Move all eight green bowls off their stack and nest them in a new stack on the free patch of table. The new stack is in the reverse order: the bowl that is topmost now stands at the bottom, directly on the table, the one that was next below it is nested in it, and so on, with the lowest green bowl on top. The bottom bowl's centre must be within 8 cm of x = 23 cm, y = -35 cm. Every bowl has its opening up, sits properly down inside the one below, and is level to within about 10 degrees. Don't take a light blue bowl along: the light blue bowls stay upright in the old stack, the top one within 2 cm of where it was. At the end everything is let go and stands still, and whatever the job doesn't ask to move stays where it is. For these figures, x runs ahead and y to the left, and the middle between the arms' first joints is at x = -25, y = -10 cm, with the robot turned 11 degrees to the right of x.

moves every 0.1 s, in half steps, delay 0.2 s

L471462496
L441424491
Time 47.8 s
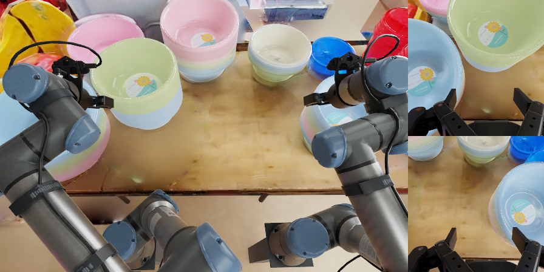C559 R591658372502589546600497502087 L410654370498588548600502500088

L416392489
L417394488
L416394489
L417396488
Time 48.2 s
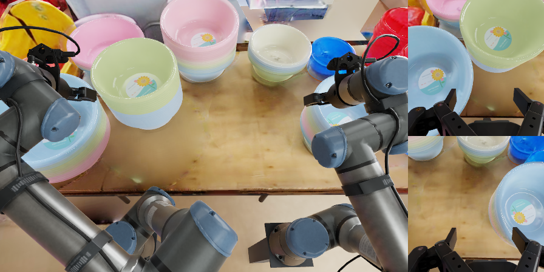C559 R591658372502589546600497502087 L400641369498588548600502500088

L448434494
L477472498
hold
hold
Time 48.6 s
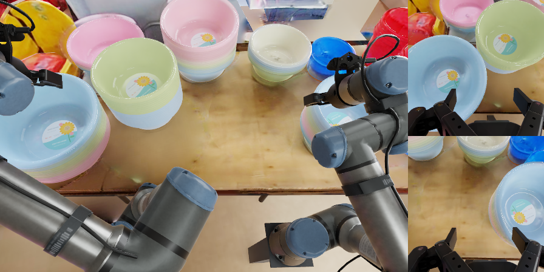C559 R591658372502589546600497502087 L388625367498588548600502500088

R495498503
R483492514498504504500
R461482531496508508500
R439472549491512511500
R414466562487514513500
R393464574484518516500
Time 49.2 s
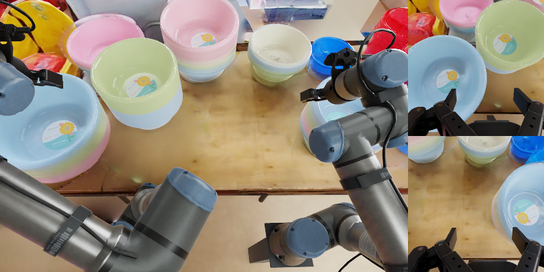C559 R586656375500590544600500499087 L388625367498588548600502500088

R370466583483520518500
R351472586482524517500
R331478585480526516500
R312488583477530513500
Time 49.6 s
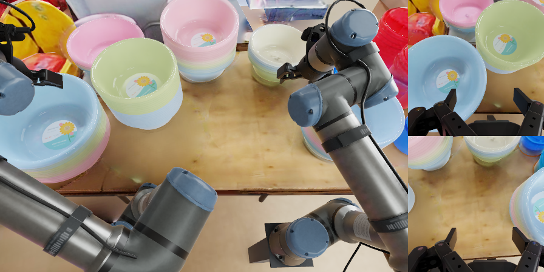C559 R566650389496593536599509487087 L388625367498588548600502500088

R298498576476530511500
R287512566477532508500
R281524551476532507500
R281536536476532504500
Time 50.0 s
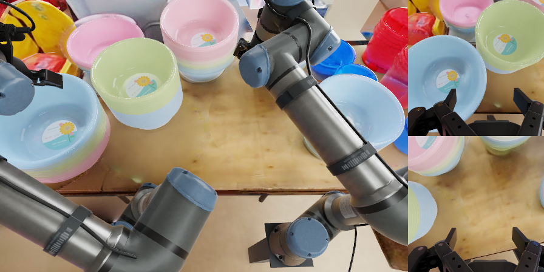C559 R532648403494597524594514468087 L388625367498588548600502500088

R285546521479532502500
R294556509482530498500
R311560495483528497500
R330558484485526496500
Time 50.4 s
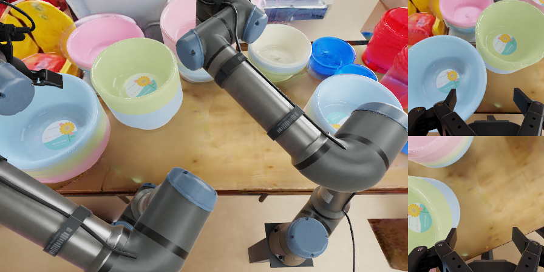C559 R493654409495599511585510448087 L388625367498588548600502500088

R356556479488522496500
R382548478489518495500
R414538480492514496500
R448526487495510496500
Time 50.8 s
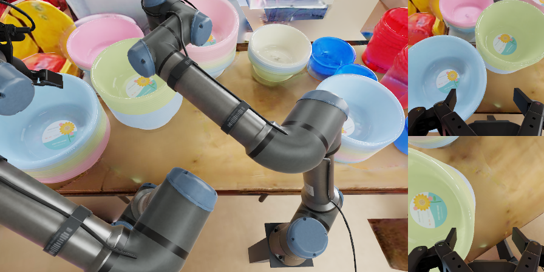C559 R464664407498600503576503435087 L388625367498588548600502500088

R477512494
R493504500
hold
hold
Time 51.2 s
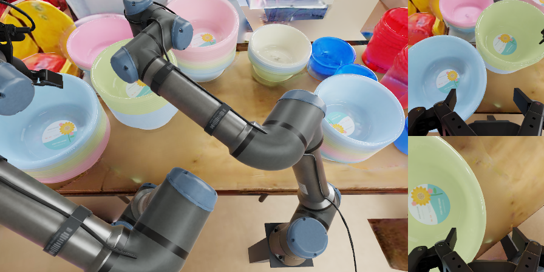C559 R455669405501600500572500431087 L388625367498588548600502500088

hold
R501510502500500500460
R501520504501500502460
R503528505501500502460
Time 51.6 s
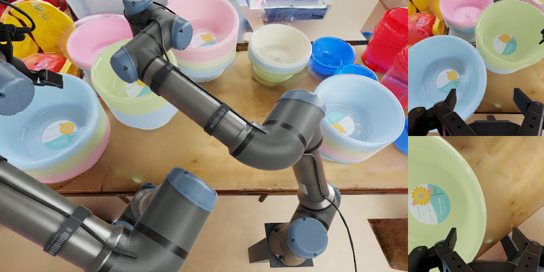C559 R455669405501600500572500431087 L388625367498588548600502500088

R503526505501500502475
R503524505498500501490
R503526505
R502516503500500500460
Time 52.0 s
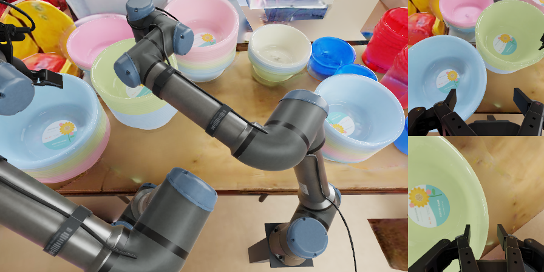C559 R455674406500600500572500431045 L388625367498588548600502500088

R501510502500500500460
R501498502500500500460
R500498500500500500475
R502498499500500500478
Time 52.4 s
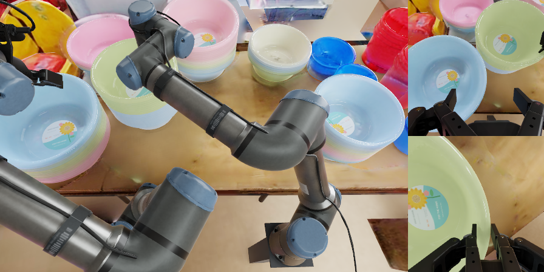C559 R455677406500600500572500431024 L388625367498588548600502500088

R500500500500500500478
R500486500506500506478
R501472502512500511490
R506432498511500509490
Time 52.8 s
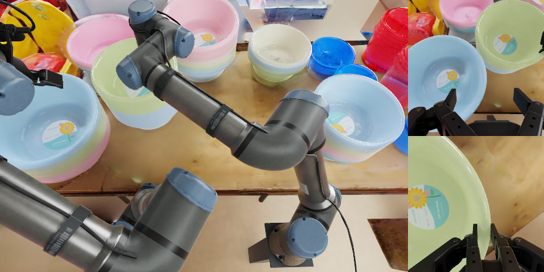C559 R455676406499600500572500431022 L388625367498588548600502500088

R508402497505500504479
R518374488500500500479
R525376483500500500480
R540376473
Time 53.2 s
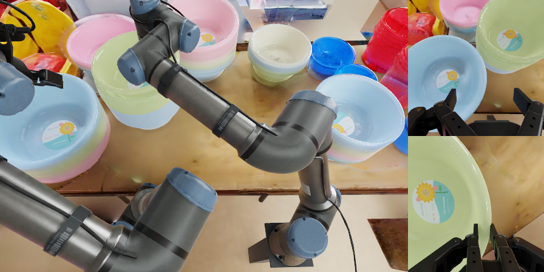C559 R456664406495600505572507431020 L388625367498588548600502500088

R549380469
R536426478
R518464491
hold
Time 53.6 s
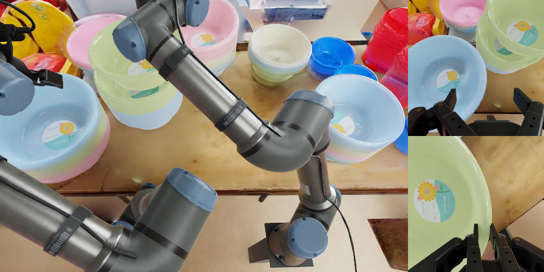C559 R462643401495600505572507431020 L388625367498588548600502500088

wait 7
R513496501
R549488505500498500490
R604478507500496500490
R656470506501494502490
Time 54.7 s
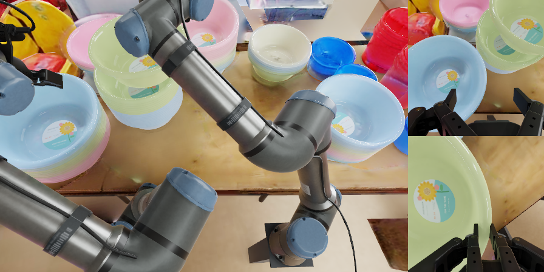C559 R465640401495600505572507431020 L388625367498588548600502500088

R694472495501494502490
R720478480501492502490
R733488459501492502490
R731500441501492502490
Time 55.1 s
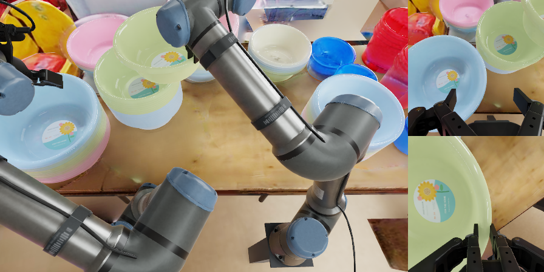C559 R493635401494600505575508434020 L388625367498588548600502500088

R716514427503492501490
R690524420503492501490
R657528421503494501490
R615528435
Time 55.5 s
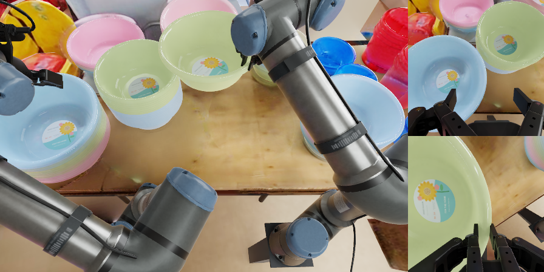C559 R534636391493600506578509438020 L388625367498588548600502500088

R572520456500498500490
R531510482
R507502496
hold
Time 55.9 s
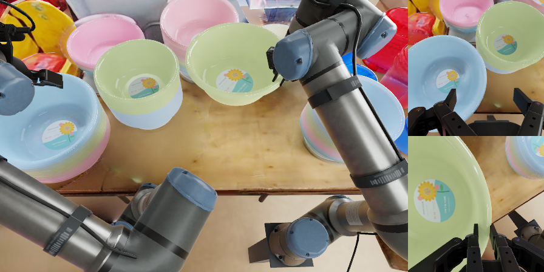C559 R554640380493600507579510440020 L388625367498588548600502500088

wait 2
R498512504
R496540515
R493586529
R495630535
R499666534
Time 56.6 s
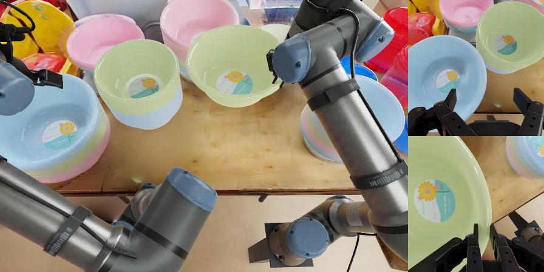C559 R554644381493600507580510440020 L388625367498588548600502500088

R507692524
R515706512
R524712493
R532702476
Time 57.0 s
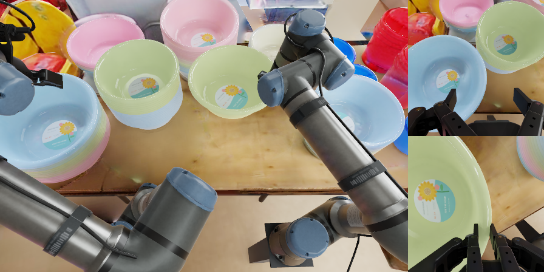C559 R554675387493600507580510440020 L388625367498588548600502500088

R536684461
R536654457
R531616460
R522572471
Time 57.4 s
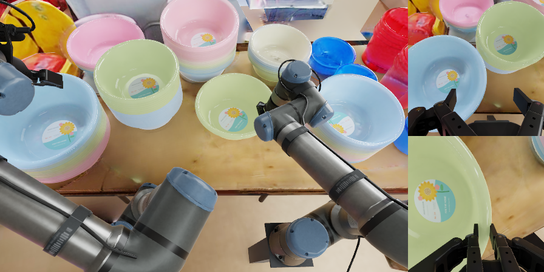C559 R559710382493600506580510440020 L388625367498588548600502500088

R509532484
R502508496
hold
hold
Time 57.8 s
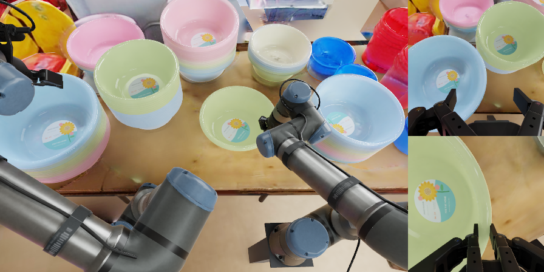C559 R563722378493600506580510440020 L388625367498588548600502500088

hold
R502510499
R502518499
R502518499
R500512500500500500524
R500508500500500500524
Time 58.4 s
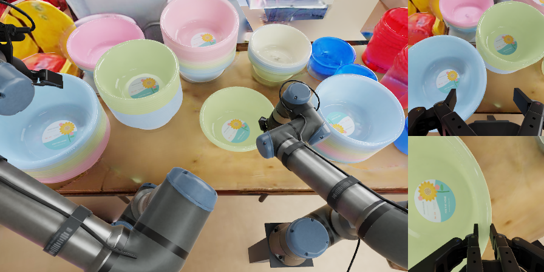C559 R563724378493600507580510440020 L388625367498588548600502500088

R500506500500500500524
R500502500500500500514
R500466500
R499434498
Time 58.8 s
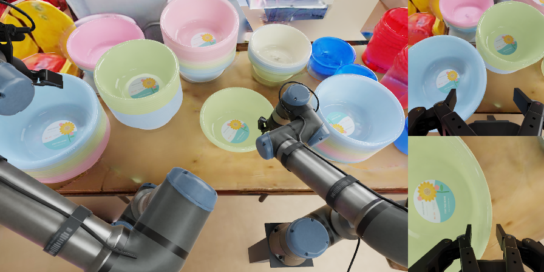C559 R563725378493599507579510440043 L388625367498588548600502500088

R500438500
R500472500
hold
hold
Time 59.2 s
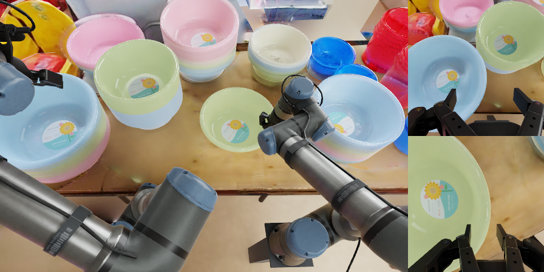C559 R563717377493600507579510440044 L388625367498588548600502500088

R496496505
R482486517
R465472533
R444456550499500498500
R426444562
R407434572496500498500
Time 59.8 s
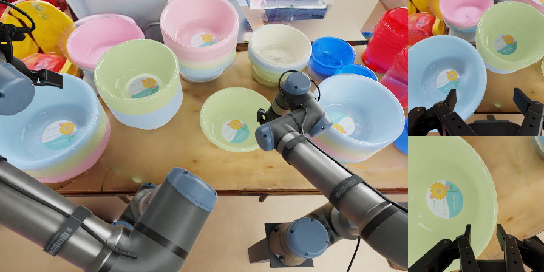C559 R559714381493600507579510440044 L388625367498588548600502500088

R388428578
R373424580496500498500
R359424578496500498500
R350424574495500496500
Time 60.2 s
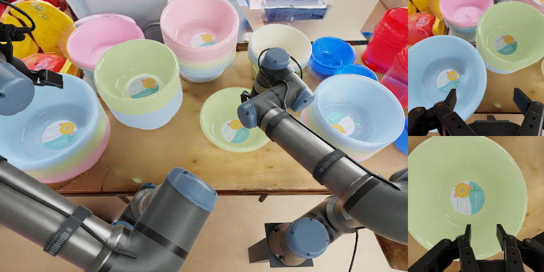C559 R542702394494600505580508440044 L388625367498588548600502500088

R342426566
R337430554498500497500
R336436543498500497500
R338446532497500495500
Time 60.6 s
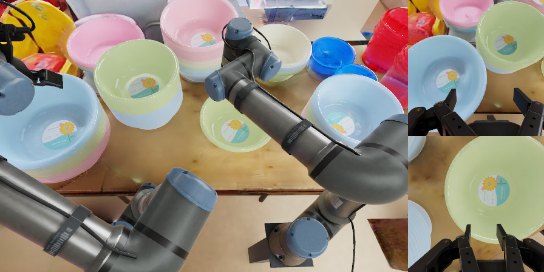C559 R514688407495600503580505440044 L388625367498588548600502500088

R343452521
R351460508498500497500
R365468499498500497500
R382476493
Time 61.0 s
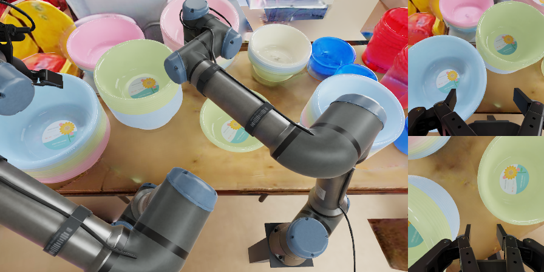C559 R485677413497600501580503440044 L388625367498588548600502500088

R398482489499500496500
R417486488
R438492491
R464498493
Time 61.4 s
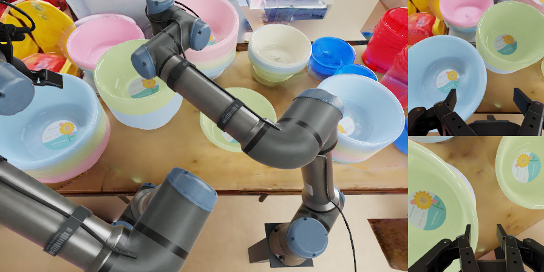C559 R464673411499600500580501440044 L388625367498588548600502500088

R485500496
R496500498
hold
hold
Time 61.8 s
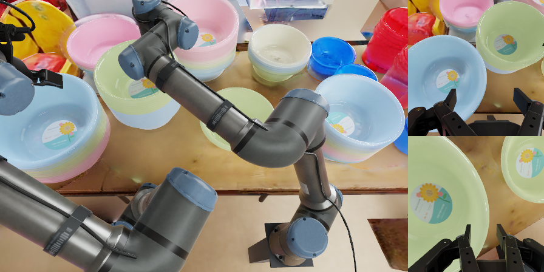C559 R458672410500600500580501440044 L388625367498588548600502500088

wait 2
R501510502
R505520504
R506528506499498498500
R509526506
R508524504
R508530504
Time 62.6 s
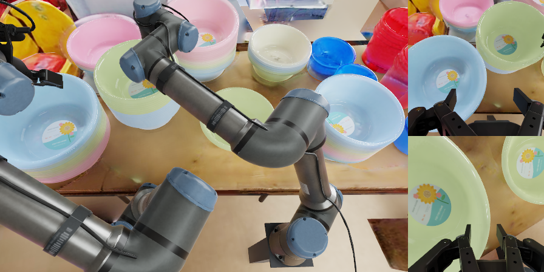C559 R459675411500600500580500440044 L388625367498588548600502500088

R507514503500500500460
R504506502500500500460
R503498501500500500460
R503498501500500500475
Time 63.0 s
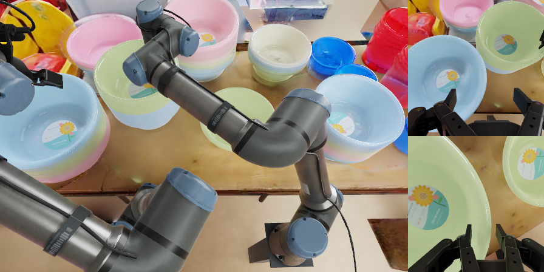C559 R459679411501600500580499440033 L388625367498588548600502500088

R501486502504500507479
R501470502509500513479
R503432498508500512479
R508402494503500505490
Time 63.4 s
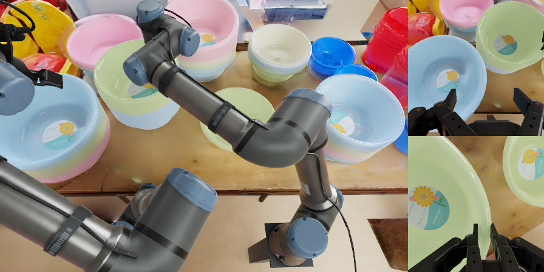C559 R460678412499600501580502440021 L388625367498588548600502500088

R517378489
R525378483
R540378473
R549380469
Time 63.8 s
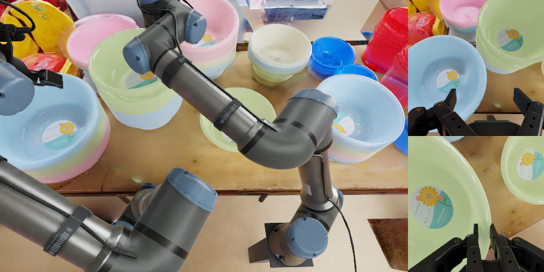C559 R462661410495600503580506441020 L388625367498588548600502500088

R536426478
R516462492
hold
hold
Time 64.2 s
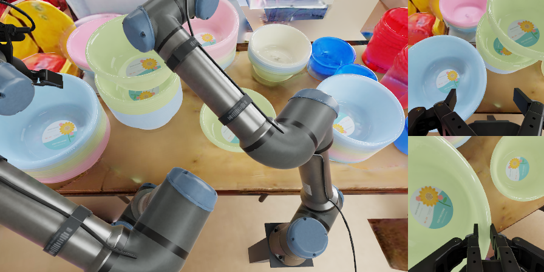C559 R468643406495600503580506441020 L388625367498588548600502500088

hold
hold
R514496500
R556488501
R617478498
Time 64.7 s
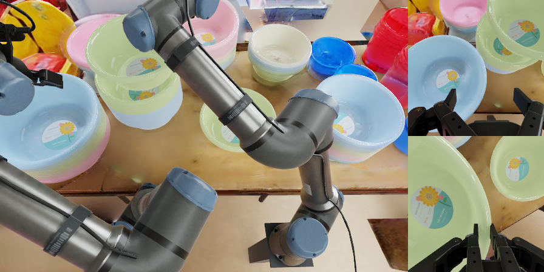C559 R468643406495600503580506441020 L388625367498588548600502500088

R676470490
R717472472
R743482450499502498490
R754496426
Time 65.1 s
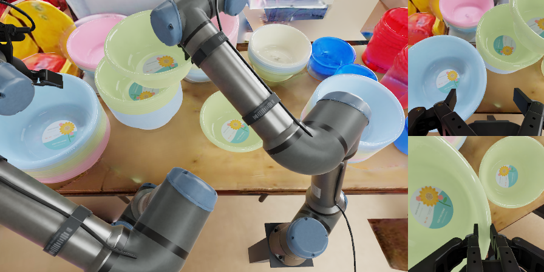C559 R491639405495600503580506441020 L388625367498588548600502500088

R749514405
R730528391498500501490
R700540385
R663546391
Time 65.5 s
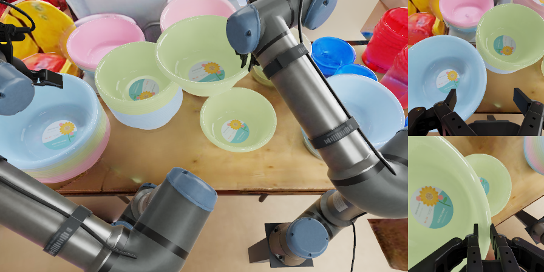C559 R536639392496600503580505440020 L388625367498588548600502500088

R619542408
R571528440
R530512473
R507504493
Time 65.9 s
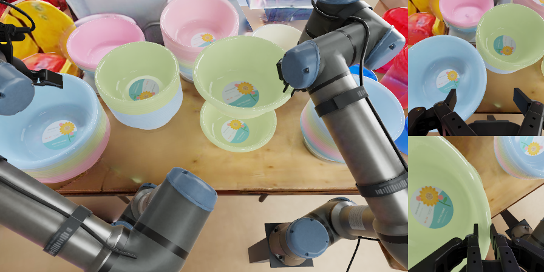C559 R564647373496600502580505440020 L388625367498588548600502500088

hold
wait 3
R497512507
R493542522
R488584539
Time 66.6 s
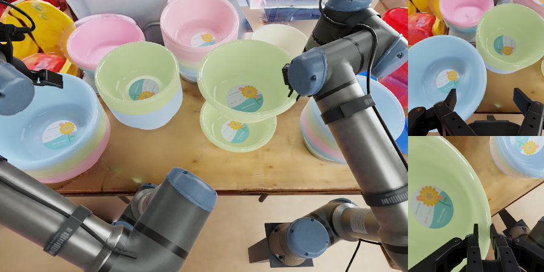C559 R566648371496600502580505440020 L388625367498588548600502500088

R484628552
R486662555
R491686547
R499696534
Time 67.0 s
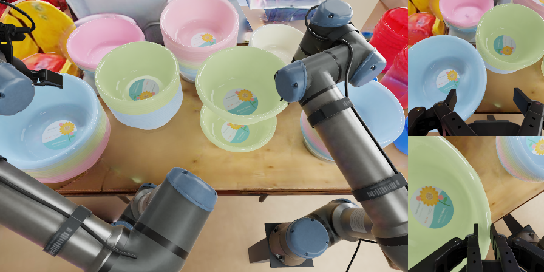C559 R564664378496600502580505440020 L388625367498588548600502500088

R504694517
R511682502
R514656488
R516620484
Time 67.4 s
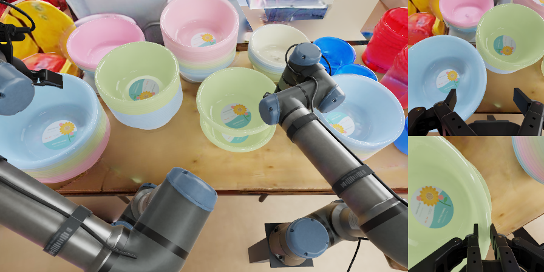C559 R564699384496600502580505440020 L388625367498588548600502500088

R510574486
R506534494
R501510497
hold
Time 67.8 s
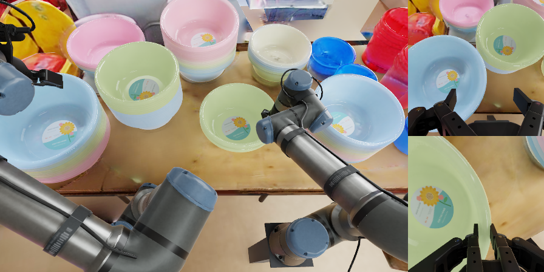C559 R566718382496600502580505440020 L388625367498588548600502500088

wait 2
R500510500
R500518500
R500518500
R500512500498500501524
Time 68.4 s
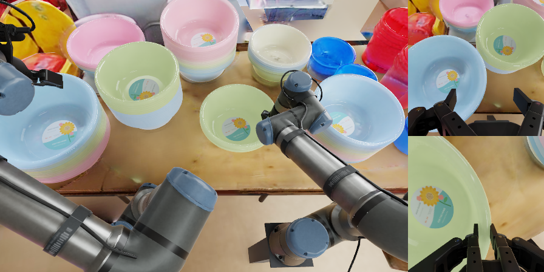C559 R566720382496600502580505440020 L388625367498588548600502500088

R500508500498500501524
R500504500498500501524
R500500500500500500514
R500466500
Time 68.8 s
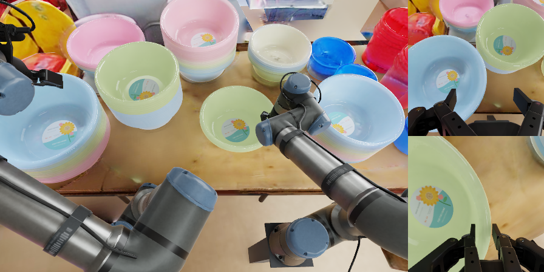C559 R566722382495600502580505440036 L388625367498588548600502500088

R500432500
R499438503
R500472500
R500500500
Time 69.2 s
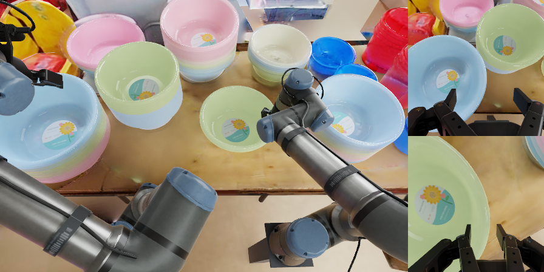C559 R566715381495600501580505440043 L388625367498588548600502500088

hold
R494496506
R477484520
R453468541
R426452562
R403440575499500498500
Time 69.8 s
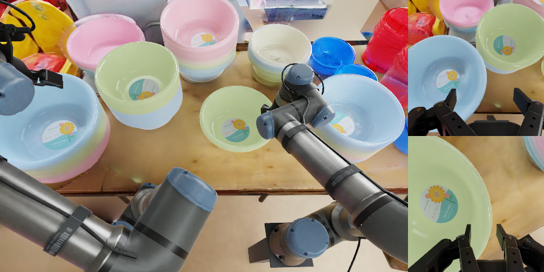C559 R564712383495600501580505440043 L388625367498588548600502500088

R378428584
R357424589498500497500
R339422587
R323424578498500497500
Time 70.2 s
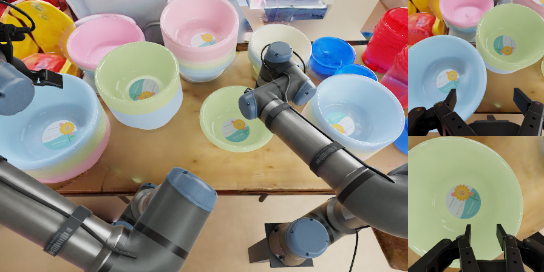C559 R545701397496600501580504440043 L388625367498588548600502500088

R313426566
R307434553499502496500
R308442537
R314450521
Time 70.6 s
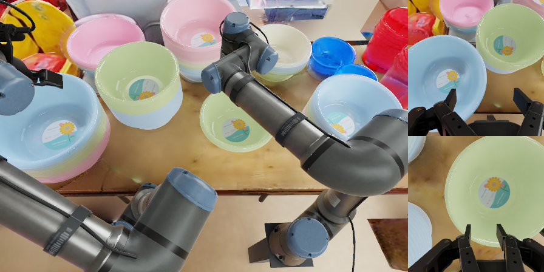C559 R513687410497600500580502440043 L388625367498588548600502500088

R324458507499500498500
R341466496
R362476489501500497500
R389482485
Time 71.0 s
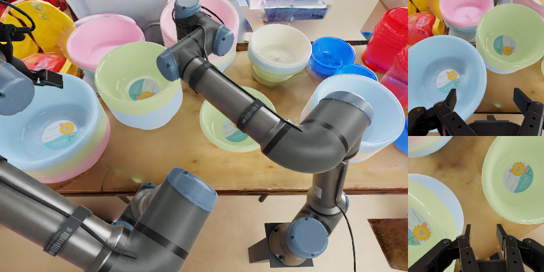C559 R480678414499600500579501439043 L388625367498588548600502500088

R416488486
R450494490
R478500496
R494500499
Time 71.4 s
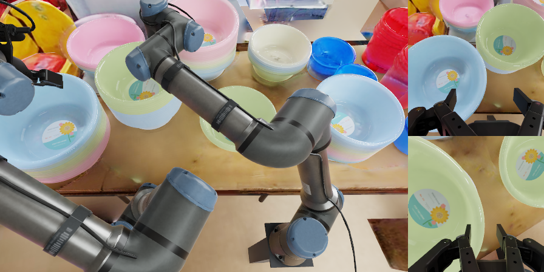C559 R461675412499600500579501439043 L388625367498588548600502500088

hold
hold
hold
hold
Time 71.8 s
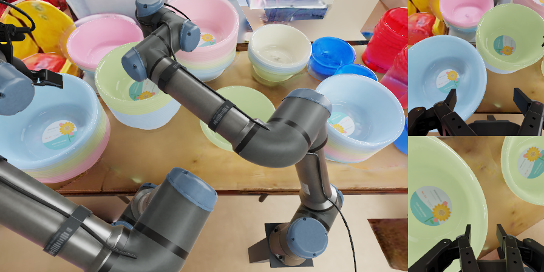C559 R459674411499600500579501439043 L388625367498588548600502500088

R500510500
R499520498499500498500
R499528498
R499526498
R500530500
R501526497501498497500
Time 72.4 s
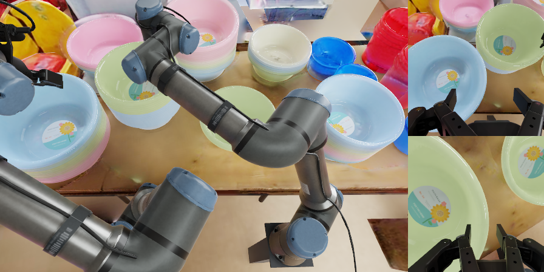C559 R459678411500600500579500439043 L388625367498588548600502500088

R502514499502498499460
R502506499500498500460
R500500500500500500460
R500498500500500500475
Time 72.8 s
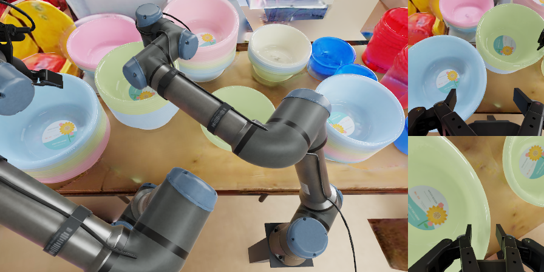C559 R459682411501600500580499440033 L388625367498588548600502500088

R500486500504500507479
R500472500509500513479
R505432497508500512479
R508402497503500505490
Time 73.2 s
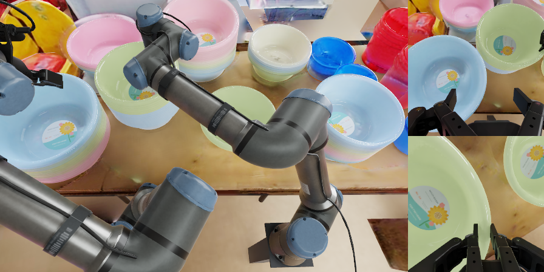C559 R459681411499600501580502440020 L388625367498588548600502500088

R518376491
R526376485
R541376472
R550378467
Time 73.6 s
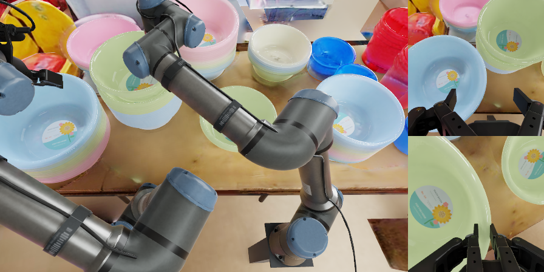C559 R461664410496600504580506440020 L388625367498588548600502500088

R537424475
R516462492
hold
hold
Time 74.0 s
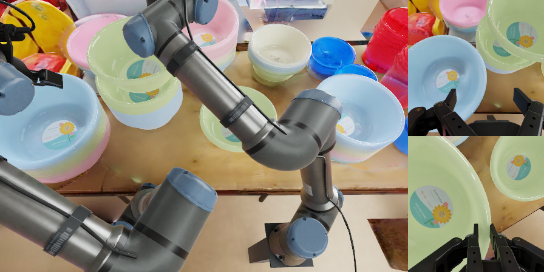C559 R468646405496600504580506440020 L388625367498588548600502500088

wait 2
R516496502
R558490504
R619480505
R678474499
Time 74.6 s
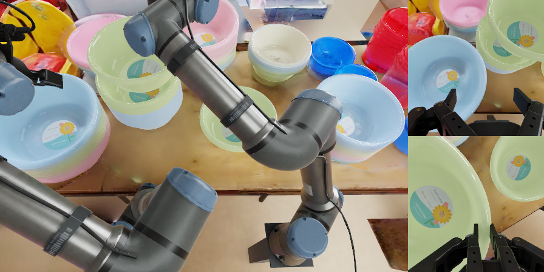C559 R469646406496600504580506440020 L388625367498588548600502500088

R719476485
R749486465
R761498440499500498490
R755512417
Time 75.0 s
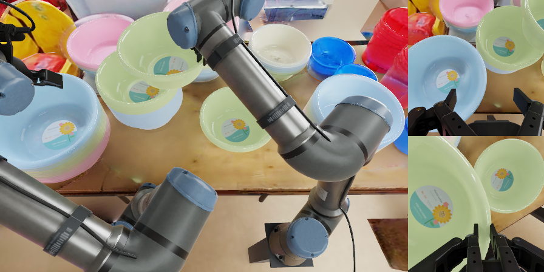C559 R501642405496600503580506440020 L388625367498588548600502500088

R734524400
R705536393
R665542398498500501490
R622538416
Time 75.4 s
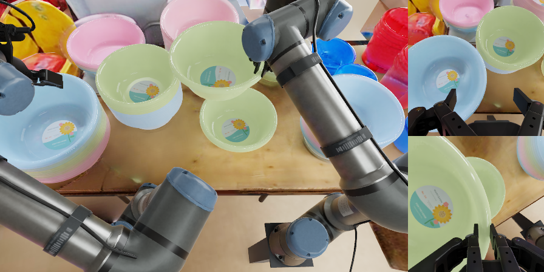C559 R546645390496600503580505440020 L388625367498588548600502500088

R573526444
R533512473
R507502493
hold
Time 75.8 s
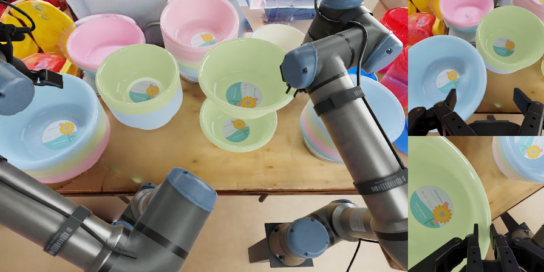C559 R567650376496600502580504440020 L388625367498588548600502500088

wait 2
R498514504
R492552520
R486610536
R484662544
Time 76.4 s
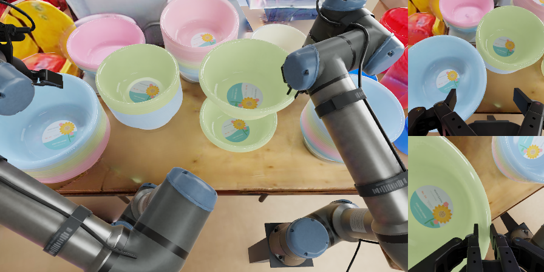C559 R567652377496600502580505440020 L388625367498588548600502500088

R487696538
R494712523
R502710506
R509690489
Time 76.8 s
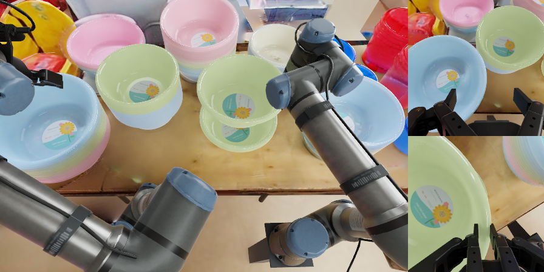C559 R564681384496600502580505440020 L388625367498588548600502500088

R513650479
R511598481
R505544489
R501512497
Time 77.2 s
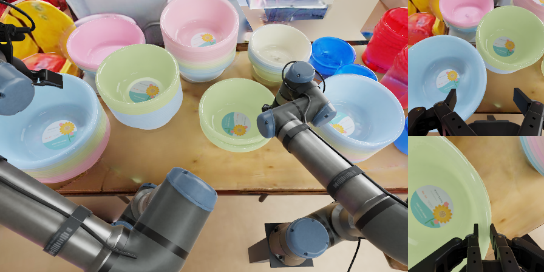C559 R565712382496600502580505440020 L388625367498588548600502500088

hold
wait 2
R502512499
R503520498
R502520499
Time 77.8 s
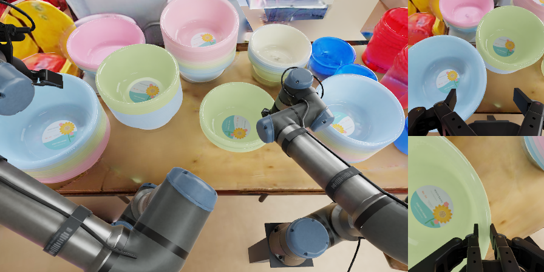C559 R566716381496600502580505440020 L388625367498588548600502500088

R502512499500500500524
R500508500500500500524
R502504499500500500524
R502502499500500500514
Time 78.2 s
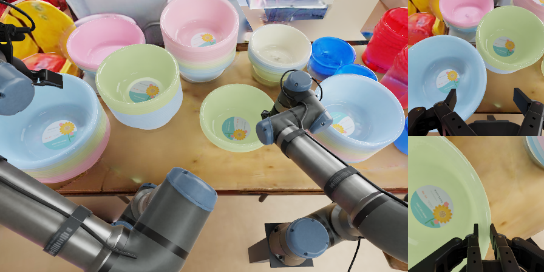C559 R566718381496600502580505440024 L388625367498588548600502500088

R502466499
R500434500
R499438503
R501474502
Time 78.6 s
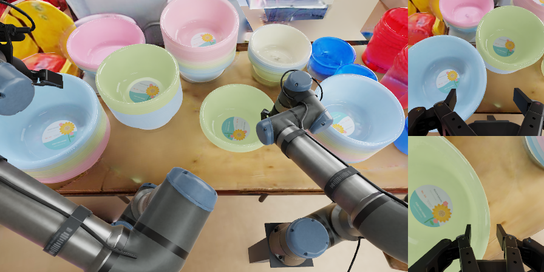C559 R566716381496600502580504440043 L388625367498588548600502500088

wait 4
R493496504
R476484521
R449466542
R418450565
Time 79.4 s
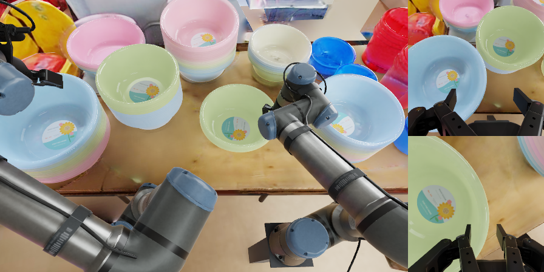C559 R565710382496600502580505440043 L388625367498588548600502500088

R391440578499500498500
R366432588
R346428589498500497500
R326430586
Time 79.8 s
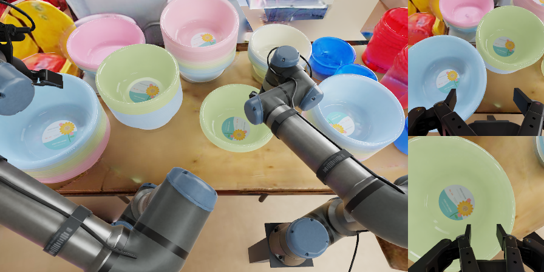C559 R550701393496600502580504440043 L388625367498588548600502500088

R309434578
R299440563499500498500
R296446548
R299456531498500497500
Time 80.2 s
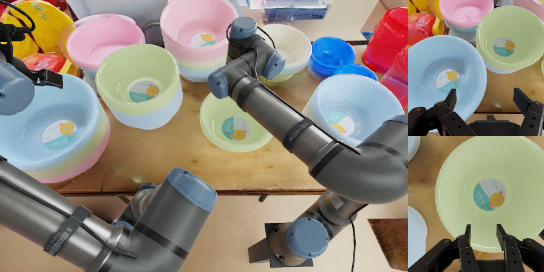C559 R518689408497600501580503440043 L388625367498588548600502500088

R308466516
R322474504
R346482493501500497500
R374488488
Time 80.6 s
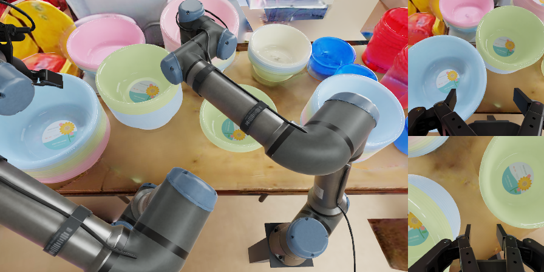C559 R483681413499600500580501440043 L388625367498588548600502500088

R406494486
R443496490
R472500495
R493500500
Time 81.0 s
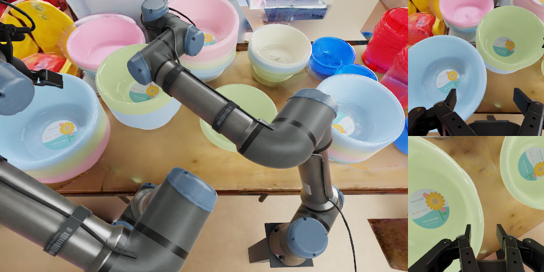C559 R461678411500600500580500440043 L388625367498588548600502500088

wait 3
R500510500
R499518498
R501526497499502498500
R501522497
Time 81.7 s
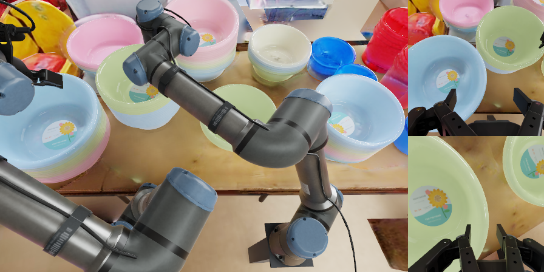C559 R459679411500600500580500440043 L388625367498588548600502500088

R502522499
R499526498
R499514498500500500460
R501504497500500500460
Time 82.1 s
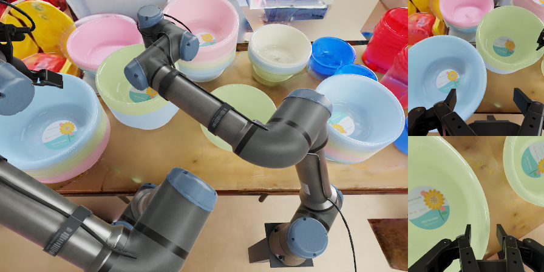C559 R459684411501600500579499439043 L388625367498588548600502500088

R502498499500500500460
R500498500500500500475
R500486500506500506479
R500472500511500512479
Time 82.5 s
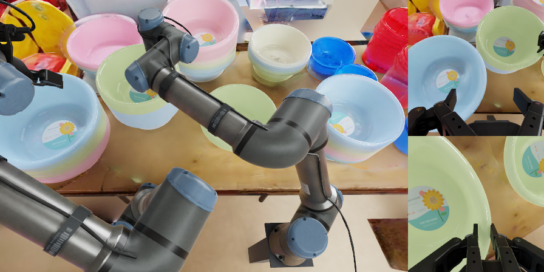C559 R459685411501600499579499439021 L388625367498588548600502500088

R503432498509500511479
R507402496503500505490
R517376489
R527376482
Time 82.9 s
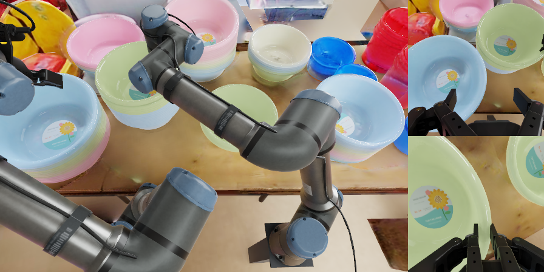C559 R459678411496600504579506439020 L388625367498588548600502500088

R541376472
R550374467
R537420475
R515462490
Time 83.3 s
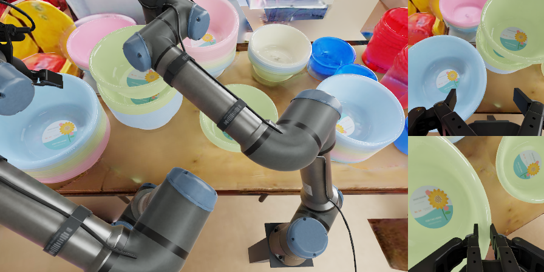C559 R464656407496600504579505439020 L388625367498588548600502500088

hold
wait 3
R518496502
R566490509
R638484511
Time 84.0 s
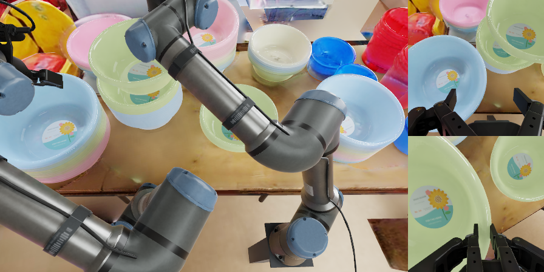C559 R468649405496600504579506439020 L388625367498588548600502500088

R705480507
R751482490
R778492465499500498490
R782508438
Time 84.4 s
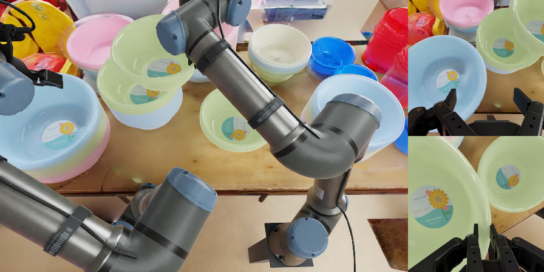C559 R494646407496600504579506439020 L388625367498588548600502500088

R769520413
R738532398498500501490
R696538397
R646536412
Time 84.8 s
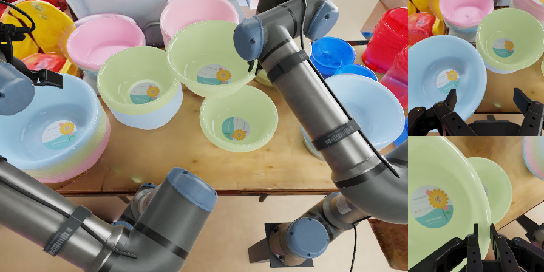C559 R543648395496600503579505439020 L388625367498588548600502500088

R588528441
R538514470
R507504493
hold
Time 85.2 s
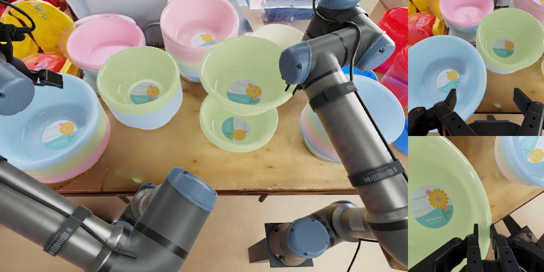C559 R568654381496600503579505439020 L388625367498588548600502500088

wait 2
R498514504
R493548512
R488600522
R483646526
R485676520
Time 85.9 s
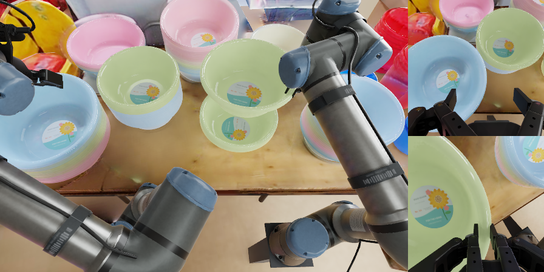C559 R567659382496600503579505439020 L388625367498588548600502500088

R489690505
R496688491
R503670479
R505634475
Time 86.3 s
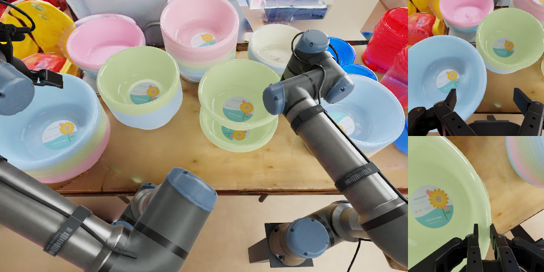C559 R565689385496600503579505439020 L388625367498588548600502500088

R505588479
R503540491
R502512496
hold
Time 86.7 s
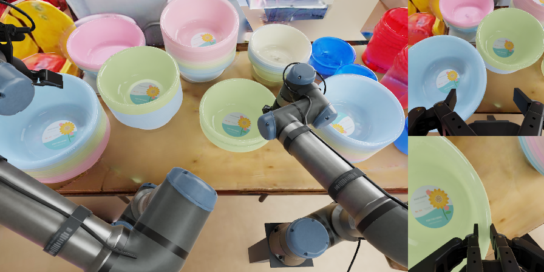C559 R566711382496600503579505439020 L388625367498588548600502500088

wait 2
R502510499
R502518499
R502520499
R502514499500500500524
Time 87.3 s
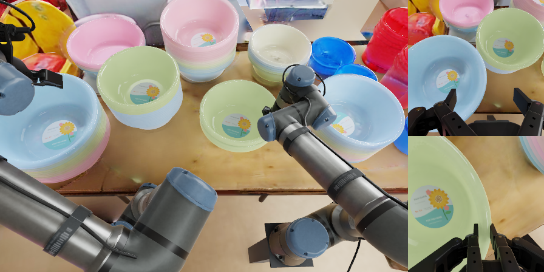C559 R566713381496600503579505439020 L388625367498588548600502500088

R500508500500500500524
R501504502500500500524
R500502500499500498514
R500468500
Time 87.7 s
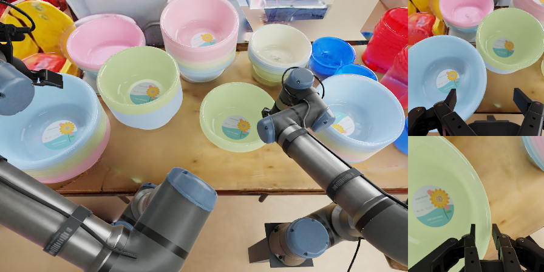C559 R566715381496600503579505439036 L388625367498588548600502500088

R500434500
R501440502
R501474502
hold
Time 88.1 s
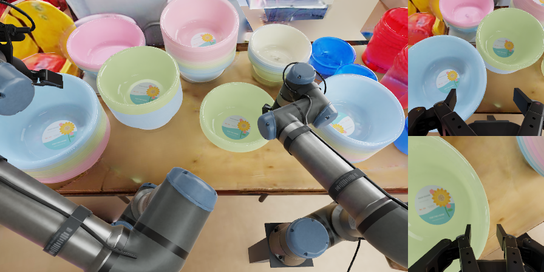C559 R566708381496600502579504439043 L388625367498588548600502500088

hold
R494496506
R477486520
R450470541
R420458561
R393448574497500499500
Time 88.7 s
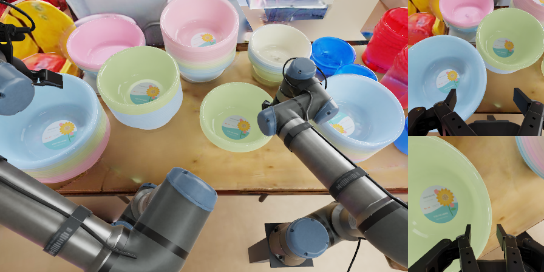C559 R564705383496600502579504439043 L388625367498588548600502500088

R368442584
R346440587
R327442583499498498500
R309446575
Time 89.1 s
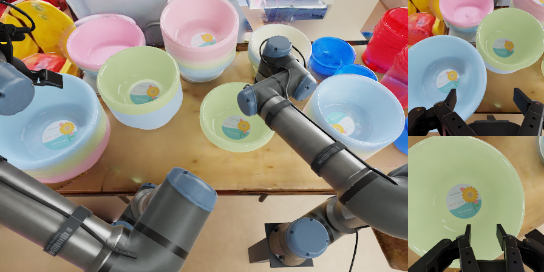C559 R544696397497600501579503439043 L388625367498588548600502500088

R299454563498500497500
R296462548
R300470533
R308478519501498497500
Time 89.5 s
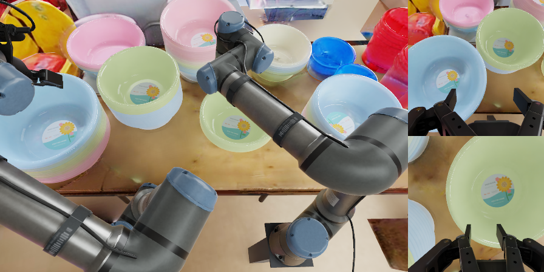C559 R509686410498600500579502439043 L388625367498588548600502500088

R323486506
R344494494
R372496489499500498500
R403498488
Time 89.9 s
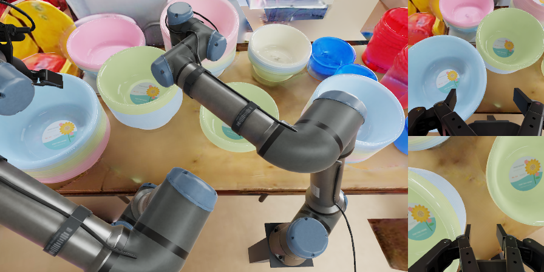C559 R476682413499600501580501440043 L388625367498588548600502500088

R440500492
R473502496
R494502499
hold
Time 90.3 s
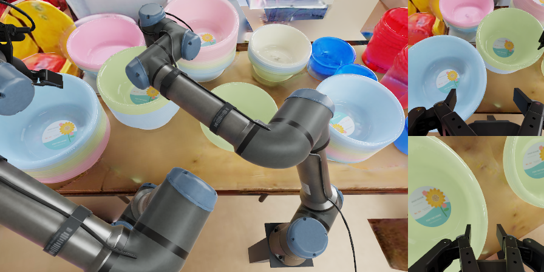C559 R460682411500600500580500440043 L388625367498588548600502500088

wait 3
R499512498
R501524497
R501532497
R502530499499502498500
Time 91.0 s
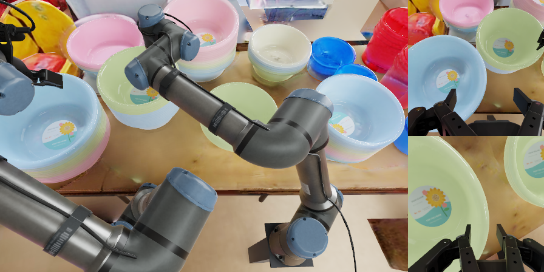C559 R459683411500600500580500440043 L388625367498588548600502500088

R502520499499502498460
R500510500500500500460
R500506500500500500460
R500500500500500500475
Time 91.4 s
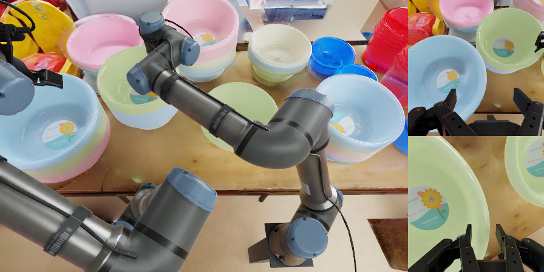C559 R459688411500600500579499439033 L388625367498588548600502500088

R500486500504500507479
R500472500511500512479
R503432498509500511479
R507404496
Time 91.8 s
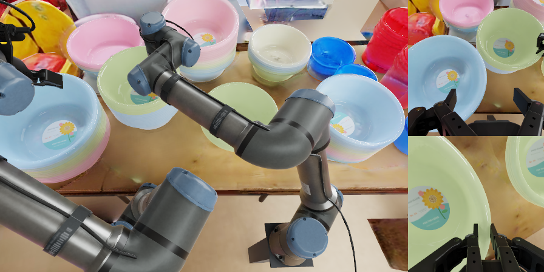C559 R459687411498600501579502439020 L388625367498588548600502500088

R515378487
R525376483
R540376473
R549374469
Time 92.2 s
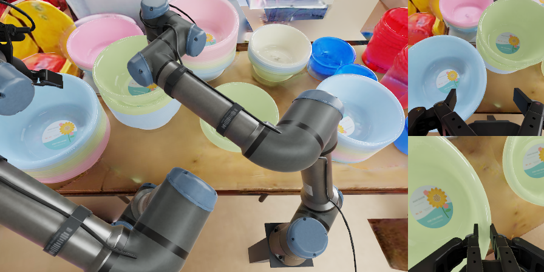C559 R461670409495600504579506439020 L388625367498588548600502500088

R535422477
R515462490
hold
hold
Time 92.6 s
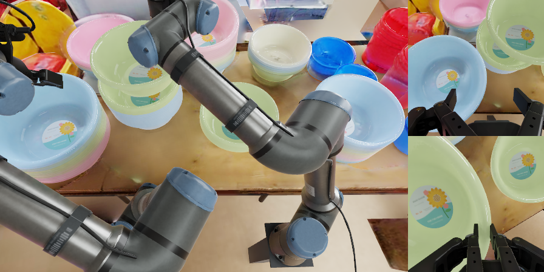C559 R468652405495600504579506439020 L388625367498588548600502500088

R525494505
R594484511
R691474511
R776468498497500499490
R823476468
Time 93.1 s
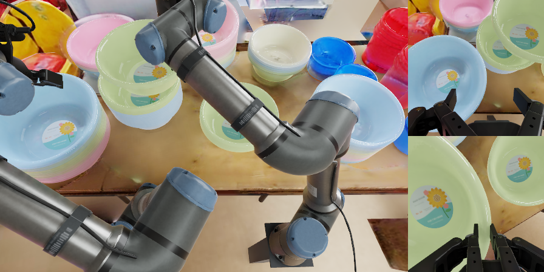C559 R478651406495600504579506439020 L388625367498588548600502500088

R715488469
R712500442
R715512418
R697512423
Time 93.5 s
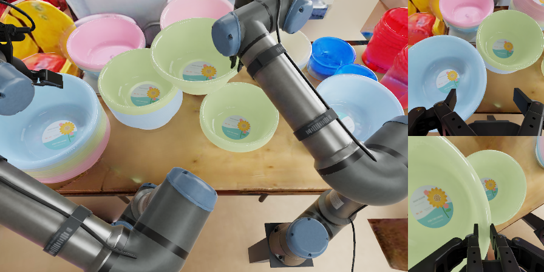C559 R525647402496600503579505439020 L388625367498588548600502500088

R652518422
R623522425498500501490
R626526418
R554510462
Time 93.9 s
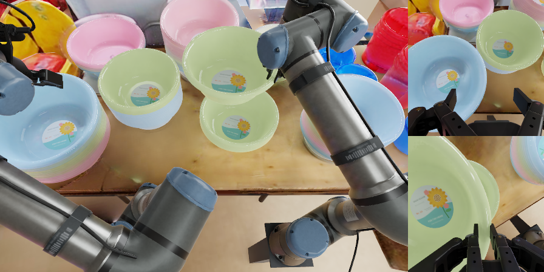C559 R557650388496600503579505439020 L388625367498588548600502500088

R512504489
hold
hold
hold
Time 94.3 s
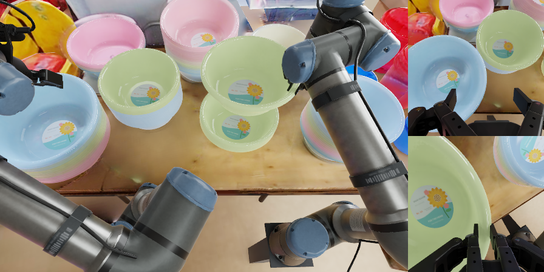C559 R568652381495600502579505439020 L388625367498588548600502500088

R498512504
R493546514
R487596523
R483644526
R486674519
R490688507
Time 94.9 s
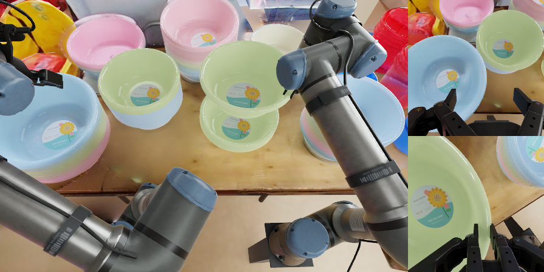C559 R567663383495600503579505439020 L388625367498588548600502500088

R496686493
R499668481
R504634478
R505586482
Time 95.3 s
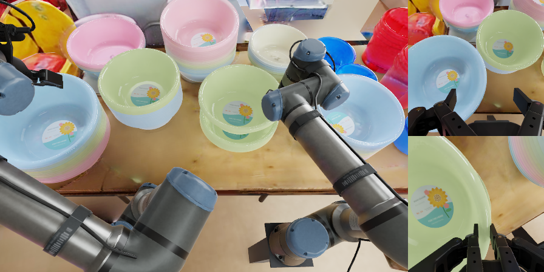C559 R565695384495600502579505439020 L388625367498588548600502500088

R503540491
R501510497
hold
hold
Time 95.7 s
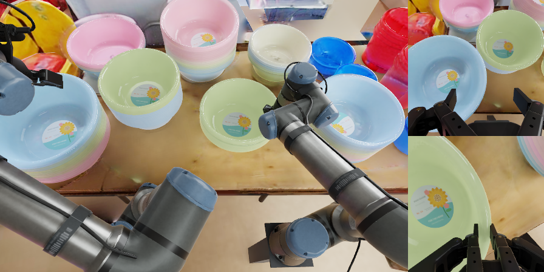C559 R566710381495600502579505439020 L388625367498588548600502500088

hold
R500510500
R502518499
R502520499
R501512502499500498524
R501508502499500498524
R501504502500500500524
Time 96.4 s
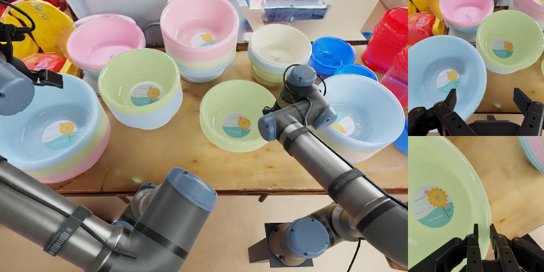C559 R566712381495600502579505439020 L388625367498588548600502500088

R500500500500500500514
R500466500
R500434500
R499438503
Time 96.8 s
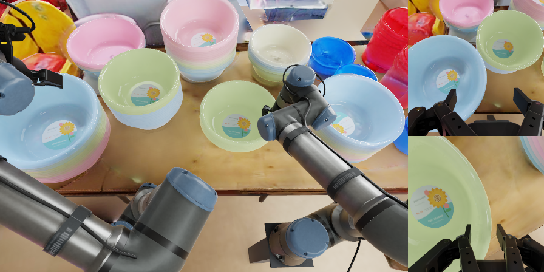C559 R566713381496600502579504439043 L388625367498588548600502500088

R500474500
hold
hold
hold
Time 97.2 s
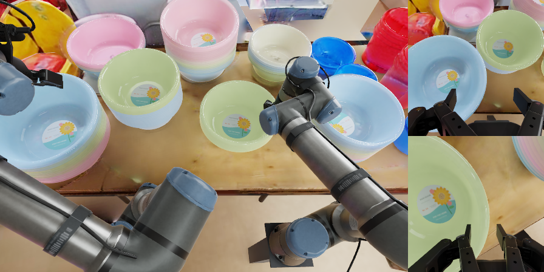C559 R566705381496600502579504439043 L388625367498588548600502500088

hold
R493496507
R472484523
R439468549
R402454573
R369446588499500498500
R338442597
R312442593498500497500
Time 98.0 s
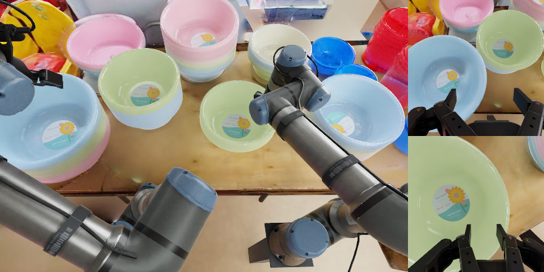C559 R554699390496600502579504439043 L388625367498588548600502500088

R292450585
R277458570498498497500
R272470555
R275478535
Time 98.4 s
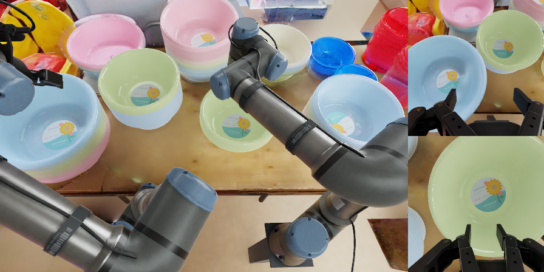C559 R520689407497600501579503439043 L388625367498588548600502500088

R289488516499500498500
R311496502
R341500493499500496500
R380504489
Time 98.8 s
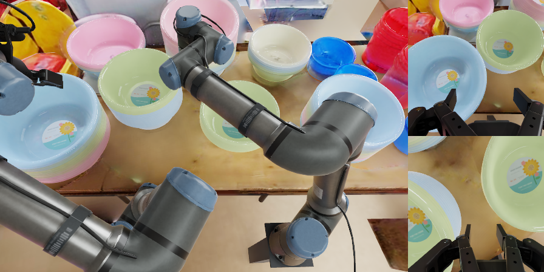C559 R480685412498600500580501440043 L388625367498588548600502500088

R424504491
R468502495
R492500498
hold
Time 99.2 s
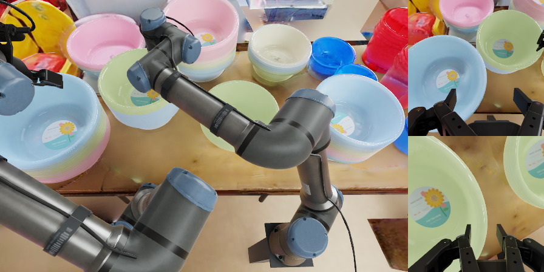C559 R460685411500600500580500440043 L388625367498588548600502500088

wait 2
R500512500
R500524500
R500534500
R502532499
R502520499500500500460
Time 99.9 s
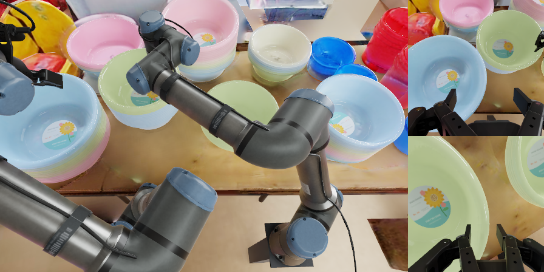C559 R459688411500600500580500440043 L388625367498588548600502500088

R502508499500500500460
R500498500500500500460
R500500500500500500475
R500486500504500507479
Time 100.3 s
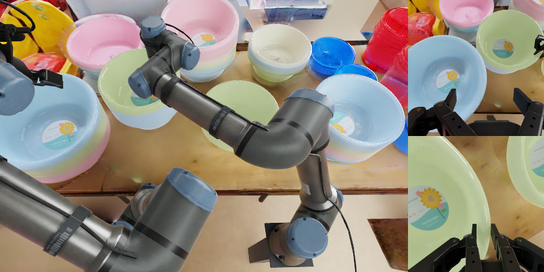C559 R459691411500600500580500440023 L388625367498588548600502500088

R498472501509500513479
R503432498508500512479
R509402496504500507490
R519376489
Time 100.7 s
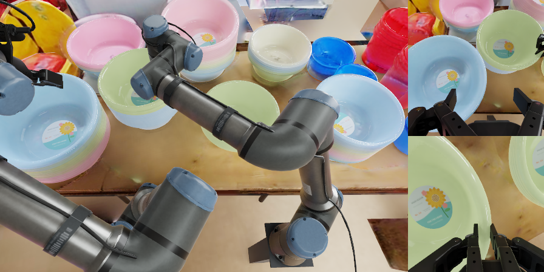C559 R459688411496600503580505440020 L388625367498588548600502500088

R528372484
R540372473
R550374467
R537420475
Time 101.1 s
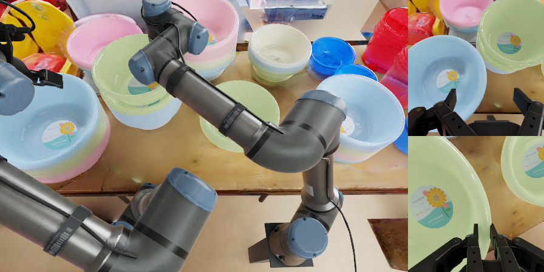C559 R463668409495600504580507440020 L388625367498588548600502500088

R518462491
hold
hold
hold
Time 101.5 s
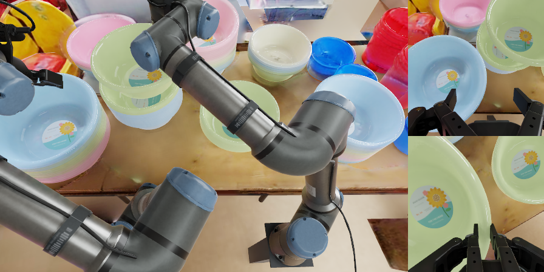C559 R468655405494600504580507440020 L388625367498588548600502500088

hold
R524496503
R590486509
R683476510499500498490
R765470496
R811478467
R708488469
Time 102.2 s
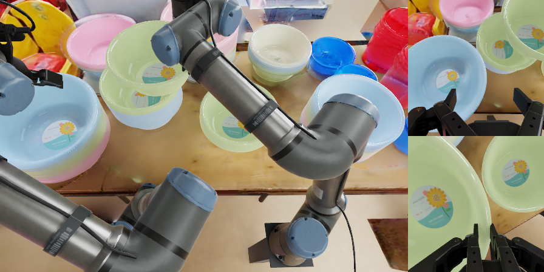C559 R488652406495600504580506440020 L388625367498588548600502500088

R704500445499500498490
R708512423
R687512427
R648516427
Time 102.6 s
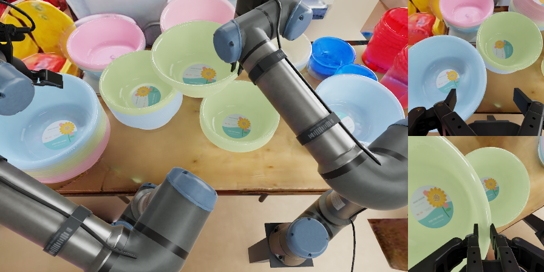C559 R531651399496600503580506440020 L388625367498588548600502500088

R621520429498500501490
R625524424
R551512465
R512504492
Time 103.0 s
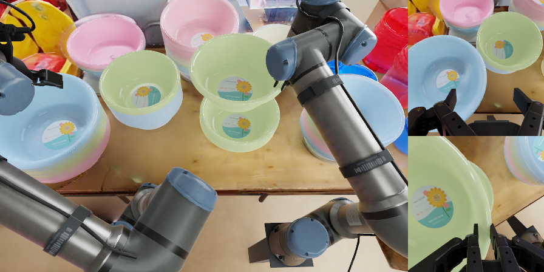C559 R561654385496600503580505440020 L388625367498588548600502500088

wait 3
R498514504
R496552512
R493606519
R495654518
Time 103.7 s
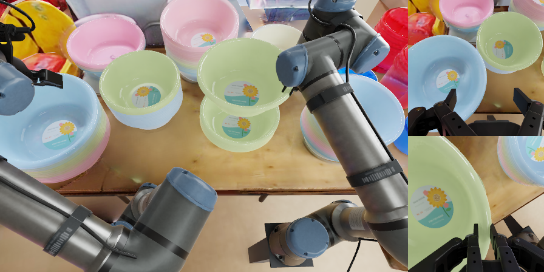C559 R565656382495600503580505440020 L388625367498588548600502500088

R499680510
R507688496
R512674485
R513644477
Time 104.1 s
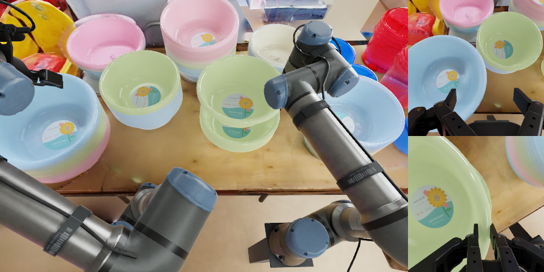C559 R564683385495600503580505440020 L388625367498588548600502500088

R509592482
R505544489
R501510497
hold
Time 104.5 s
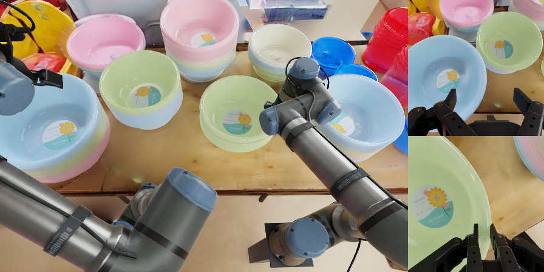C559 R566706382495600502580505440020 L388625367498588548600502500088

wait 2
R501512497
R502520496
R502520499
R500512500500500500524
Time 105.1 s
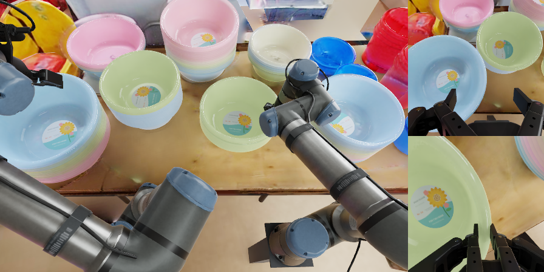C559 R566708382495600502580505440020 L388625367498588548600502500088

R500508500500500500524
R500506500500500500524
R500502500500500500514
R500468500
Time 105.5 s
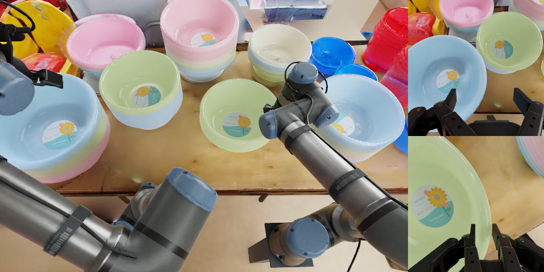C559 R566710381495600503580505440036 L388625367498588548600502500088

R500434500
R501438502
R500472500
hold
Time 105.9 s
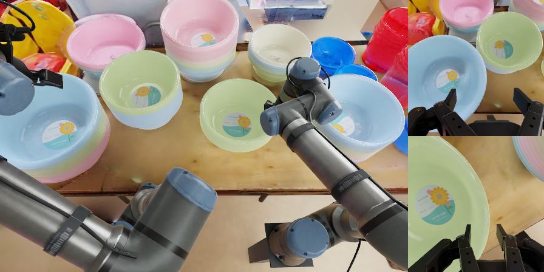C559 R566703381495600502580505440043 L388625367498588548600502500088

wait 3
R491496508
R467484527
R430468554499500498500
R391456578
R354450595498500497500
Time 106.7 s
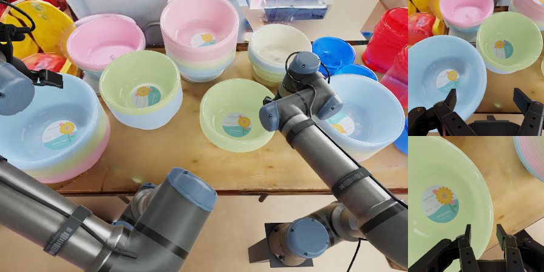C559 R563700384495600502580505440043 L388625367498588548600502500088

R322450601
R292454596498500497500
R272464584
R256472568498500497500
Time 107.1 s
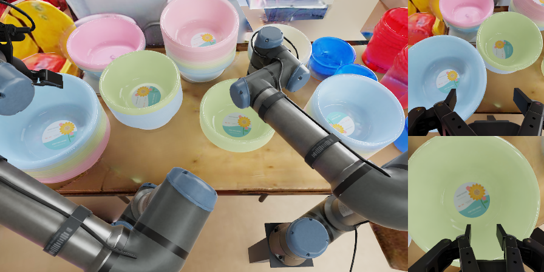C559 R536691400497600501580503440043 L388625367498588548600502500088

R257484548
R267494526498500497500
R288504507
R321510495499500496500
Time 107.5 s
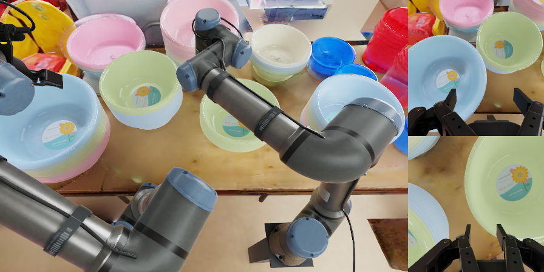C559 R493686412498600500580502440043 L388625367498588548600502500088

R362512489
R415508492
R463504496
R493502500
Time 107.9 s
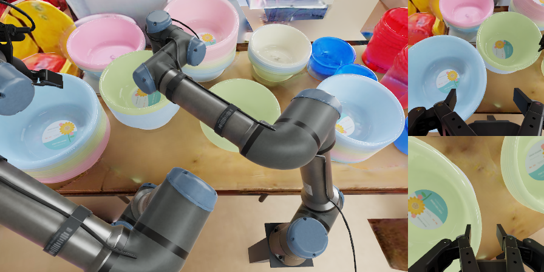C559 R462688411500600500580500440043 L388625367498588548600502500088

hold
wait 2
R500514500
R500526500
R500534500
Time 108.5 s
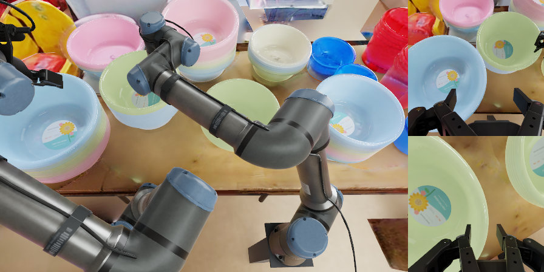C559 R459688411500600500580500440043 L388625367498588548600502500088

R500532500
R500520500500500500460
R502510499500500500460
R500500500500500500460
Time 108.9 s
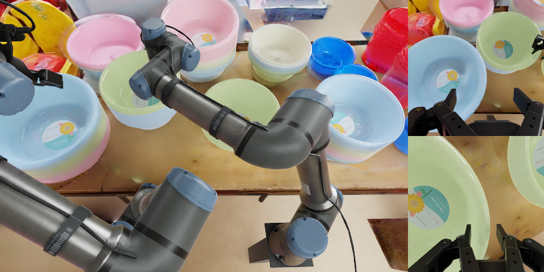C559 R459693411500600500580500440043 L388625367498588548600502500088

R500502500500500500475
R500488500504500507479
R500474500511500512479
R503432498509500511479
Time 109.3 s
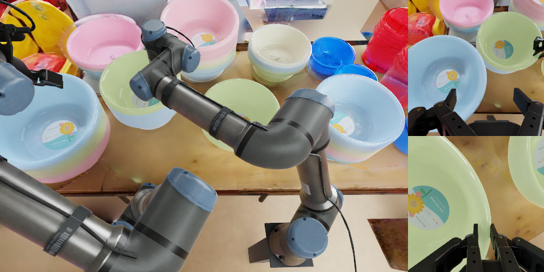C559 R459694411500600500580500440021 L388625367498588548600502500088

R507402496503500505490
R517374489
R525372483
R541370475
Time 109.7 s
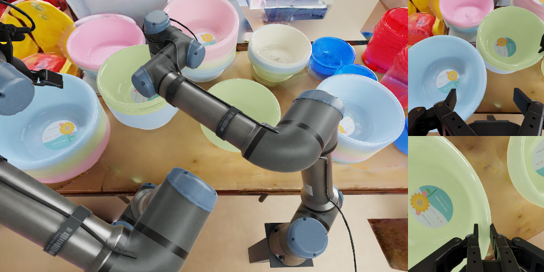C559 R460682410495600504580506440020 L388625367498588548600502500088

R548374468
R537420475
R515464490
hold
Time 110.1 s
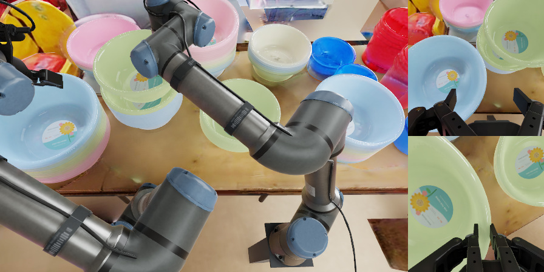C559 R467660406495600504580506440020 L388625367498588548600502500088

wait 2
R524494503
R590484509
R684474509
R765472496
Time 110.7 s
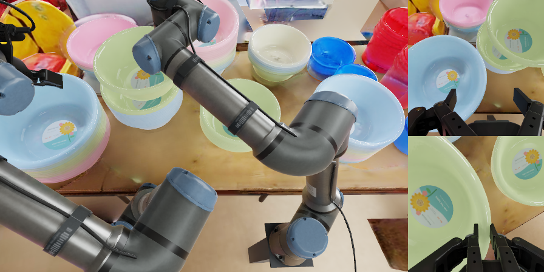C559 R471658405495600504580506440020 L388625367498588548600502500088

R811478467499500498490
R710488468
R706500444
R710512422
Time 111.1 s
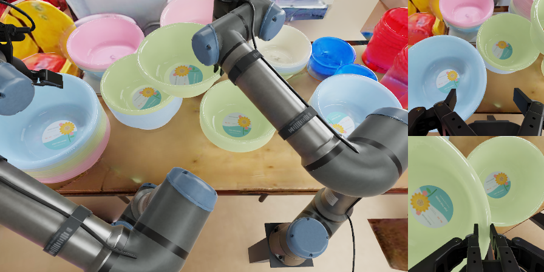C559 R516654404495600503580506440020 L388625367498588548600502500088

R689510426
R649516424498498501490
R620522427
R625524424
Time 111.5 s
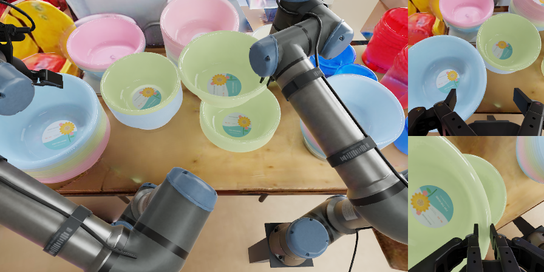C559 R549655392496600503580505440020 L388625367498588548600502500088

R553510464
R512504492
hold
hold
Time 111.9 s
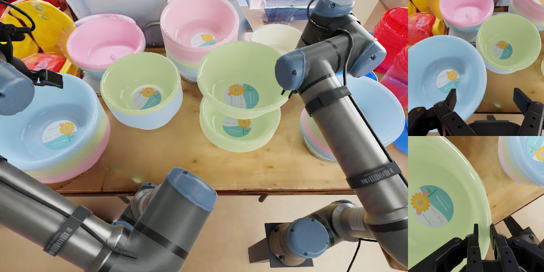C559 R565658382495600502580505440020 L388625367498588548600502500088

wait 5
R499518503
R498570511
R498636516
R502684511
R507696496
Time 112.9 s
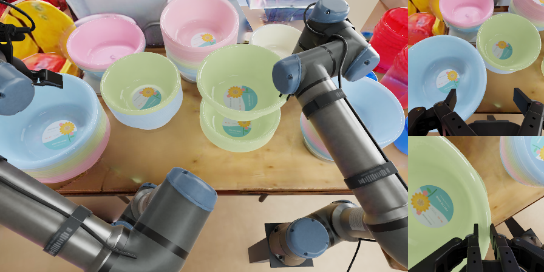C559 R565666383495600502580505441020 L388625367498588548600502500088

R510676483
R511620481
R508554490
R503512498
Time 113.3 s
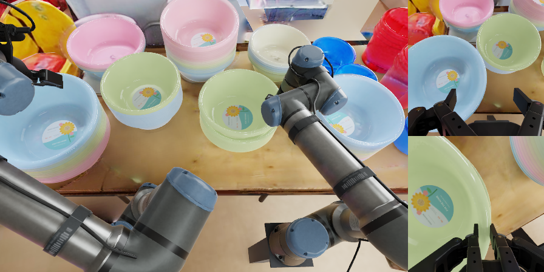C559 R566698382495600502580505440020 L388625367498588548600502500088

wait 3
R502508499
R503516501
R501516502
R501510502500500500524
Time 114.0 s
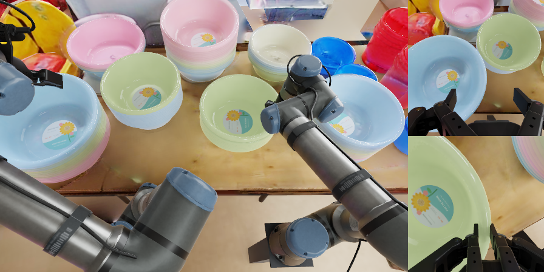C559 R566703381495600502580505441020 L388625367498588548600502500088

R500506500500500500524
R500504500500500500524
R500502500500500500514
R500466500
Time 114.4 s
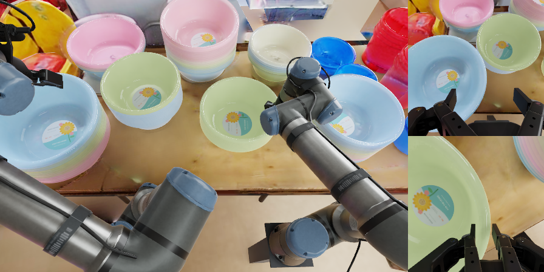C559 R567705382495600502580505441035 L388625367498588548600502500088

R500432500
R500438500
R500472500
hold
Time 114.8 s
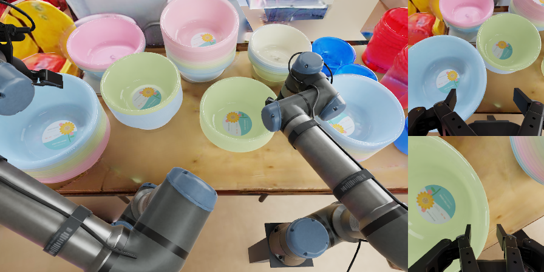C559 R567699382495600502580505440043 L388625367498588548600502500088

hold
R492496506
R466486525
R429474552499500498500
R391464578
R355460593498500497500
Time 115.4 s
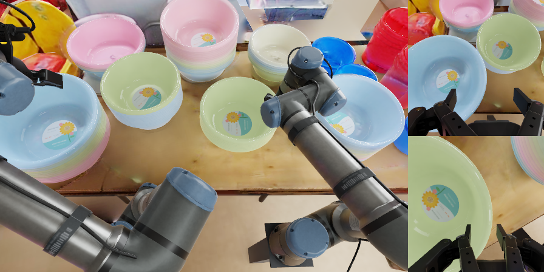C559 R563696384495600502580505440043 L388625367498588548600502500088

R322462598
R291468595498500497500
R272478584
R259488568498500497500
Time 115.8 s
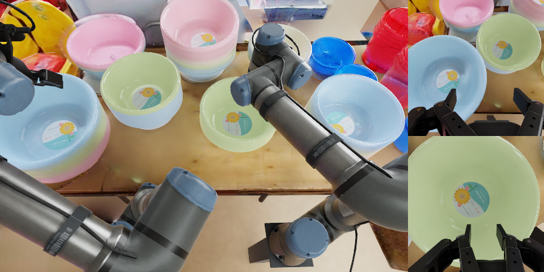C559 R536689400497600501580503440043 L388625367498588548600502500088

R257500548
R265510528499500496500
R286518509
R321522495
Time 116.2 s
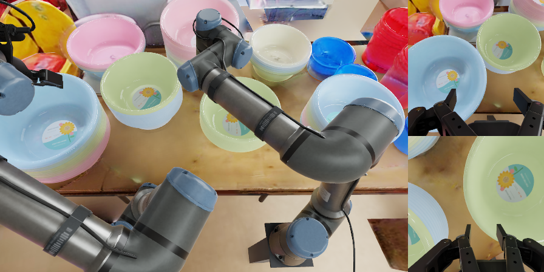C559 R493687412498600500580502440043 L388625367498588548600502500088

R362520489
R414514490
R461506495
R492502498
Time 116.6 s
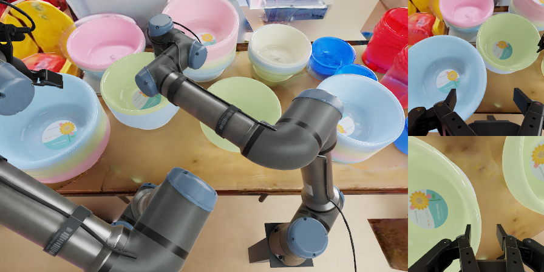C559 R462690411499600500580501440043 L388625367498588548600502500088

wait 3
R501512502499500498500
R501522502
R501532502499502496500
R503534501
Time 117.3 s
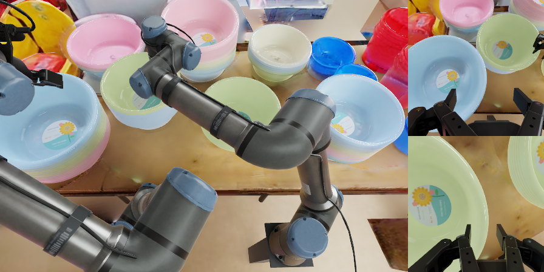C559 R459692411500600500580500440043 L388625367498588548600502500088

R501524502499500498460
R500514500500500500460
R498502501500500500460
R500502500500500500475
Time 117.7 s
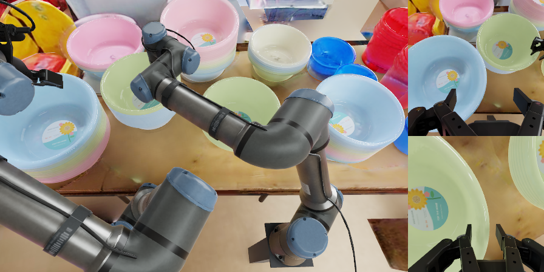C559 R460697411501600500580499440033 L388625367498588548600502500088

R500488500504500507480
R500474500509500513480
R503432498508500512480
R507402496
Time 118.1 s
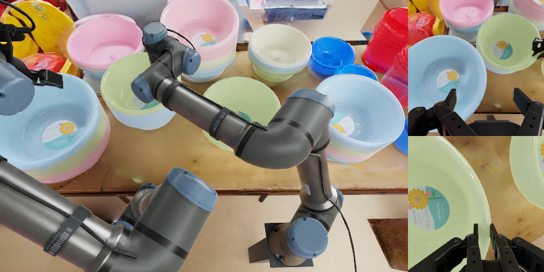C559 R460696411499600501580502440020 L388625367498588548600502500088

R517376489
R525372483
R540372473
R548374468
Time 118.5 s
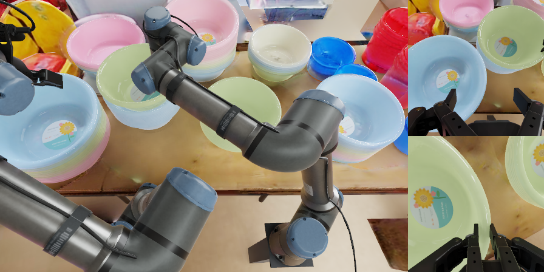C559 R462679410496600504580506440019 L388625367498588548600502500088

R535420477
R515462490
hold
hold
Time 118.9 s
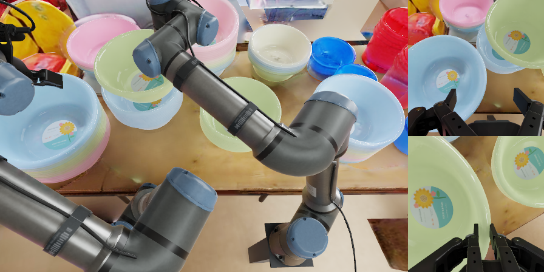C559 R468661405495600504580506440019 L388625367498588548600502500088

hold
R524494503
R590486509
R684476509
R766472495
R809478465499500498490
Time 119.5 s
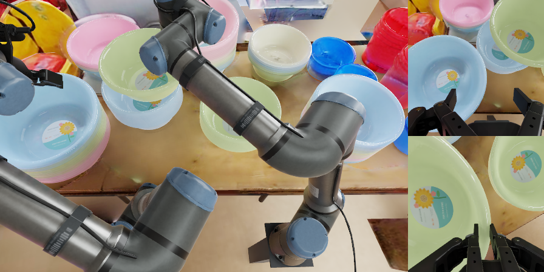C559 R478659406495600504580506440019 L388625367498588548600502500088

R707490467
R703500443
R709514420
R689512426
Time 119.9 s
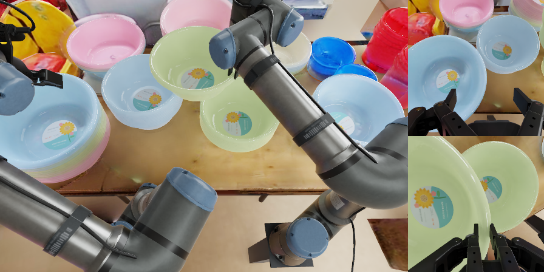C559 R523656402496600503580505440019 L388625367498588548600502500088

R647518425498502501490
R621522429
R625524424
R553512464
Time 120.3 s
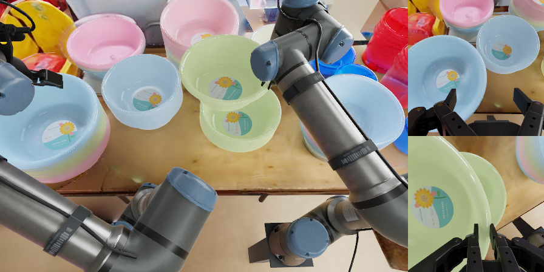C559 R554658389496600503580505440019 L388625367498588548600502500088

R512504492
hold
hold
hold
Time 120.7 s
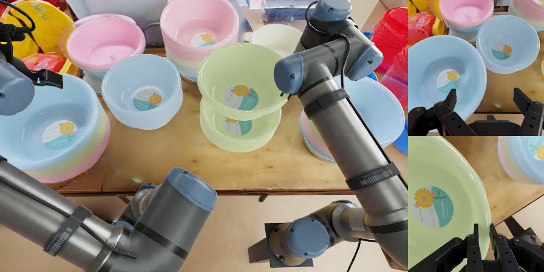C559 R565660382496600503579505439019 L388625367498588548600502500088

R498520501
R498564508
R498624511
R501666509
R507678496
R511658488
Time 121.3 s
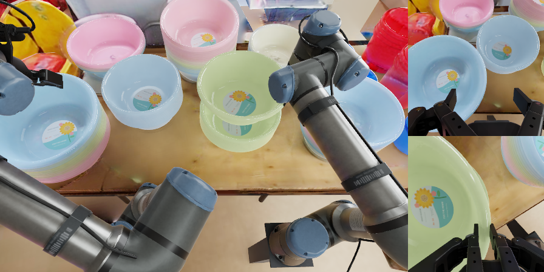C559 R565675384496600502579505439019 L388625367498588548600502500088

R510610483
R506550491
R502512496
hold
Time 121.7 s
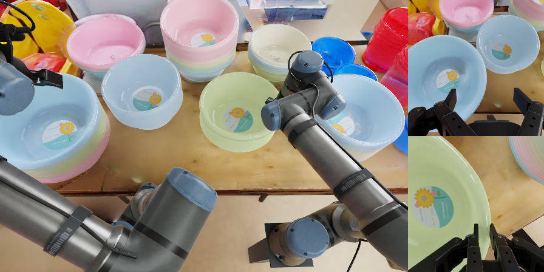C559 R566700382496600502579505439019 L388625367498588548600502500088

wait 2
R501508502
R499518503
R499518503500500500524
R500512500500500500524
R500504500500500500524
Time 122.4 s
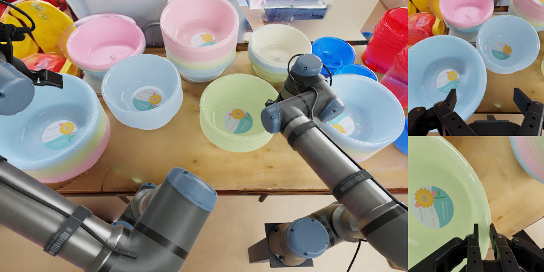C559 R567703382496600503579505439019 L388625367498588548600502500088

R499504498499500498514
R500468500
R500434500
R501390502500500500540
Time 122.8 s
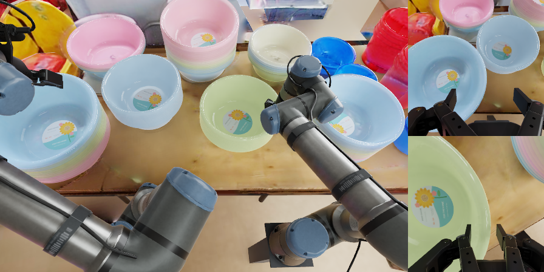C559 R567703382496600502579505439043 L388625367498588548600502500088

R500378500500500500540
R500366500501500502540
R498368501501500502530
R498414501500500500517
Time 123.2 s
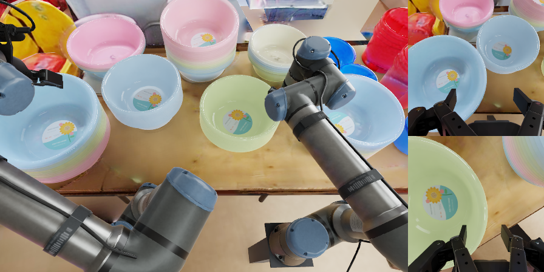C559 R567685382496600502579504439064 L388625367498588548600502500088

R500464500
hold
hold
hold
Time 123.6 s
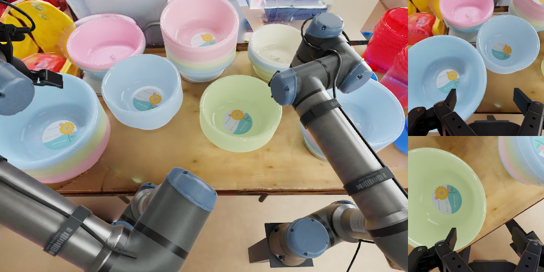C559 R566671382496600502579505439087 L388625367498588548600502500088

hold
hold
hold
hold
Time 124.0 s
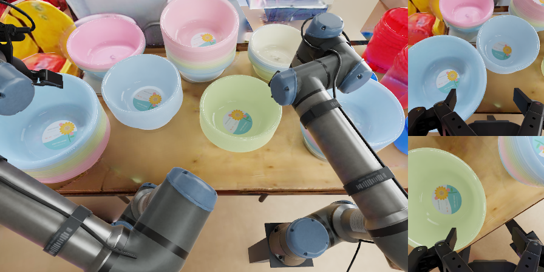C559 R567671382496600502579505439087 L388625367498588548600502500088

hold
hold
hold
hold
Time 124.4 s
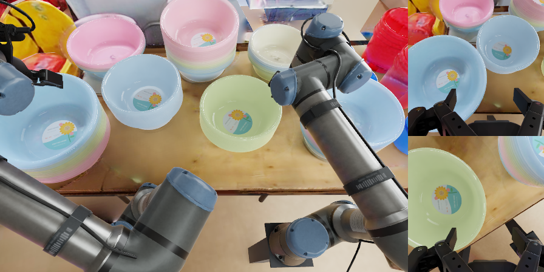C559 R567671382496600502579505439087 L388625367498588548600502500088

hold
hold
hold
hold
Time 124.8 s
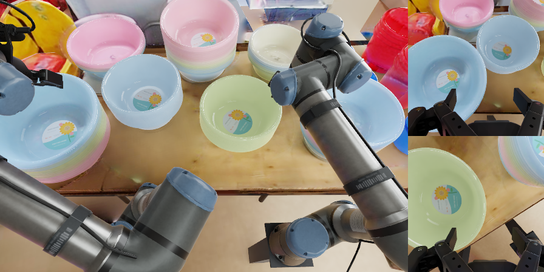C559 R567671382496600502579505439087 L388625367498588548600502500088

done
